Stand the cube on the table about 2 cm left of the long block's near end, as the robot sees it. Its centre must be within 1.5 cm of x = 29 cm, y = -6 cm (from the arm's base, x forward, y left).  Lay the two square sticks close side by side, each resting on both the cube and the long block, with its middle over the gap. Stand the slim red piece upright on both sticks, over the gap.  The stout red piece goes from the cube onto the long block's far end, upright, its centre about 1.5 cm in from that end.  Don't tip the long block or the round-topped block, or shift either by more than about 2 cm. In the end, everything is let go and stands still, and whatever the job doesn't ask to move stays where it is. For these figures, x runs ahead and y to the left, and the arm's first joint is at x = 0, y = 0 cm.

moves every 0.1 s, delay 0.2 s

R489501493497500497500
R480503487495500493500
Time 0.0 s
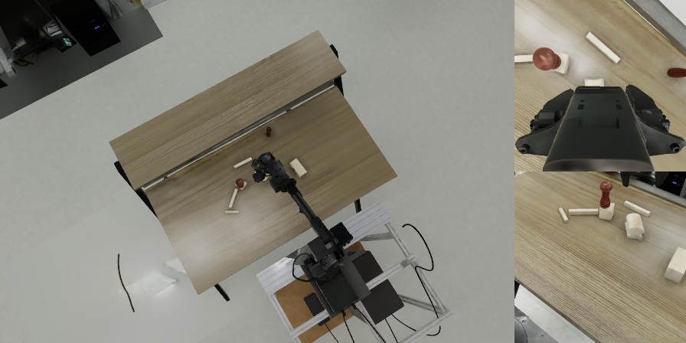C578 R506794314479596519462510408050

R472506482494498491500
R467510479493497491500
R471509481494497492500
R478514485492497490500
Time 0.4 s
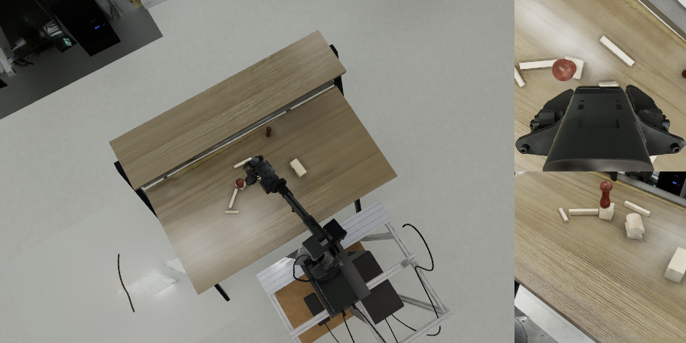C578 R496795307488599509461504408050

R482518488490498488500
R490523494494499492500
R496525498498499496500
R501520500
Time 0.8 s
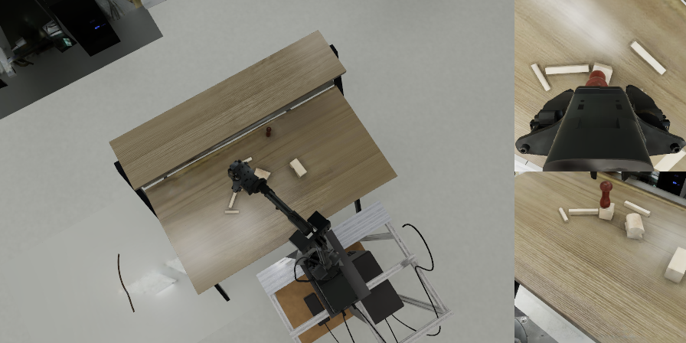C578 R490800303499600499463498407050

R501516501
R502515500
R502515501
R502511500501500499472
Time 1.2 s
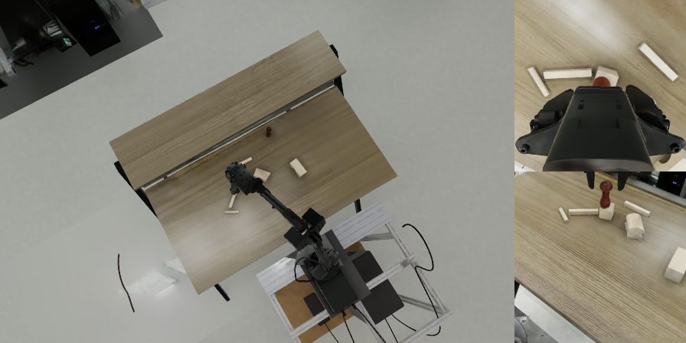C578 R490805303499600498463498407050

R502507500501500499472
R502503502501500499483
R502503501501500499495
R501503501
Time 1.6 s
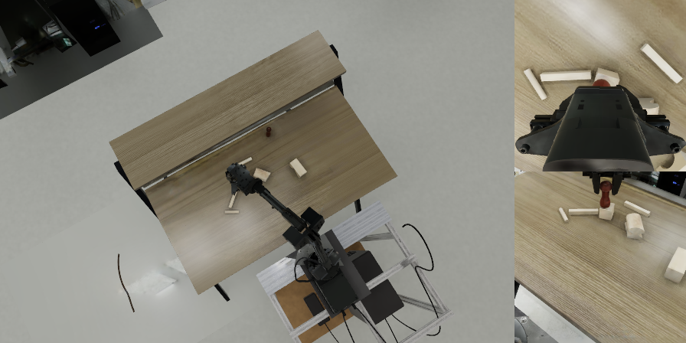C578 R490807303500600498463498407027

R501503501
R500496502501500500506
R499490503
R499481503
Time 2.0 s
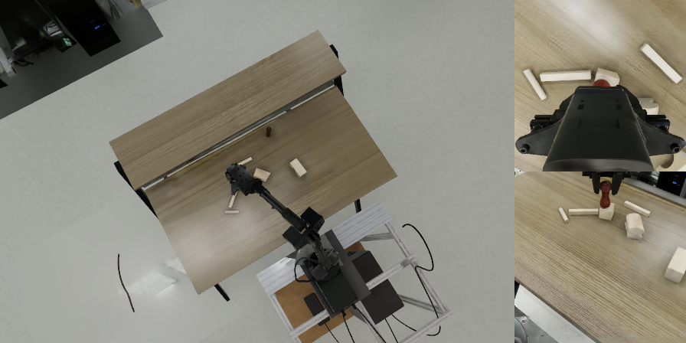C578 R490807303500600499463499407027

R499475503
R499483502
R499490502
R501495501
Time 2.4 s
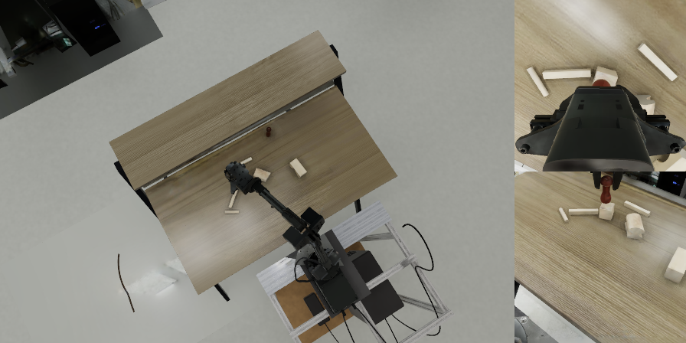C578 R489802304500600499463499407027

R501496499
R501495500
R501495500
R500496500
R499498500
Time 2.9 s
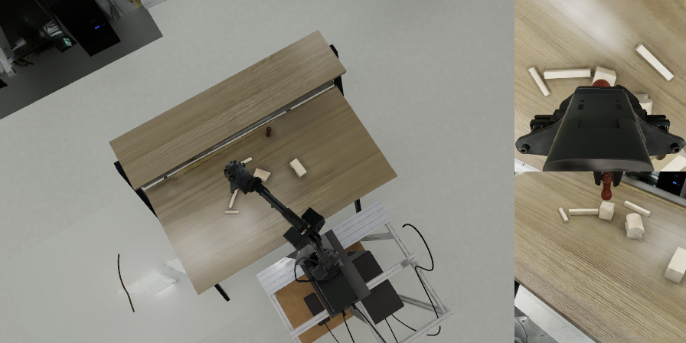C578 R489802304500600499463499407027

hold
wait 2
R513499505500495500500
R526500509499491500500
R535499513500490500500
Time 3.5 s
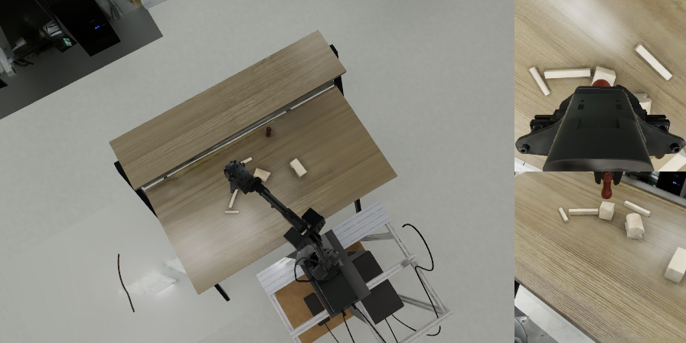C578 R489801304500600499467499406027

R539502515500491500500
R537502515500491501500
R537501515500491501500
R538501514500491501500
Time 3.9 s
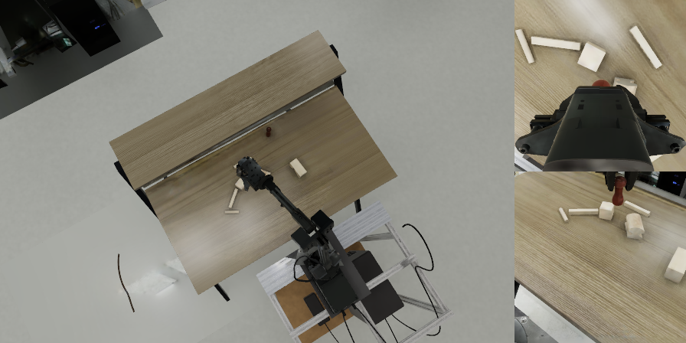C578 R502800308501600498485498401027

R536501514500492501500
R536502514500492501500
R537502514500491501500
R536502514500492501500
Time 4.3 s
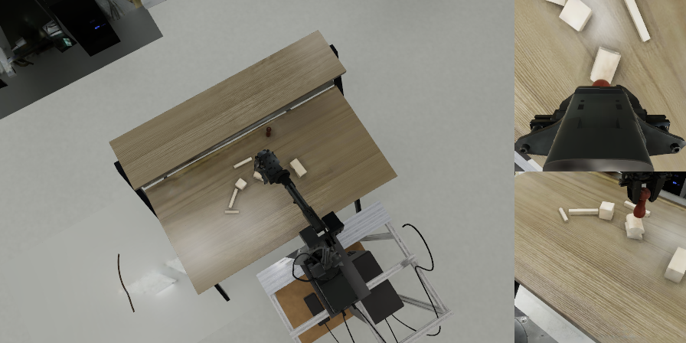C578 R515800313501600498501498400027

R537504514500493501500
R535505513500493501500
R531505510500494501500
R523505508500497501500
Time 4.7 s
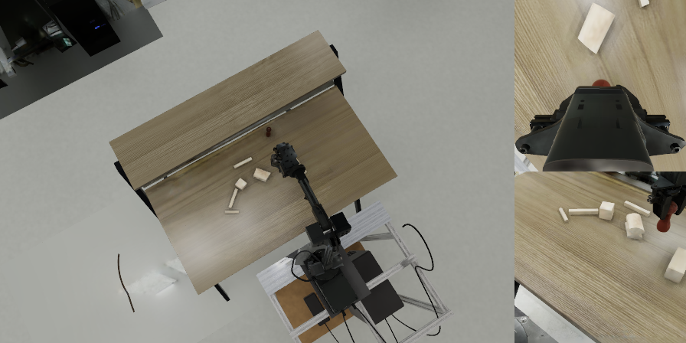C578 R529800319501600498517498401027

R516509506500496501500
R512512504500493501500
R511513503500494501500
R509513502499495501500
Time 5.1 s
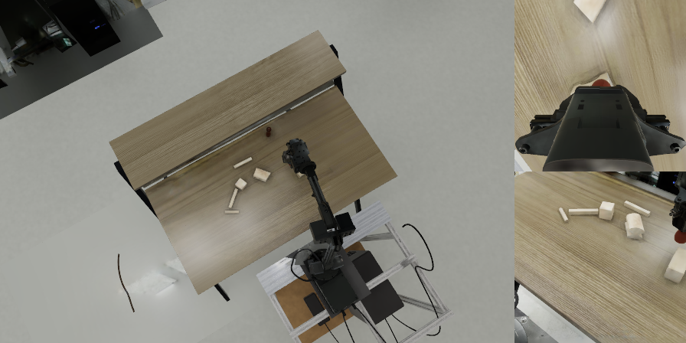C578 R535801321501600500525500403027

R506511501499497501500
R503511501
R501512500
R501512499
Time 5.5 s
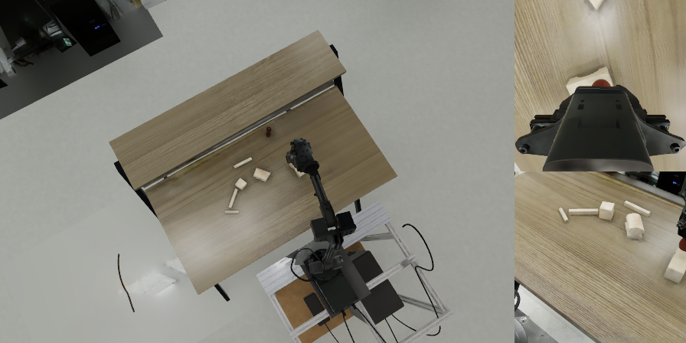C578 R537804322501600500529500404027

R500513499
R500511499
R501508499
R501506499
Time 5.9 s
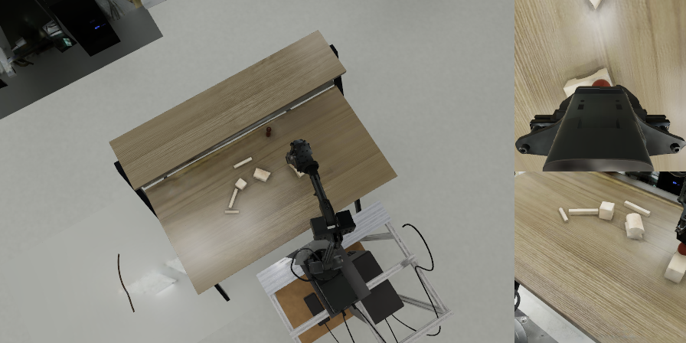C578 R537806322501600500529500404027

R501505500
R500505499
R500505499
R501504499
R501503500
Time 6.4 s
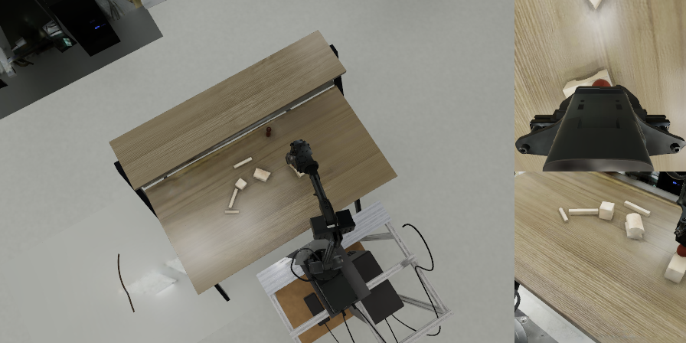C578 R537807322500600500529500404027

R500502500
R500502500
R500502500
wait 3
R500501500499500499524
R500501500499500499524
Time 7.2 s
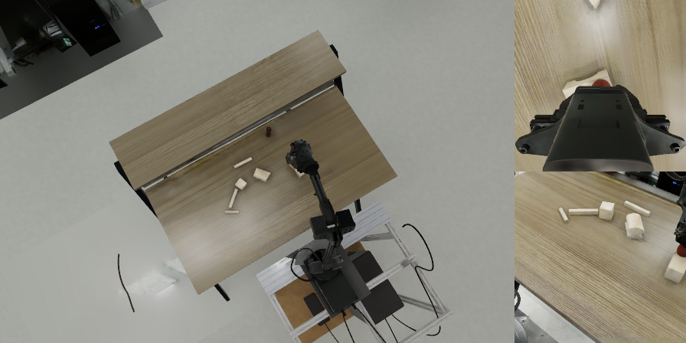C578 R537807322500600500529500404027

R501500499500500500516
R500496500
R499496501
R500497501
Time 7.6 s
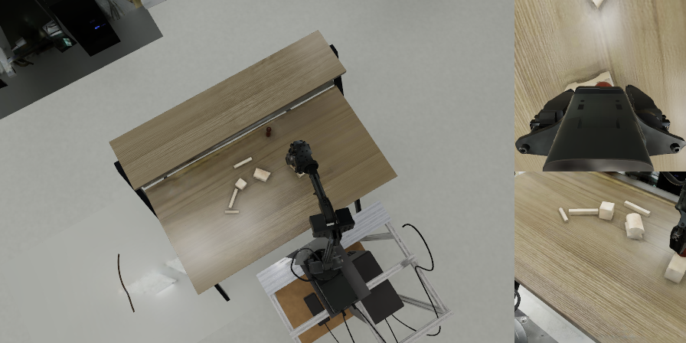C578 R537809321500600497529497404050

R500498501
R500492502
R499485504
R499476504
R499470503
R492474499501494500500
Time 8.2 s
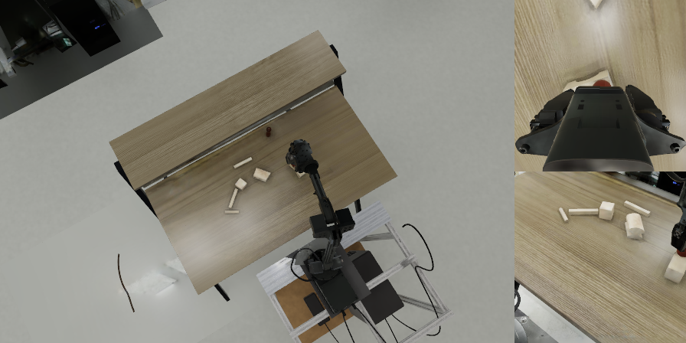C578 R537805322500600498529498404050

R485479496501488500500
R474492489500487500500
R467501487500489500500
R462506484500488499500
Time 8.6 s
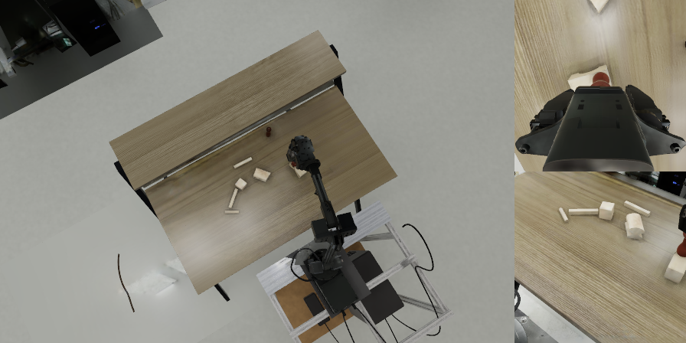C578 R535798322499600499536499407050

R462510482499488499500
R462512484500488500500
R463514484500488500500
R476509489500492499500
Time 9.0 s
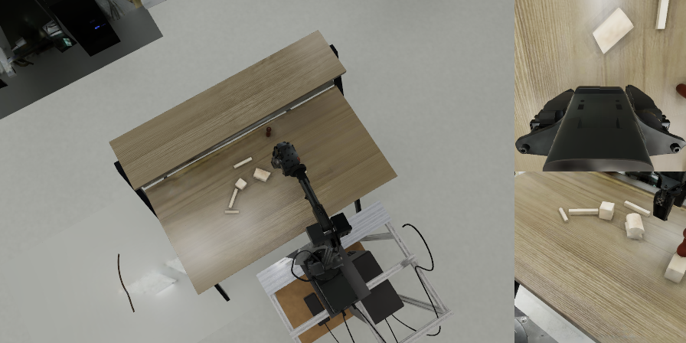C578 R519799316499600499551500414050

R475511488499491499500
R472512488499490499500
R469513486499489499500
R474510489500491499500
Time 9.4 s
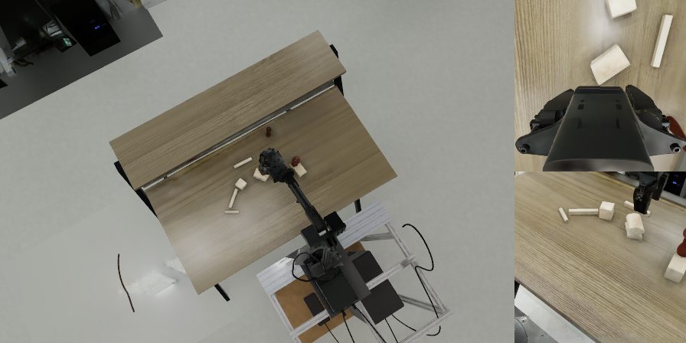C578 R510803311500600498561498421050

R479509491500494499500
R481508494501495500500
R483507495501495500500
R486506495501496500500
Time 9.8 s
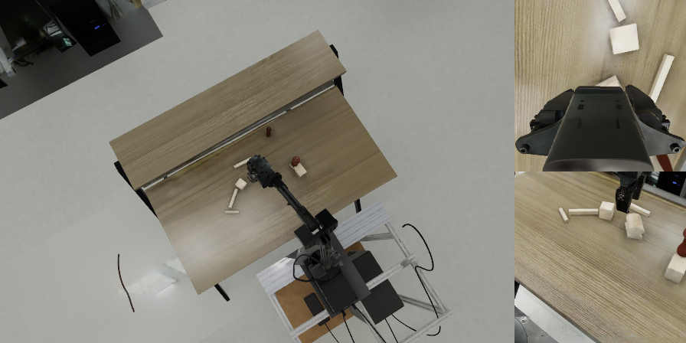C578 R504806308500600497566498425050

R488504496501497499500
R490504497
R490504497500497500500
R490504497500497500500
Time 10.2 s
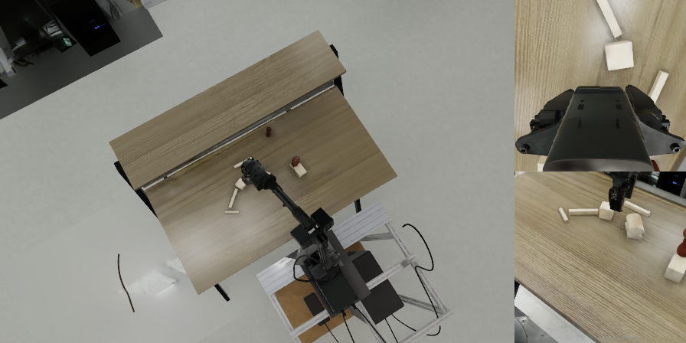C578 R500808307501600498569498427050

R490504496
R492503497
R494502498
R495502499
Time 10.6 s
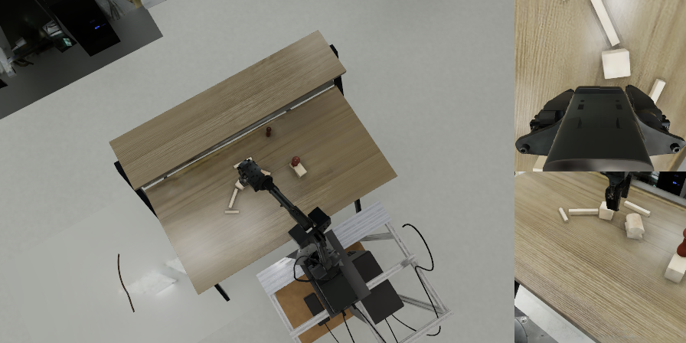C578 R498809306501600497570497429050

R496502499
R497501499
R496501499
R497501500
hold
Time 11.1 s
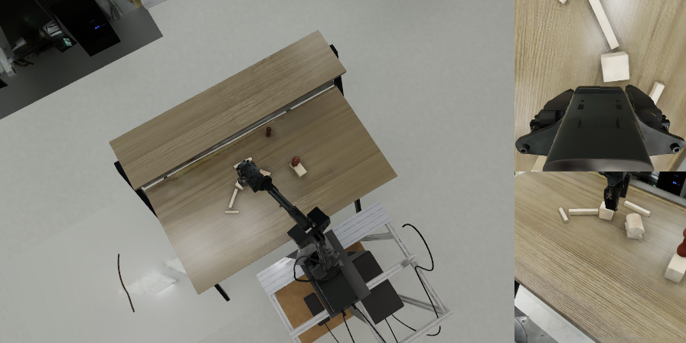C578 R497809306501600498571498429050

hold
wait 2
R491507497500494500500
R481514492500490499500
R483521492500489499500
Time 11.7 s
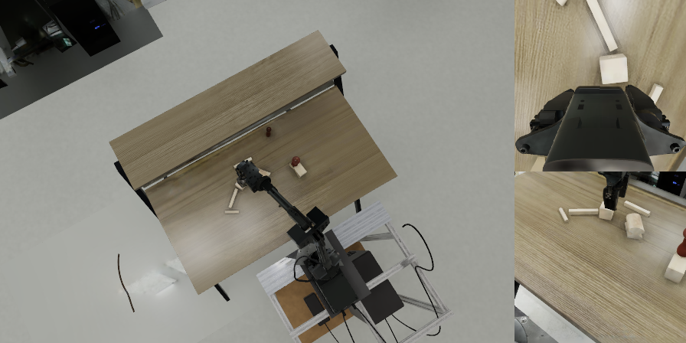C578 R496809306500600498571498430050

R489523494500490500500
R497519498500494499500
R501516499
R502513498
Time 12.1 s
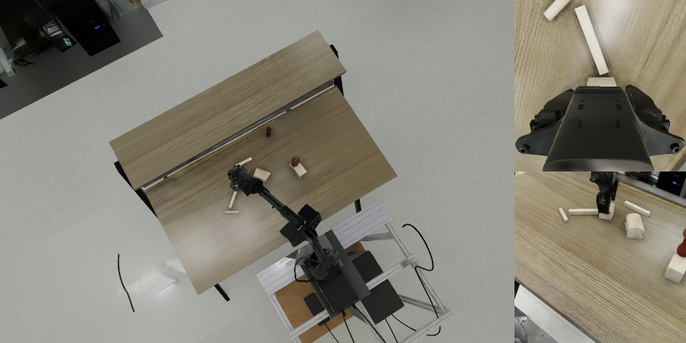C578 R490817305500600500578500438050

R502512498
R502508498499498499475
R502504498499499499475
R502502498499499499485
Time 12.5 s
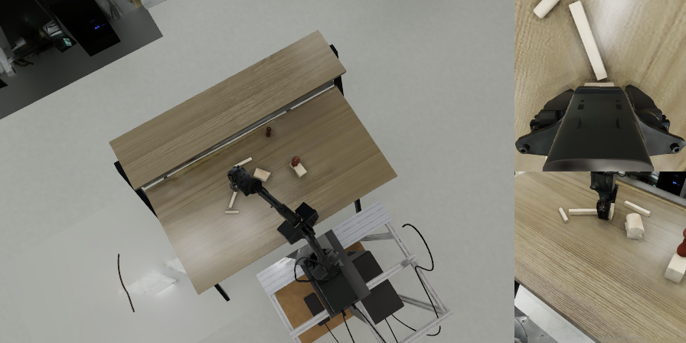C578 R490820305500600500579500438040

R502501499500499500495
R502501499500499500495
R502501499500499499495
R500495499499499499505
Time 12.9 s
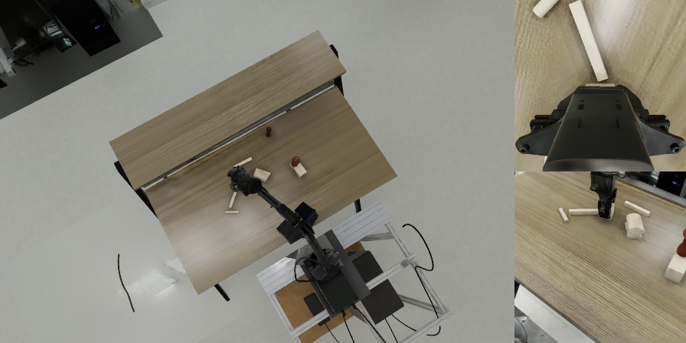C578 R490821305500600500579500439030

R499488501
R498480502
R499475502
R498480503
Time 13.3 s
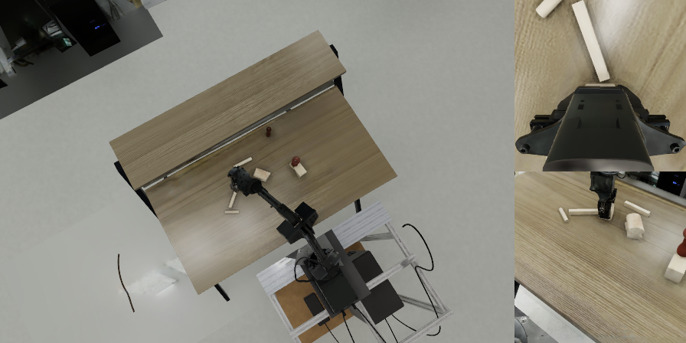C578 R491818304502600498579497439030

R498489502
R499495501
R499496501
R499496500
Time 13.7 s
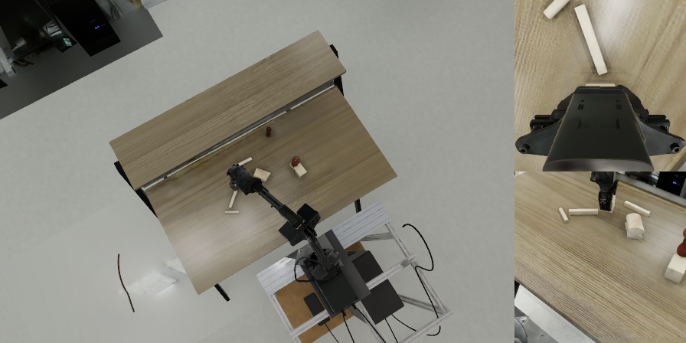C578 R490815305501600499579498439030

R500496500
R500497500
R499498500
hold
hold
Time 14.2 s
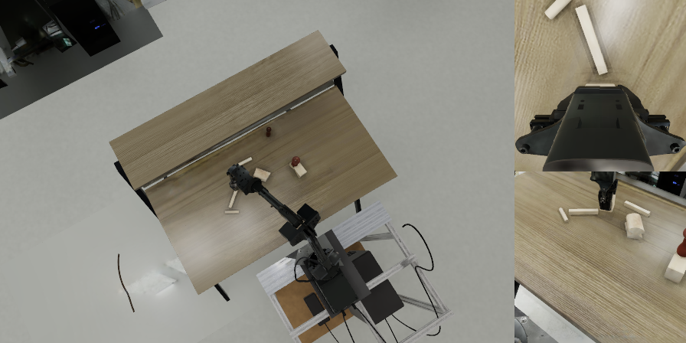C578 R490815305501600498579498439030

hold
R508487501500504501500
R516476501500508501500
R527482503500509501500
R536494504500508500500
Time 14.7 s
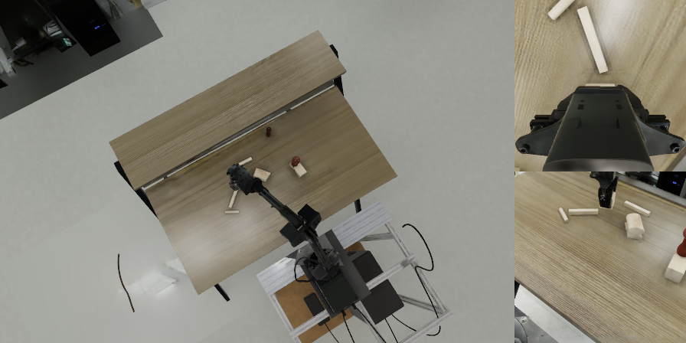C578 R491808304500600500579500438030

R542503504499509500500
R543505506500509500500
R541506506501508501500
R541508505500508501500
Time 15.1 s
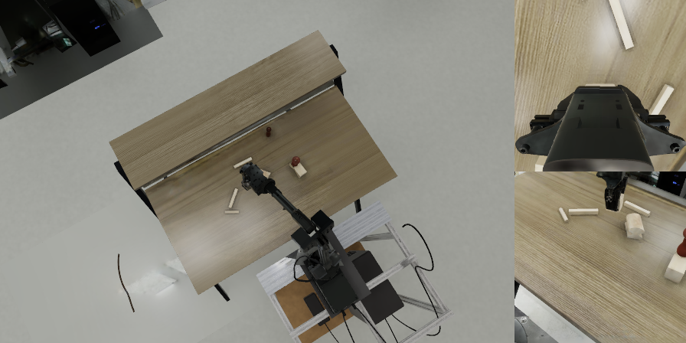C578 R504808304501600498573498432030

R528506505500507501500
R527506505500506501500
R532508504501506501500
R538510503500507500500
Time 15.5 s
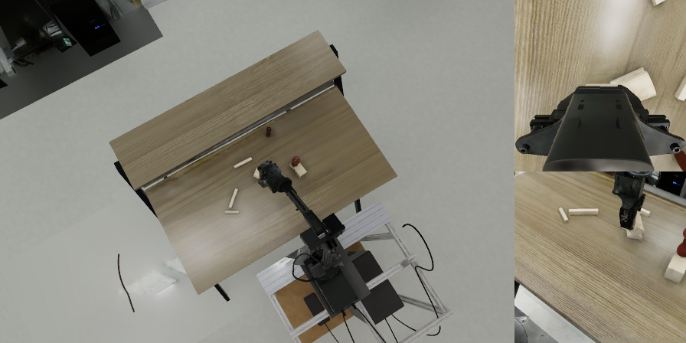C578 R517811306501600498569498428030

R528507504500506500500
R521511503500506501500
R518514502500506501500
R518514501500507500500
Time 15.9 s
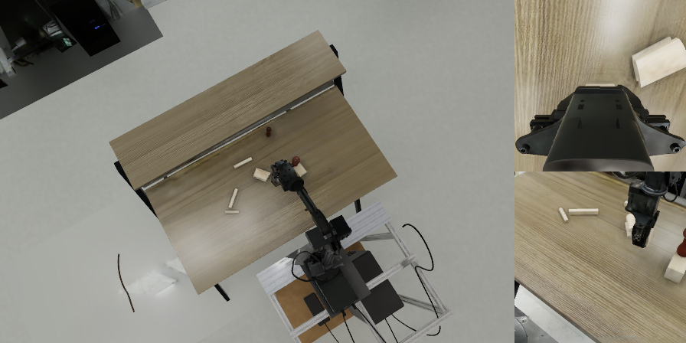C578 R526813308501600499565498424030

R515513501500506501500
R513511500499505501500
R511511499499504500500
R507512499499503500500
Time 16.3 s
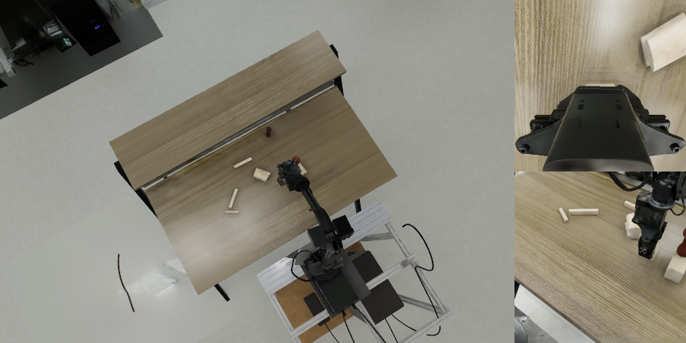C578 R531816308501600500562499421030

R504512499
R503512499
R503512499
R502511499
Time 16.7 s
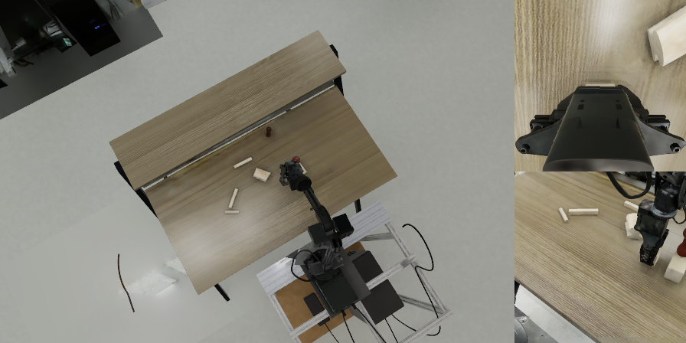C578 R532819309501600500561500421030

R503508498
R503506498
R502505499
R502505499
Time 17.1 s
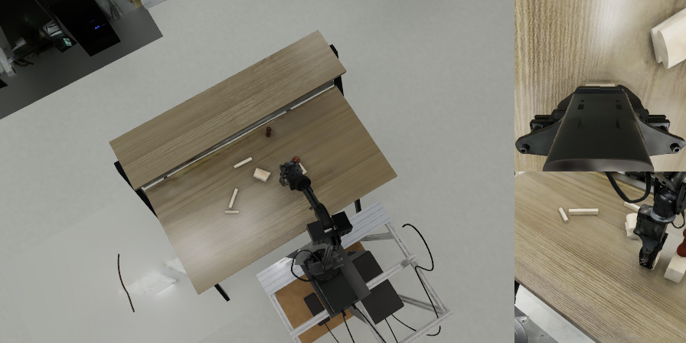C578 R532820308501600499561499421030

R503504499
R502503499
R501502500
hold
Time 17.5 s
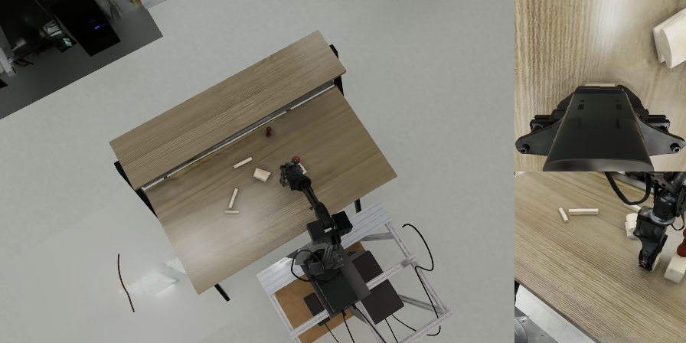C578 R532821308501600499560499420030

hold
R500501499500500500521
R500501499500500500521
R500501499499500500514
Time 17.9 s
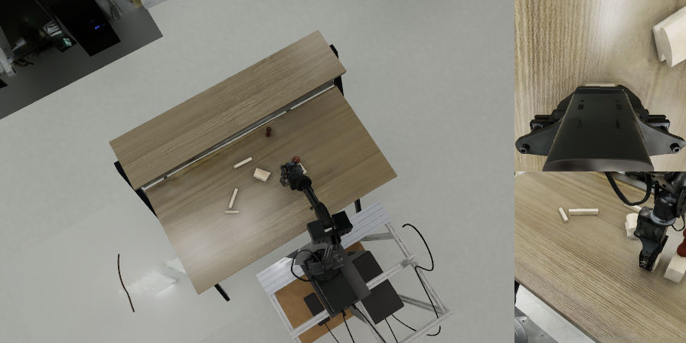C578 R532821308500600499560499420042

hold
hold
hold
hold
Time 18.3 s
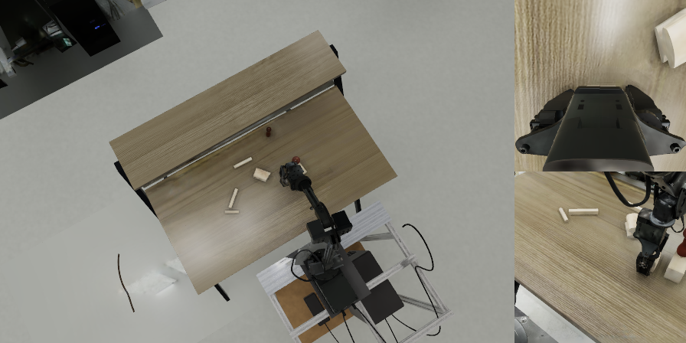C578 R532821308500600499560499420050

R500493502
R499487503
R499480504
R499473505
R491473501502494500500
R484477497502489501500
R473486491502487500500
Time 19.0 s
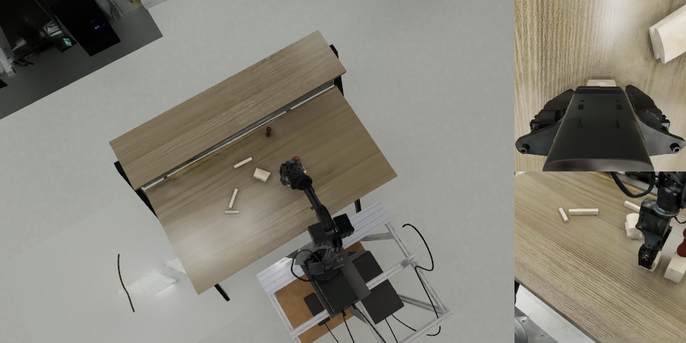C578 R532815308501600498561498420050

R465493487502488500500
R463497486501489500500
R463499486500489500485
R462501486501488500485
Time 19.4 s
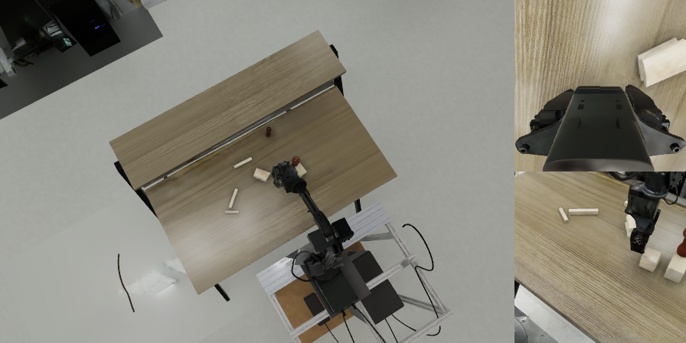C578 R521812304500600499572499430047

R464502486501488499491
R464504484500488499500
R465503486500489499500
R469503487500490499500
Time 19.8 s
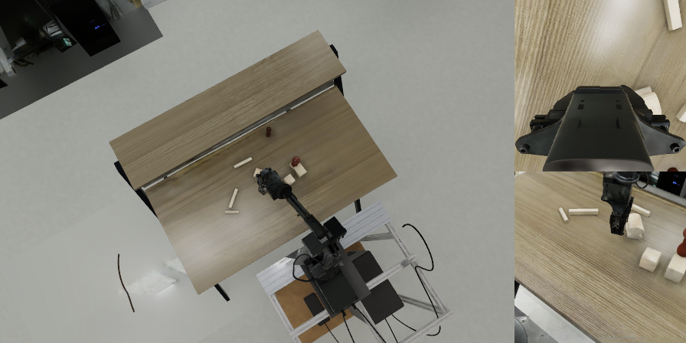C578 R510812300499600499580500440036

R477502490500492499500
R482502492500494499500
R483501493501495499500
R485501494501496499500
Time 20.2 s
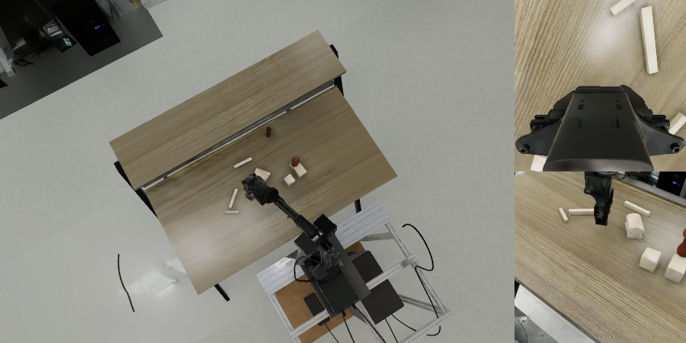C578 R501813296499600499585500448036

R487501494500496499500
R490500495500497499500
R491500496500497499500
R491500496501497499500
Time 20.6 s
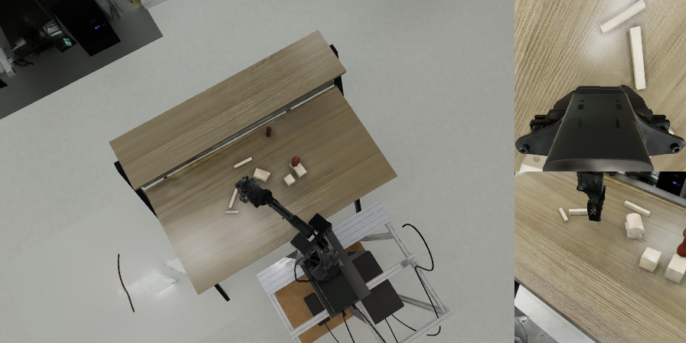C578 R496814295499600499587500451036

R491500496501497499500
R491499496500497499500
R494499497
R497500498
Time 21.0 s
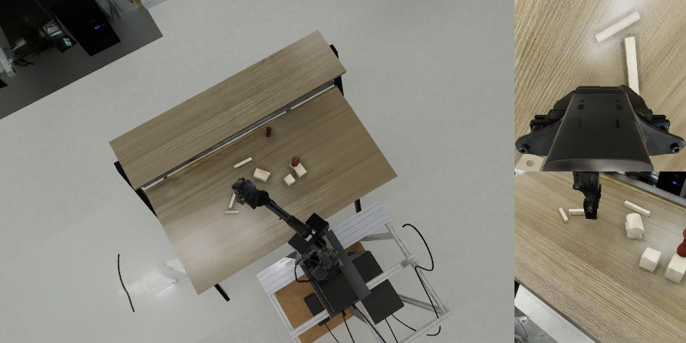C578 R494814294499600499589500454036

R498499498
R499499498
R499499498
R498499498
R498500499
hold
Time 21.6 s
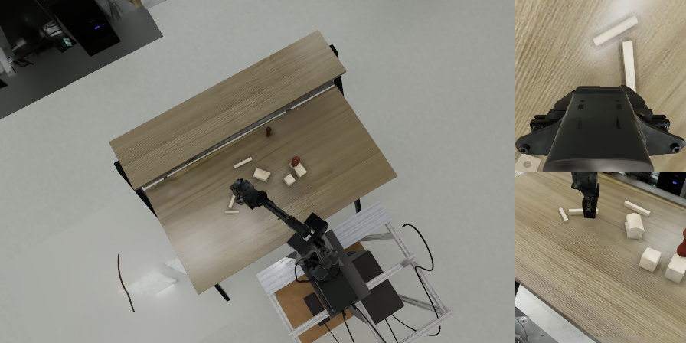C578 R493814293500600499589500454036

hold
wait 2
R497500499501499500500
R495501498
R493502497500498500500
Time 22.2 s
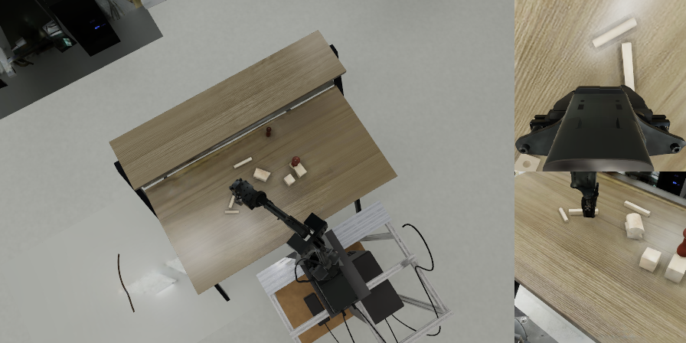C578 R493814293500600500589499455036

R492503497500497500500
R492502497
R492502497500497501500
R493502498500497501500
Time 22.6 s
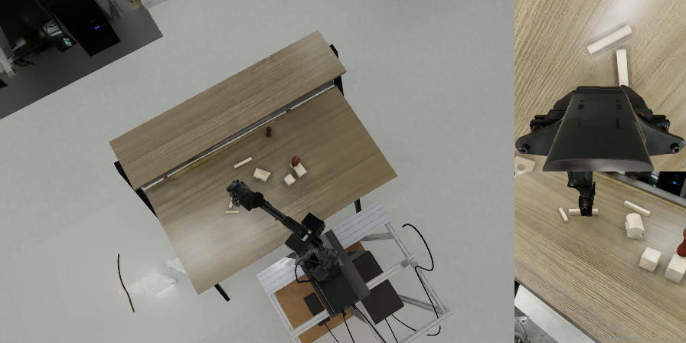C578 R490815292500600500590500457036

R492502498
R492502498500497500500
R492502497500497500500
R494502497
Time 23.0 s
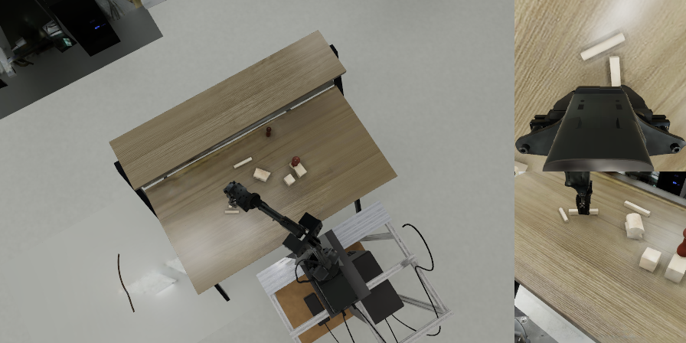C578 R487816291500600500591500459036

R495504498500497500500
R496505499500497500500
R496506499500496501500
R495507499501496501500
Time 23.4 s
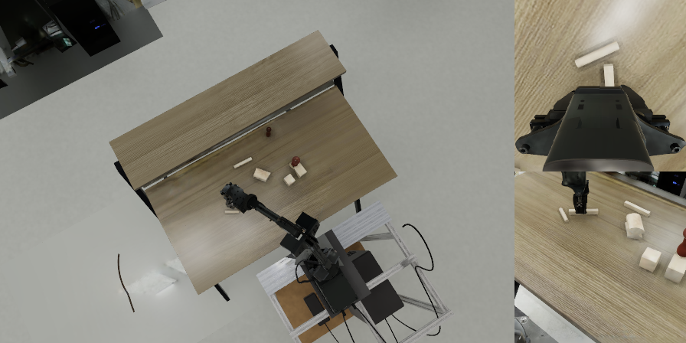C578 R486817290501600499592499462036

R495507498500496501500
R494507499501496501500
R494507500501497501500
R494507500501496501500
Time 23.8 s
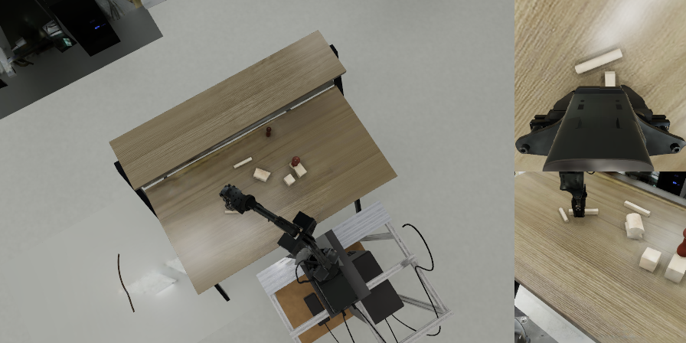C578 R485819289502600499594498465036

R494506500501496502500
R496505501501498502500
R497506501
R498507501
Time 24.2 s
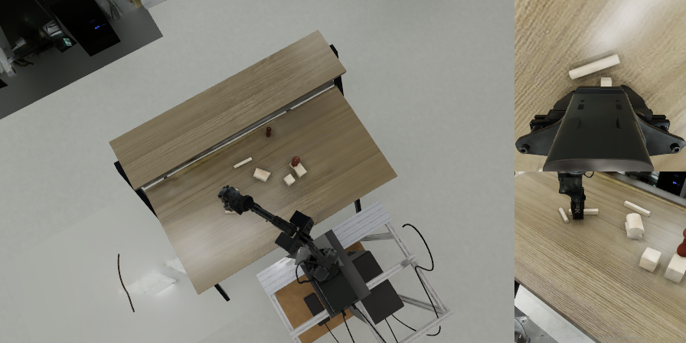C578 R484822289502600499595498468036

R498508501
R499509500
R500511500
R500500500
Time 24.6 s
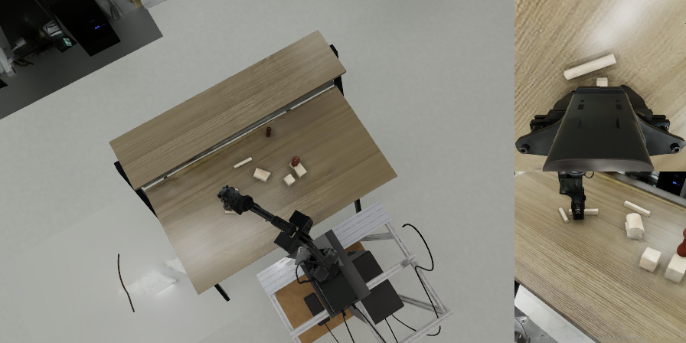C578 R483822290500600501595500468036

R500500500
R500503500
R501503499
R500503500500500500472
R500503499500500500472
R500502500500500500484
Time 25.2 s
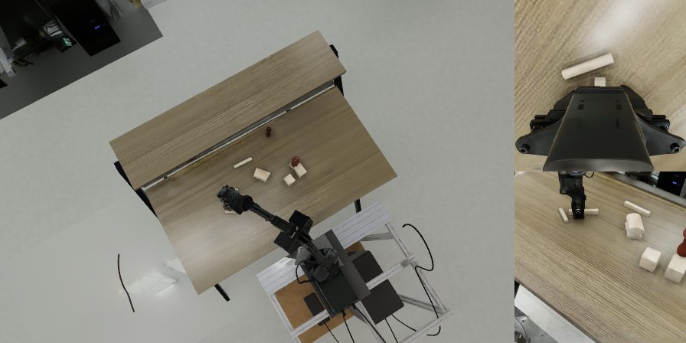C578 R483822290500600501595500468017

R500503500
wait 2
R499493501
R497485502
R497476501
R497468502
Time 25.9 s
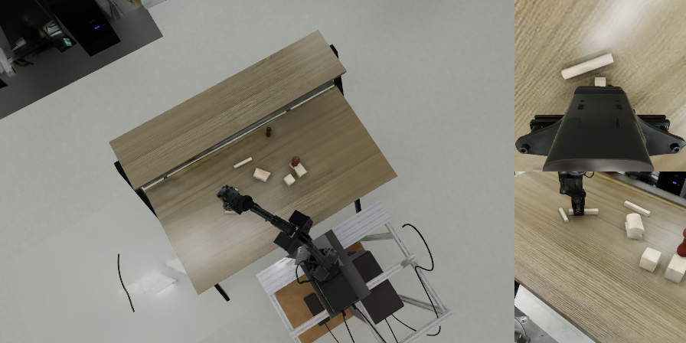C578 R483821290501600500595499468010

R498475502
R498484501
R500492500
R500493500
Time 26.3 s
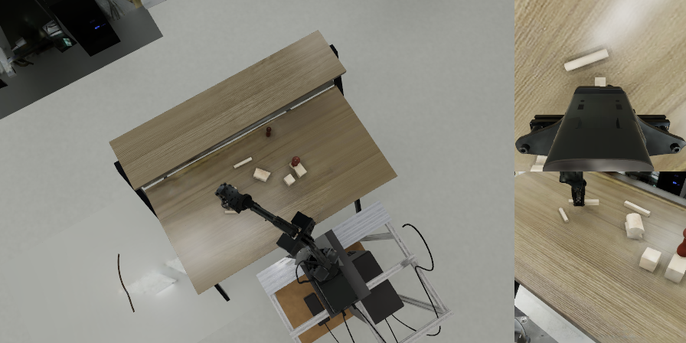C578 R482816290500600500595500468010

R500493499
R500493500
R500494500
R500497500
hold
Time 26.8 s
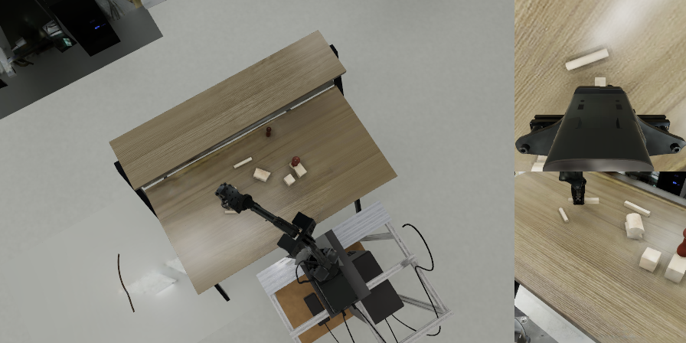C578 R482815290501600500595500468010

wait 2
R505500511500507500500
R509501521500515500500
R512502528500520500500
R514504531499521500500
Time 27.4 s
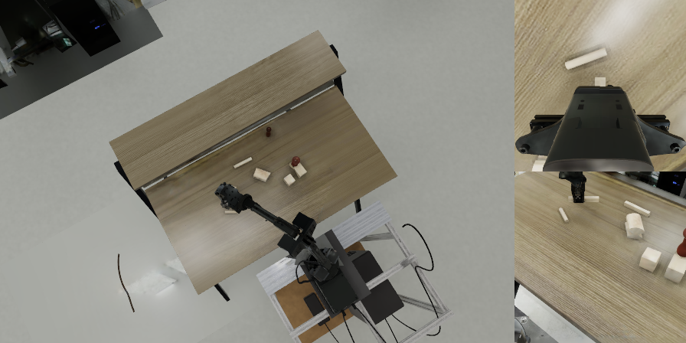C578 R481813291499600501593501463010

R517506535499521500500
R519507536499521500500
R518508535499522500500
R517509531498521499500
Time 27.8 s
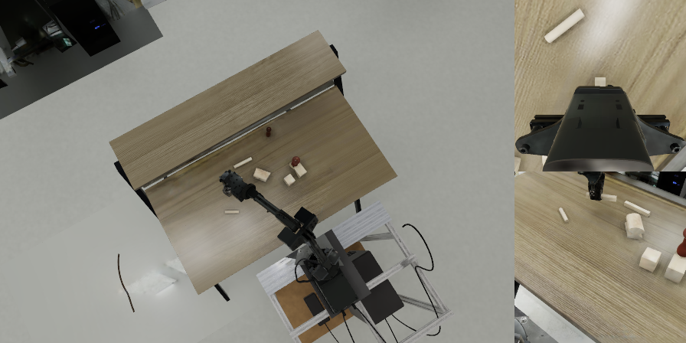C578 R485813304499600502580502440010

R513508521498514499500
R511510517498514500500
R509511516499517500500
R508509512499513500500
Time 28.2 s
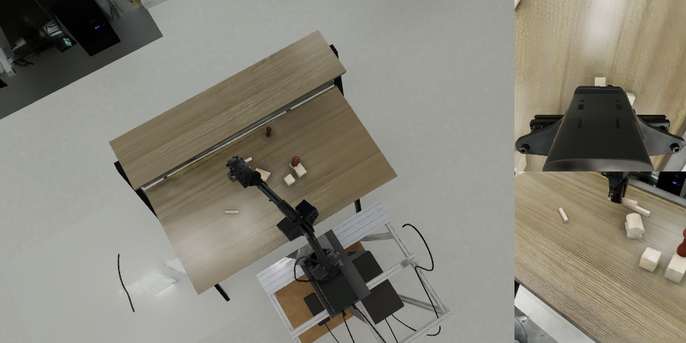C578 R489815314499600502563502423010

R507511508498512500500
R505513506498513500500
R504512504499511500500
R503512503499506500500
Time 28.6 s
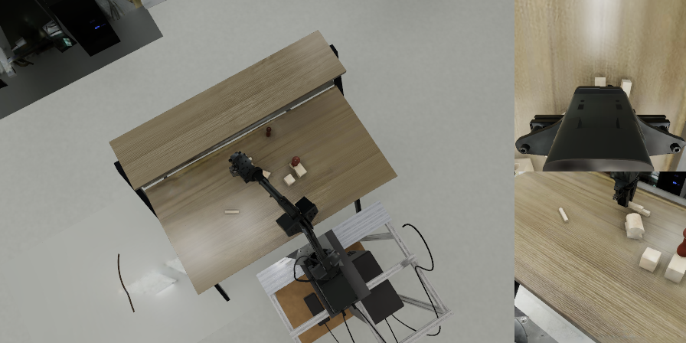C578 R491818316500600500550500414010

R502511502499503500500
R503512502
R502513502
R502510502
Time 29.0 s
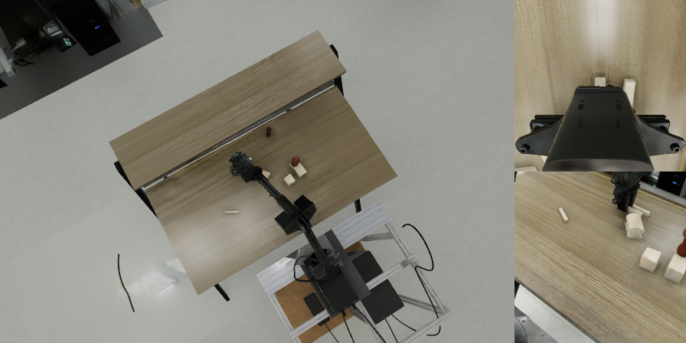C578 R491820316501600500548499413010

R503508502
R503506502
R502504502
R503505502
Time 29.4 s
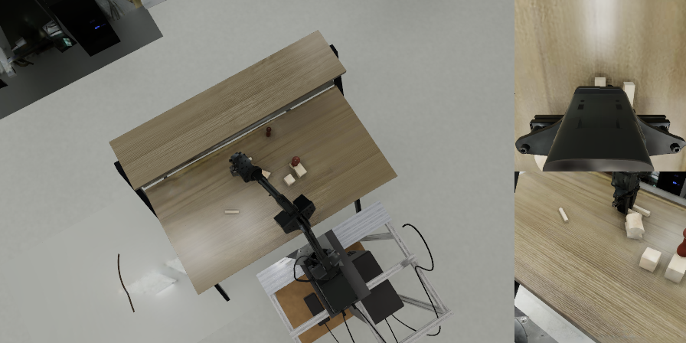C578 R491821316500600500548500412010

R502505502
R503504502
R502502501
hold
hold
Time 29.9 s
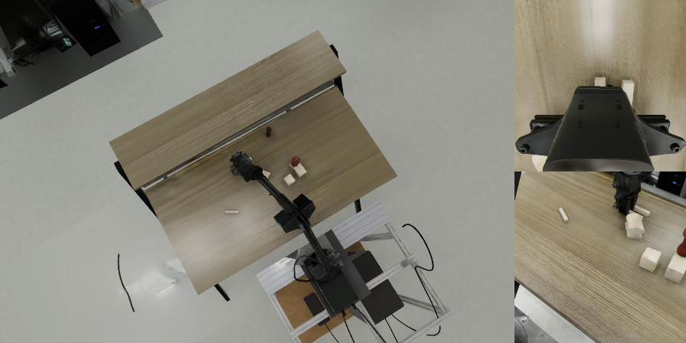C578 R491822317500600500547500412010

R500500500500500500508
R500501500500500500508
R500500500500500500506
hold
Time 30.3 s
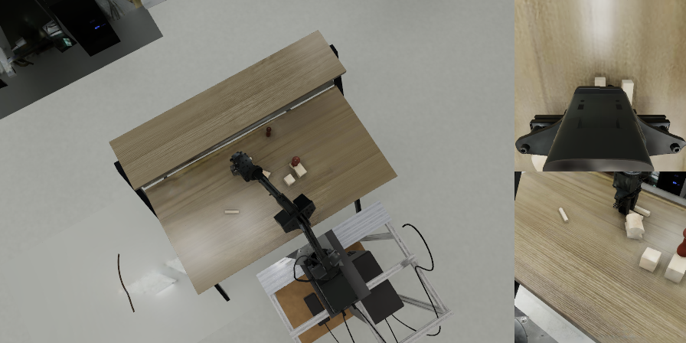C578 R491822317500600500547500412016

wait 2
R499494501
R498487502
R499481502
R499476502
R498481504
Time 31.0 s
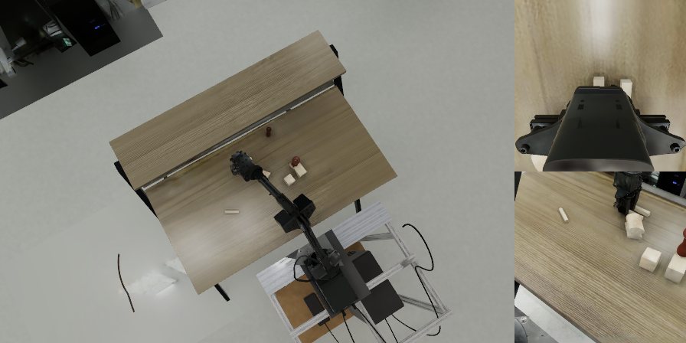C578 R491820317501600499547499412017

R496487508501499501500
R496497508501499501534
R497504506500499500534
R500509502499499499521
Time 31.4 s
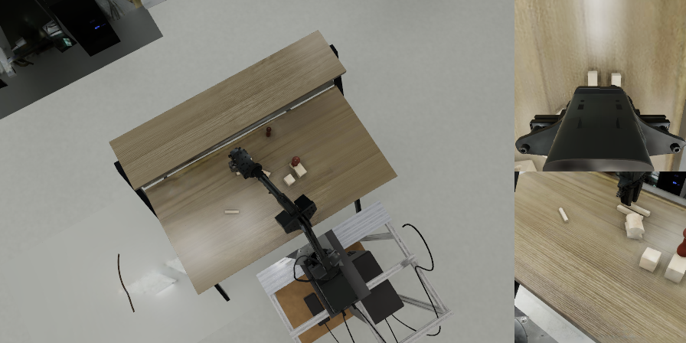C578 R490815320499600501546502411029

R501510500
R501509499
R500509500
R500509499
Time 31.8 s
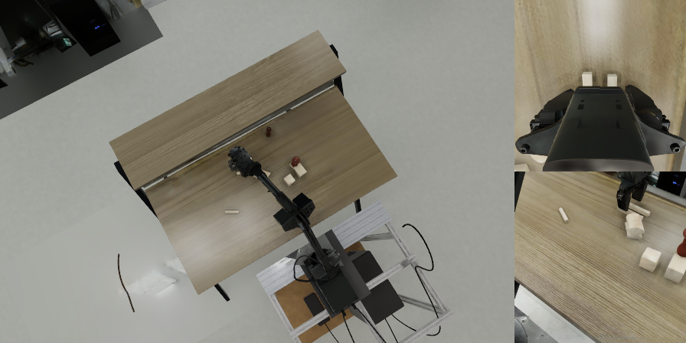C578 R490819320499600500546501411050

R501508499
R501505499
R501504499
R500503499500499500464
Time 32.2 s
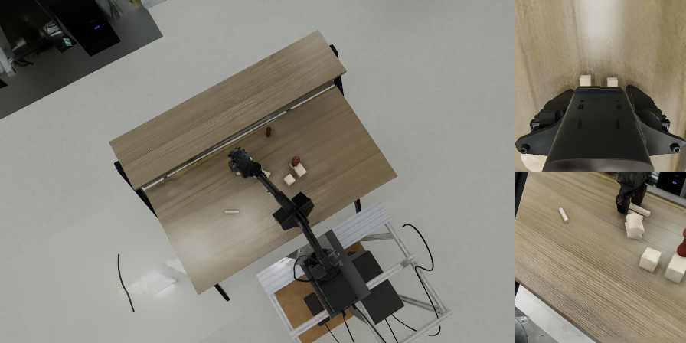C578 R490821320500600500546500411050

R500502500500499500464
R500501500500499500476
R500499500500498500495
R501500500500499500495
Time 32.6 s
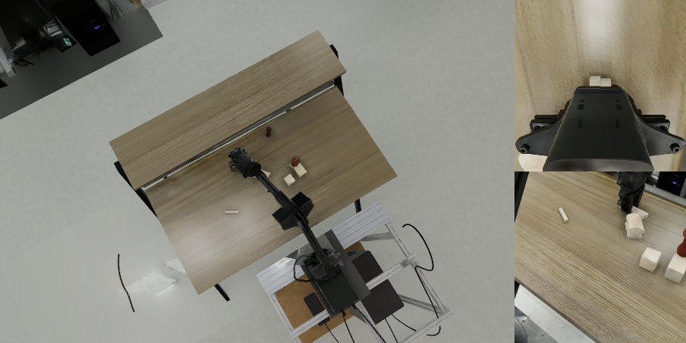C578 R490822320499600500546501411019

R500500499500499500495
R499494501500499500505
R499487502
R498478502
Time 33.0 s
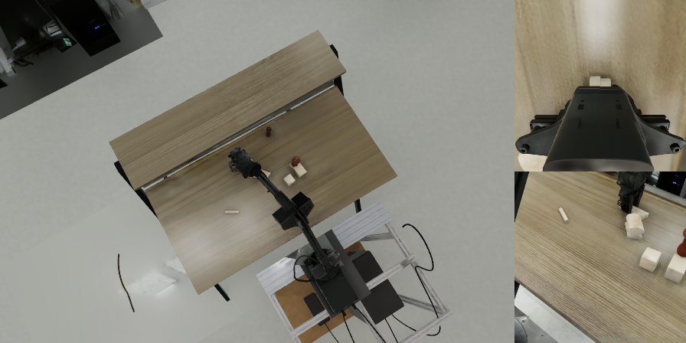C578 R490822320499600500547501412019

R498470502
R498477503
R498486502
R500494500
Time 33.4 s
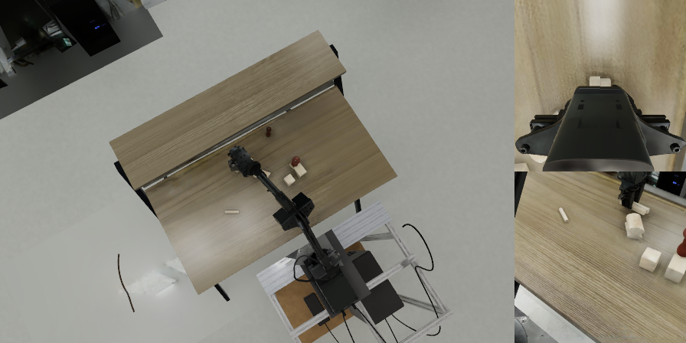C578 R490816320500600500547500412019

R500495500
R500494500
R499495500
R499496500
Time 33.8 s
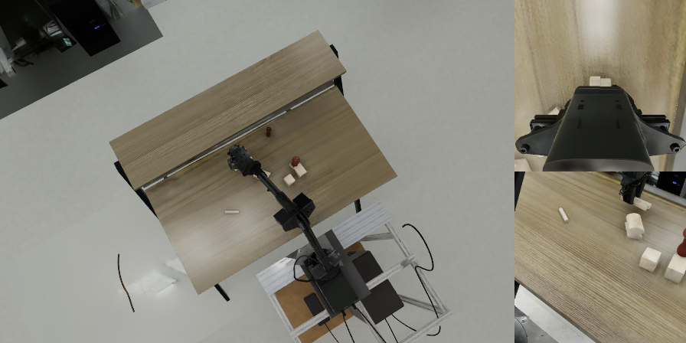C578 R490816320500600499547500412019

R499497500
R500498500
hold
hold
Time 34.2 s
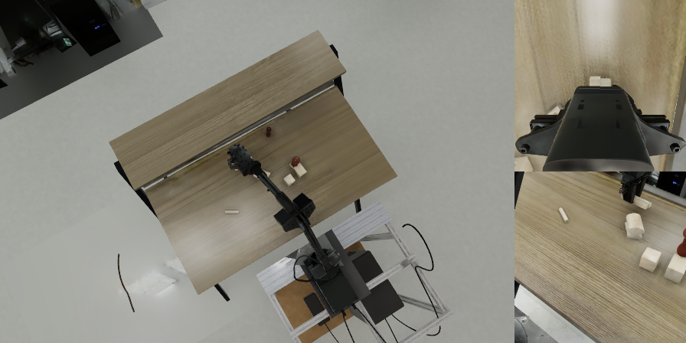C578 R490815321500600500547500412019

hold
R512490497500498500500
R525480494
R533476492500499500500
R536480492500499500500
R536483491
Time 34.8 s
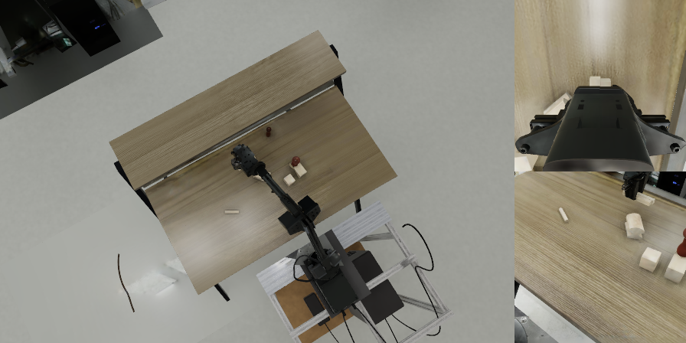C578 R496808319499600501550501414019

R525489495
R525489495500500500500
R530488492
R535486490500499500500
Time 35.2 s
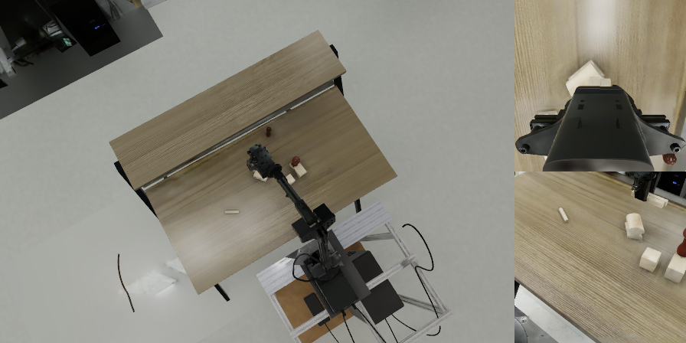C578 R507803317499600500552501415019

R525489495
R526491494500500500500
R531491491499498499500
R537489490
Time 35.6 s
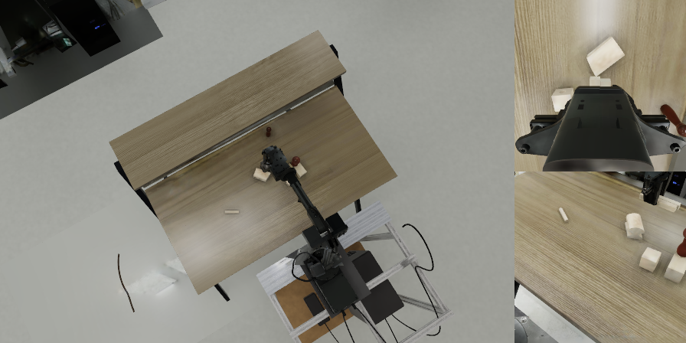C578 R517798315499600501555502416019

R527492494
R523508495500500500500
R524523493499497500500
R525528492499497500500
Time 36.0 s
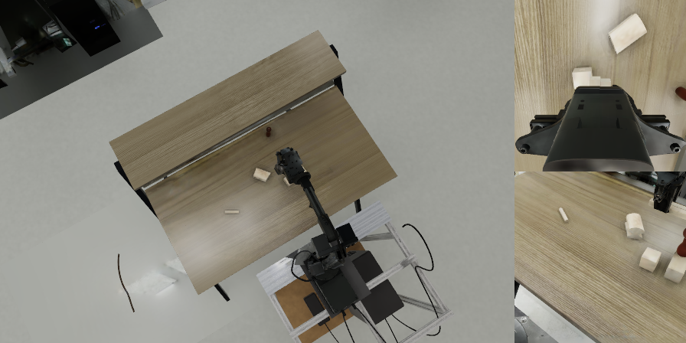C578 R528795312500600500557500418019

R516527496
R506526498
R501523499500500500500
R501522498
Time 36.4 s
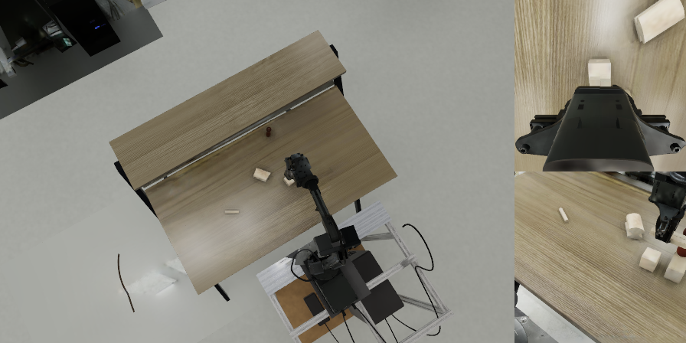C578 R534804311499600501559501419019

R501519498499499500500
R501516498
R501512498
R501511499
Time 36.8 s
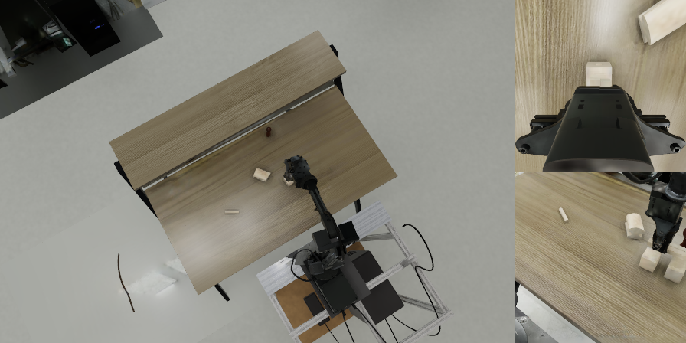C578 R534810311500600501560501420019

R500511499
R500512498
R501513498
R501512498
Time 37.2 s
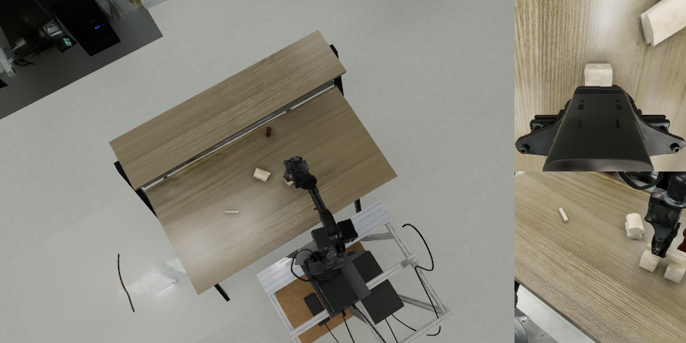C578 R534812311500600501560501420019

R501508498
R500505499
R500505499
R501505499
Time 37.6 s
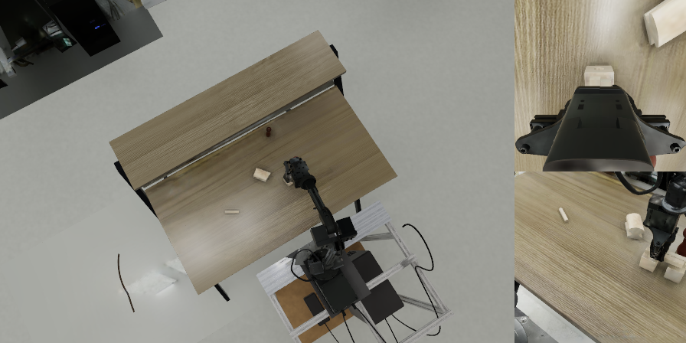C578 R534814311500600501560501420019

R501504499
R501503498
R500502499
hold
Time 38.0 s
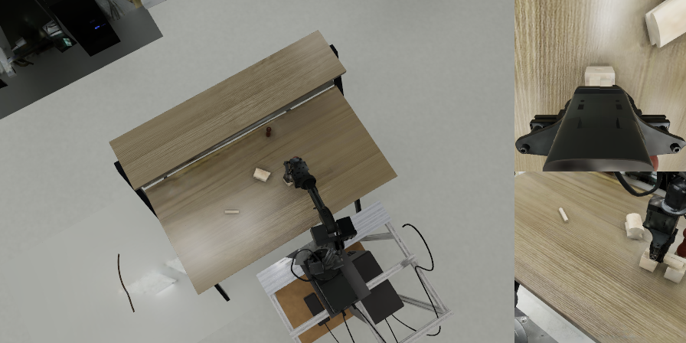C578 R535814310500600500560501420019

hold
hold
R500501500499500500522
R500501500499500500522
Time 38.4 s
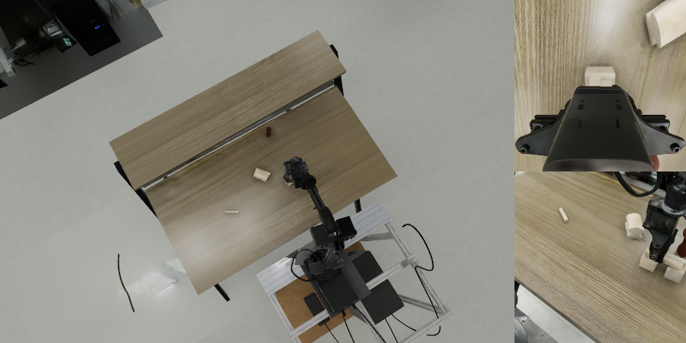C578 R535815310499600501560501420023

R500501500499500499515
hold
hold
hold
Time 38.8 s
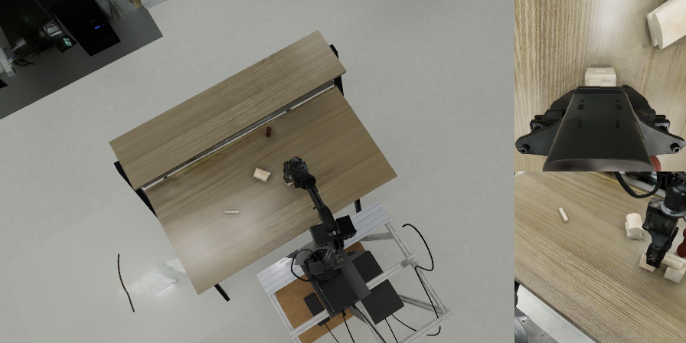C578 R535815310500600500560500420040

hold
R500493501
R499487503
R499477504
R499470503
R499467503502501501500
R499468503
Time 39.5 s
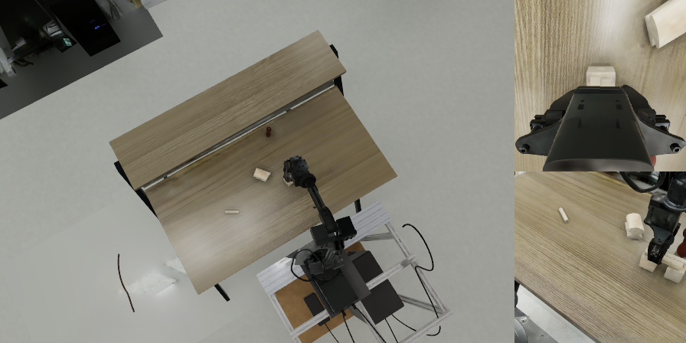C578 R534810310500600497560498420040

R498475503500508503500
R498481504499516505500
R497486506498518506500
R496487509499518505500
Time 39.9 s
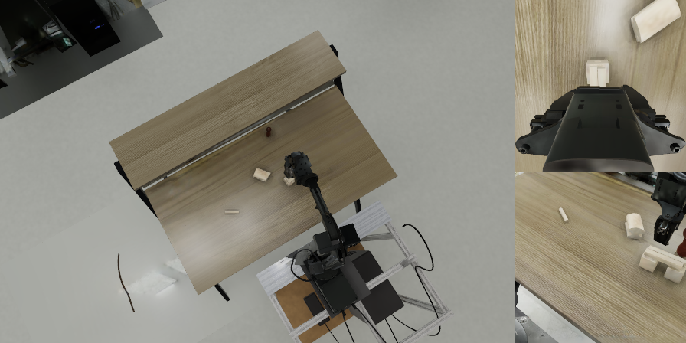C578 R534800312496600497549499413040

R494490513499518505506
R492492514498518506506
R490496517498518506500
R490499519498517506500
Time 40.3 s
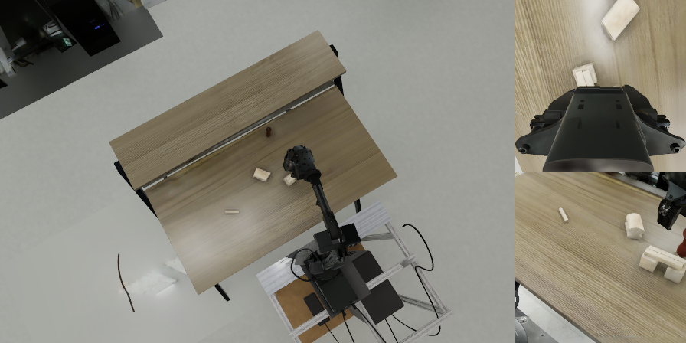C578 R531796316488599498528502404046

R489501521499517506500
R488502522499517506500
R488503522500517506500
R488503521500518506500
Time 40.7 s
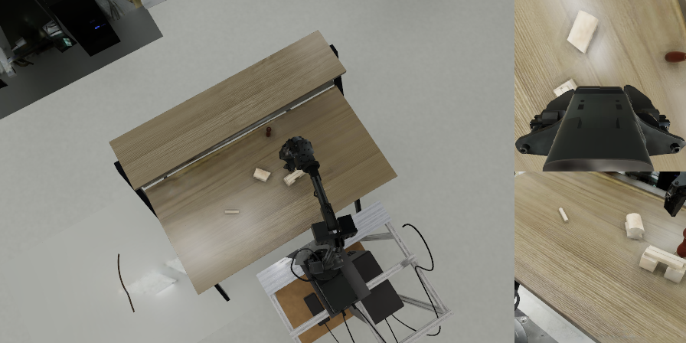C578 R526796324478598500501500400046

R489502521501518506500
R488502522502517506500
R488502520502516506500
R489501518502515505500
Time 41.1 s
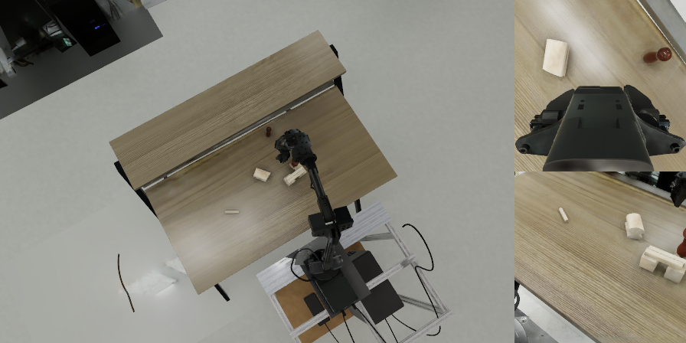C578 R522797331472596505478499402046

R492501513502511504500
R492500511502507503500
R493500510502506502500
R493500510502506502500
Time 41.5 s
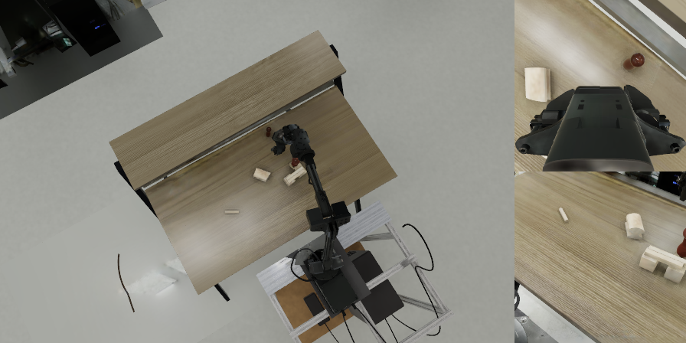C578 R520798336469594512462499408046

R493500508501505502500
R494501507501505502500
R494499508502505502500
R494499507502504502500
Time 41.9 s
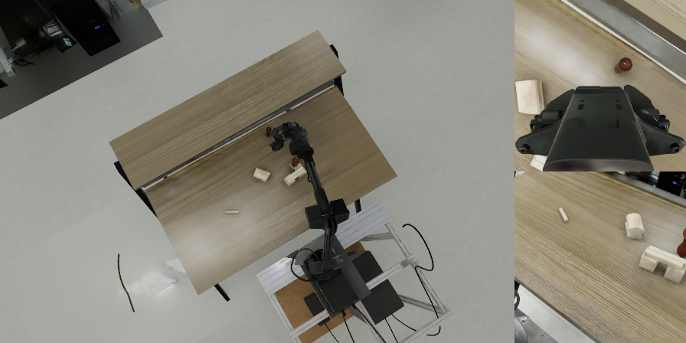C578 R519799340468594516454499411046

R495499505501502502500
R497499502
R498498501
R497498501
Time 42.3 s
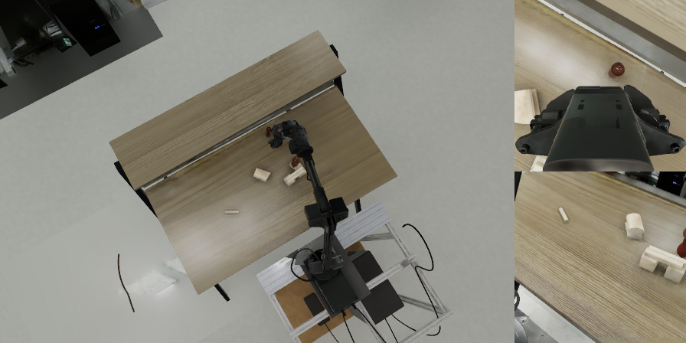C578 R519799342468593518451499413046

R497498501
R497497501
hold
hold
hold
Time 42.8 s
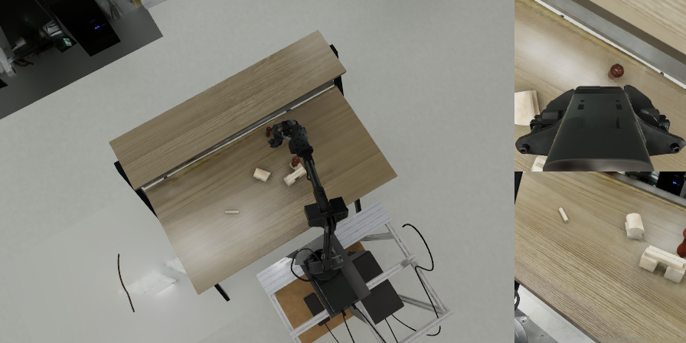C578 R518798343467592519448499414046

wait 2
R496502508502507501500
R491505515503514503500
R491508515504516504500
R492510513504515504500
R494511510503516503500
R494512507503516503500
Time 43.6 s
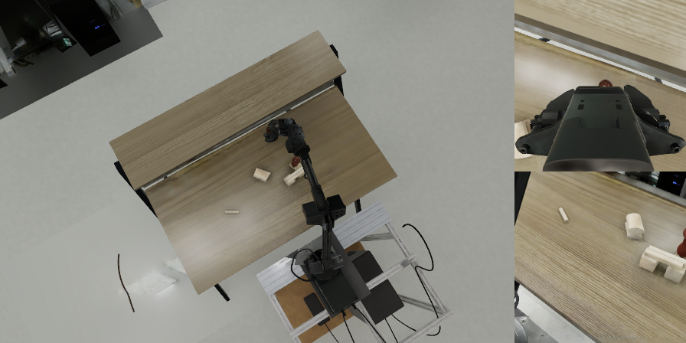C578 R515799349466589531432500427046

R495514505504515502500
R497515503504515502500
R498516501502509500500
R498516499
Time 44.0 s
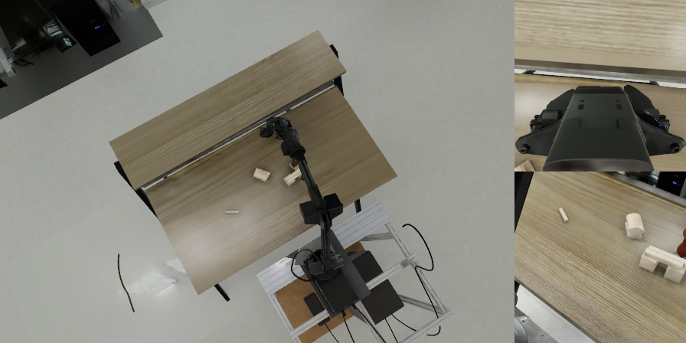C578 R513803353471584545415499448046

R500516499
R501515499
R500510498500499499466
R501506498500499499466
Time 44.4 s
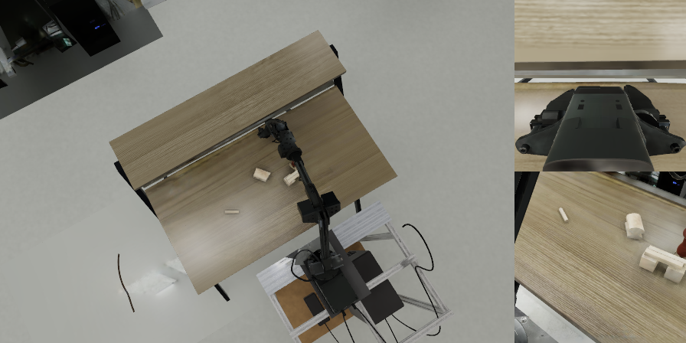C578 R513808353472584546414499450040

R501503498500499499478
R500502498500499499495
R501502499500499499495
R501502499500499499495
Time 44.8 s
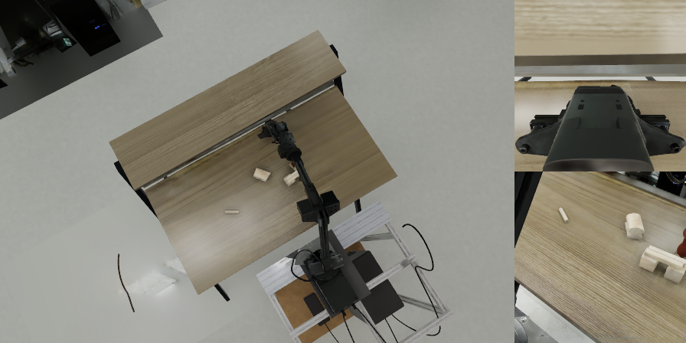C578 R513808353472584546414499450017

R500496500499499499505
R499489502
R499481503
R500475503
R500482502
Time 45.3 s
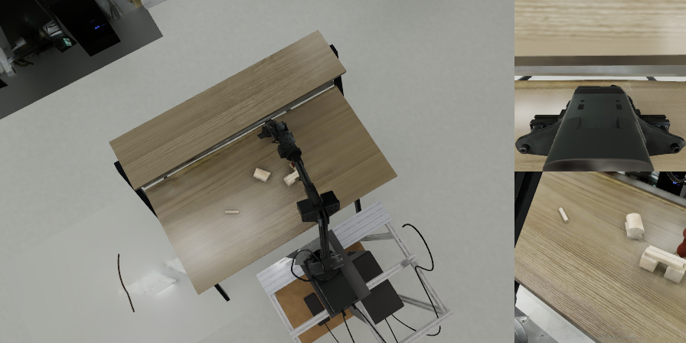C578 R513807353472585545414499449017

R500487502
R501494500
R500495501
R501495500
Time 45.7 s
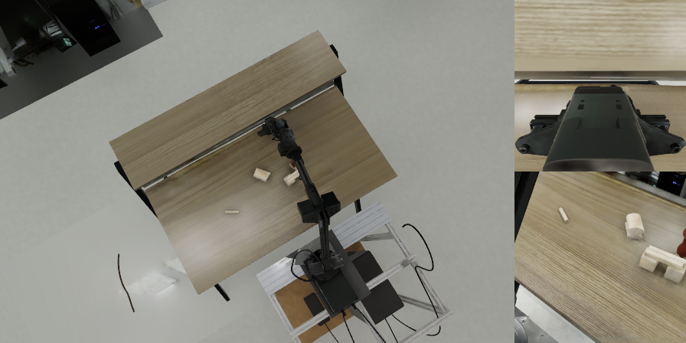C578 R512804354472585545414499449017

R501495500
R500496500
R500498501
hold
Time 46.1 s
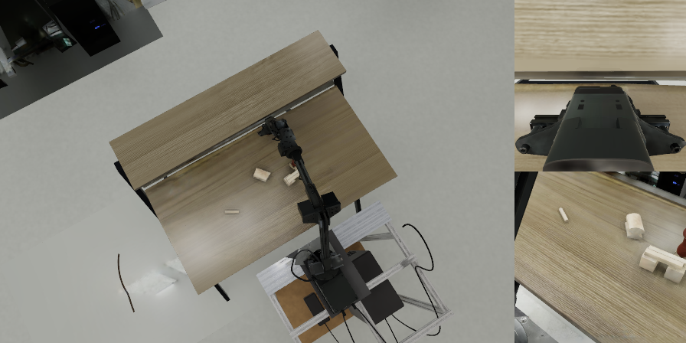C578 R513803353472585545414499449017

hold
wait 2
R507493488500497500500
R514486477500493500500
R521474468501493500500
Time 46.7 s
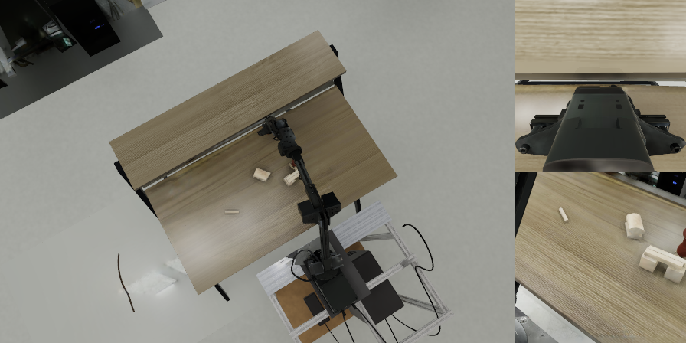C578 R513801351471585544416500445017

R525467465501495500500
R525471466500496501500
R525477470500497501500
R523483472500497500500
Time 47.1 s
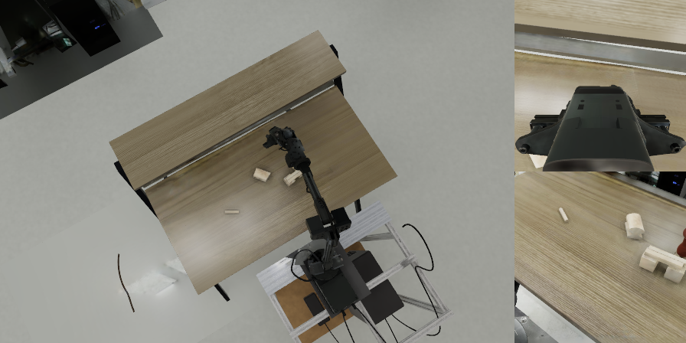C578 R518791339467585542422501437017

R522486471500497500500
R522487470500496501500
R523487471500497501500
R523497471501496501500
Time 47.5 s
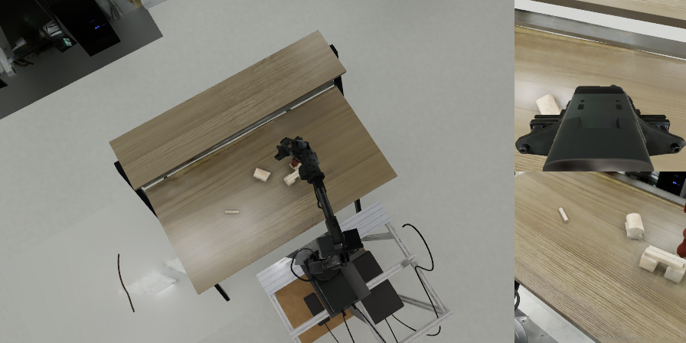C578 R527785326465585538428501431017

R523508471501494501500
R521513474499495500500
R514517485499497500500
R507520493500498501500
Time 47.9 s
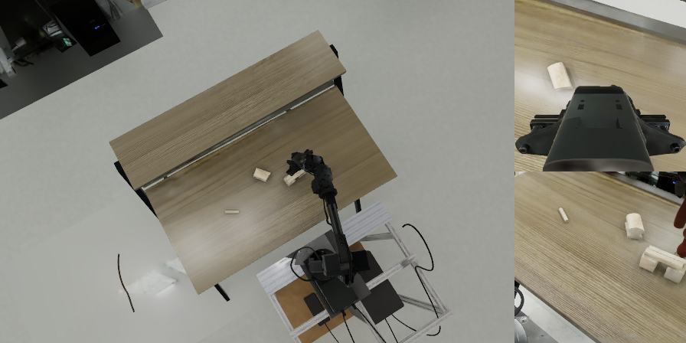C578 R534788316461585535435502424017

R504521497
R504518499499500500500
R504516499499499500500
R504514499
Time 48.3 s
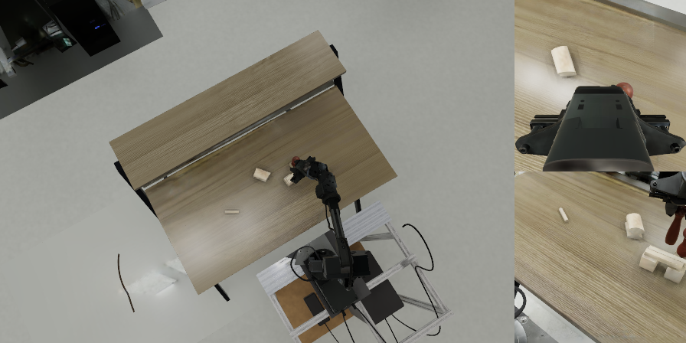C578 R534792314459585534438501422017

R504511500
R503509501
R503510501
R503511500
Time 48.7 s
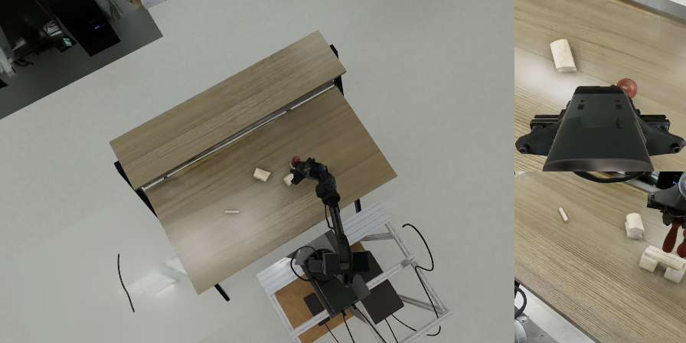C578 R535796314458585533439501421017

R503512500
R503510500
R503507501
R503504501
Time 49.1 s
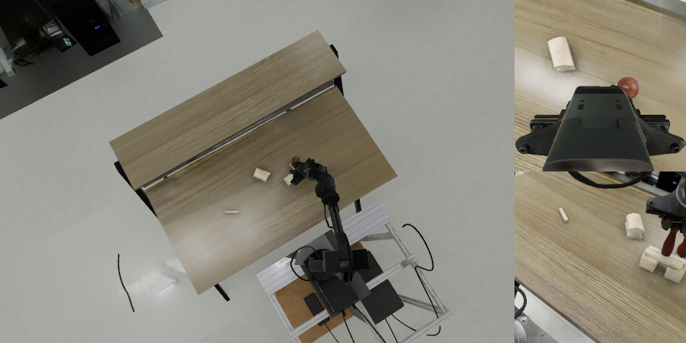C578 R535798313458585533439501421017

R503504501
R503504501
R503504501
R502503500
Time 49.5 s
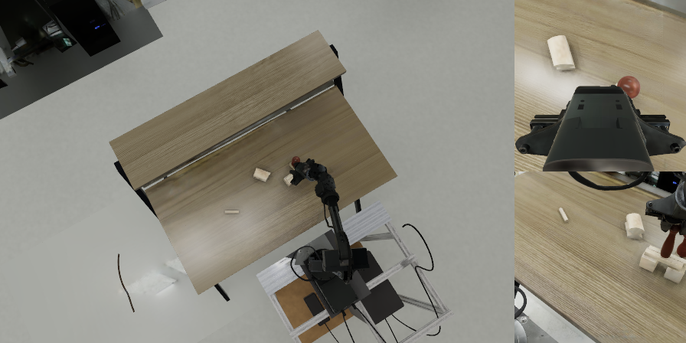C578 R535799314458585533439501421017

hold
hold
R501502500
R501503500
R501503500500500500524
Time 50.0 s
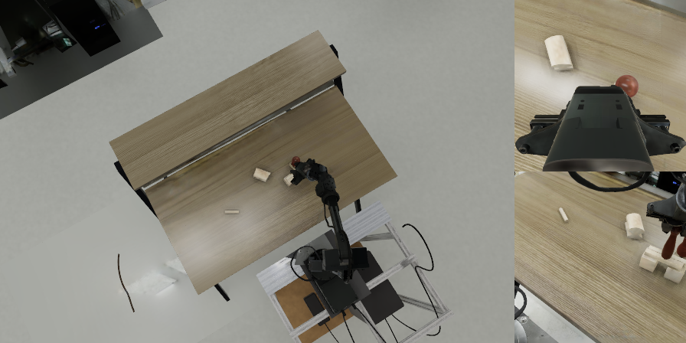C578 R535799314459585534438501422017

R500503499499500500524
R500501499499500500516
hold
hold
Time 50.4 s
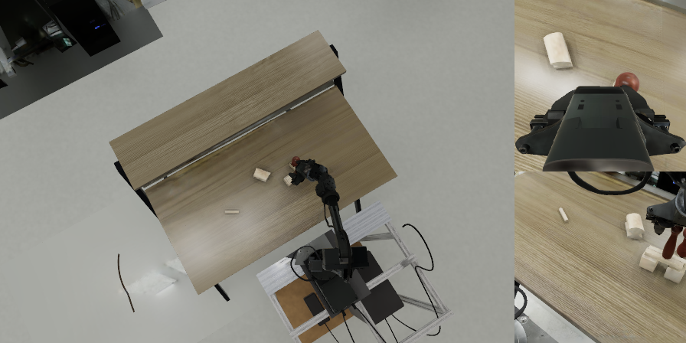C578 R535800314459585533438500421040

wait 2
R500493500
R500487501
R500477500
R500466501
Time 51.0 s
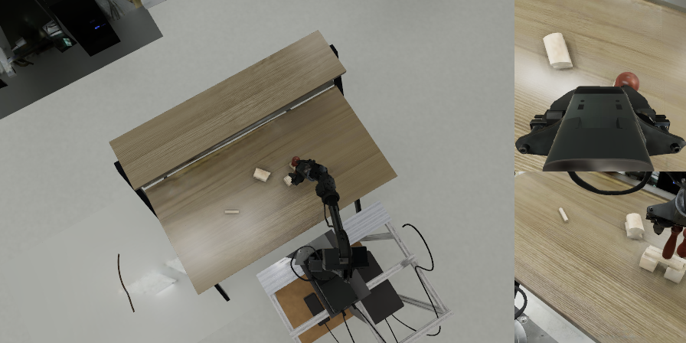C578 R536800313459585532437499422040

R510456504
R520453506
R533459509
R539467510
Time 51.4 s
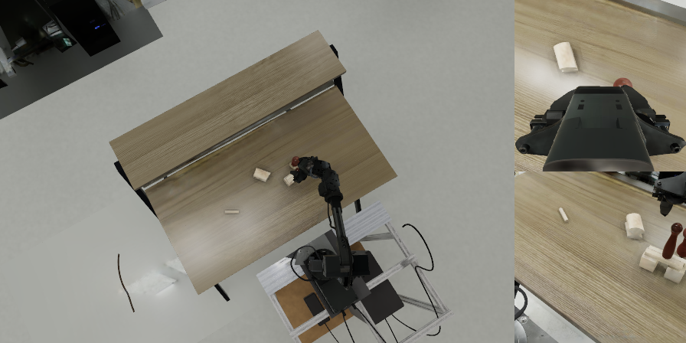C578 R540784315458585531439498421040

R527481506
R512493503
hold
hold
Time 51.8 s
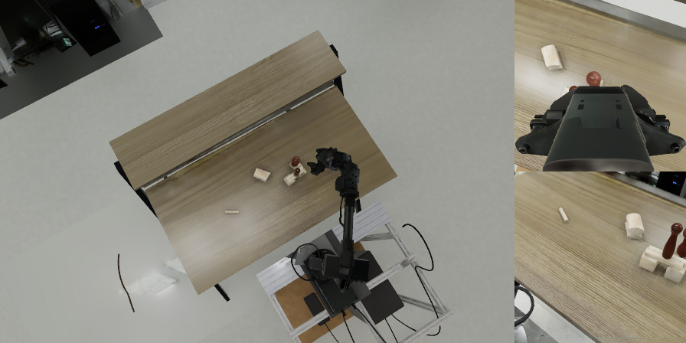C578 R548777317459584534436500423040

hold
hold
hold
hold
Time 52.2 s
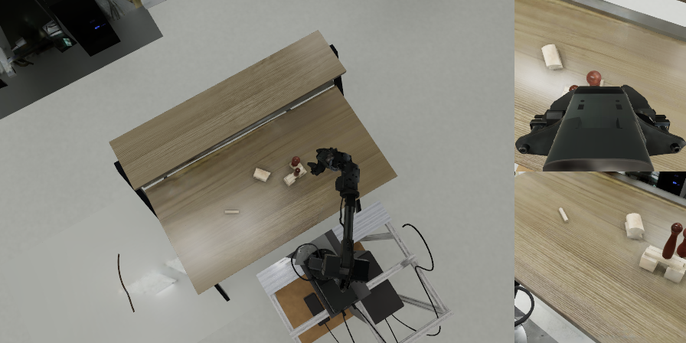C578 R548777317458584534437500422040

hold
hold
hold
hold
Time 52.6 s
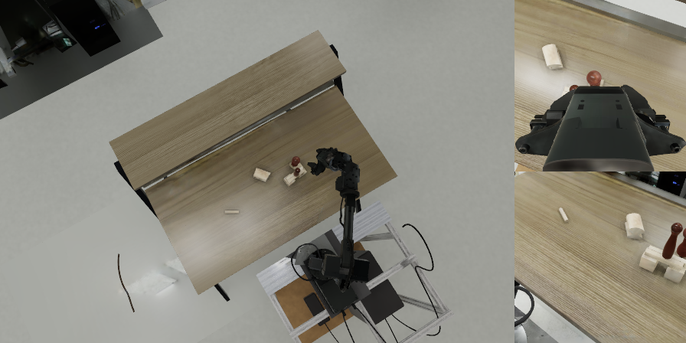C578 R548777317459585534437500422040

hold
hold
hold
hold
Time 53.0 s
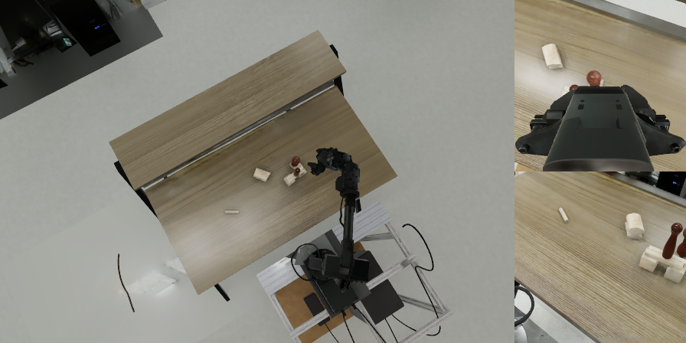C578 R548776317459585534437500422040

done
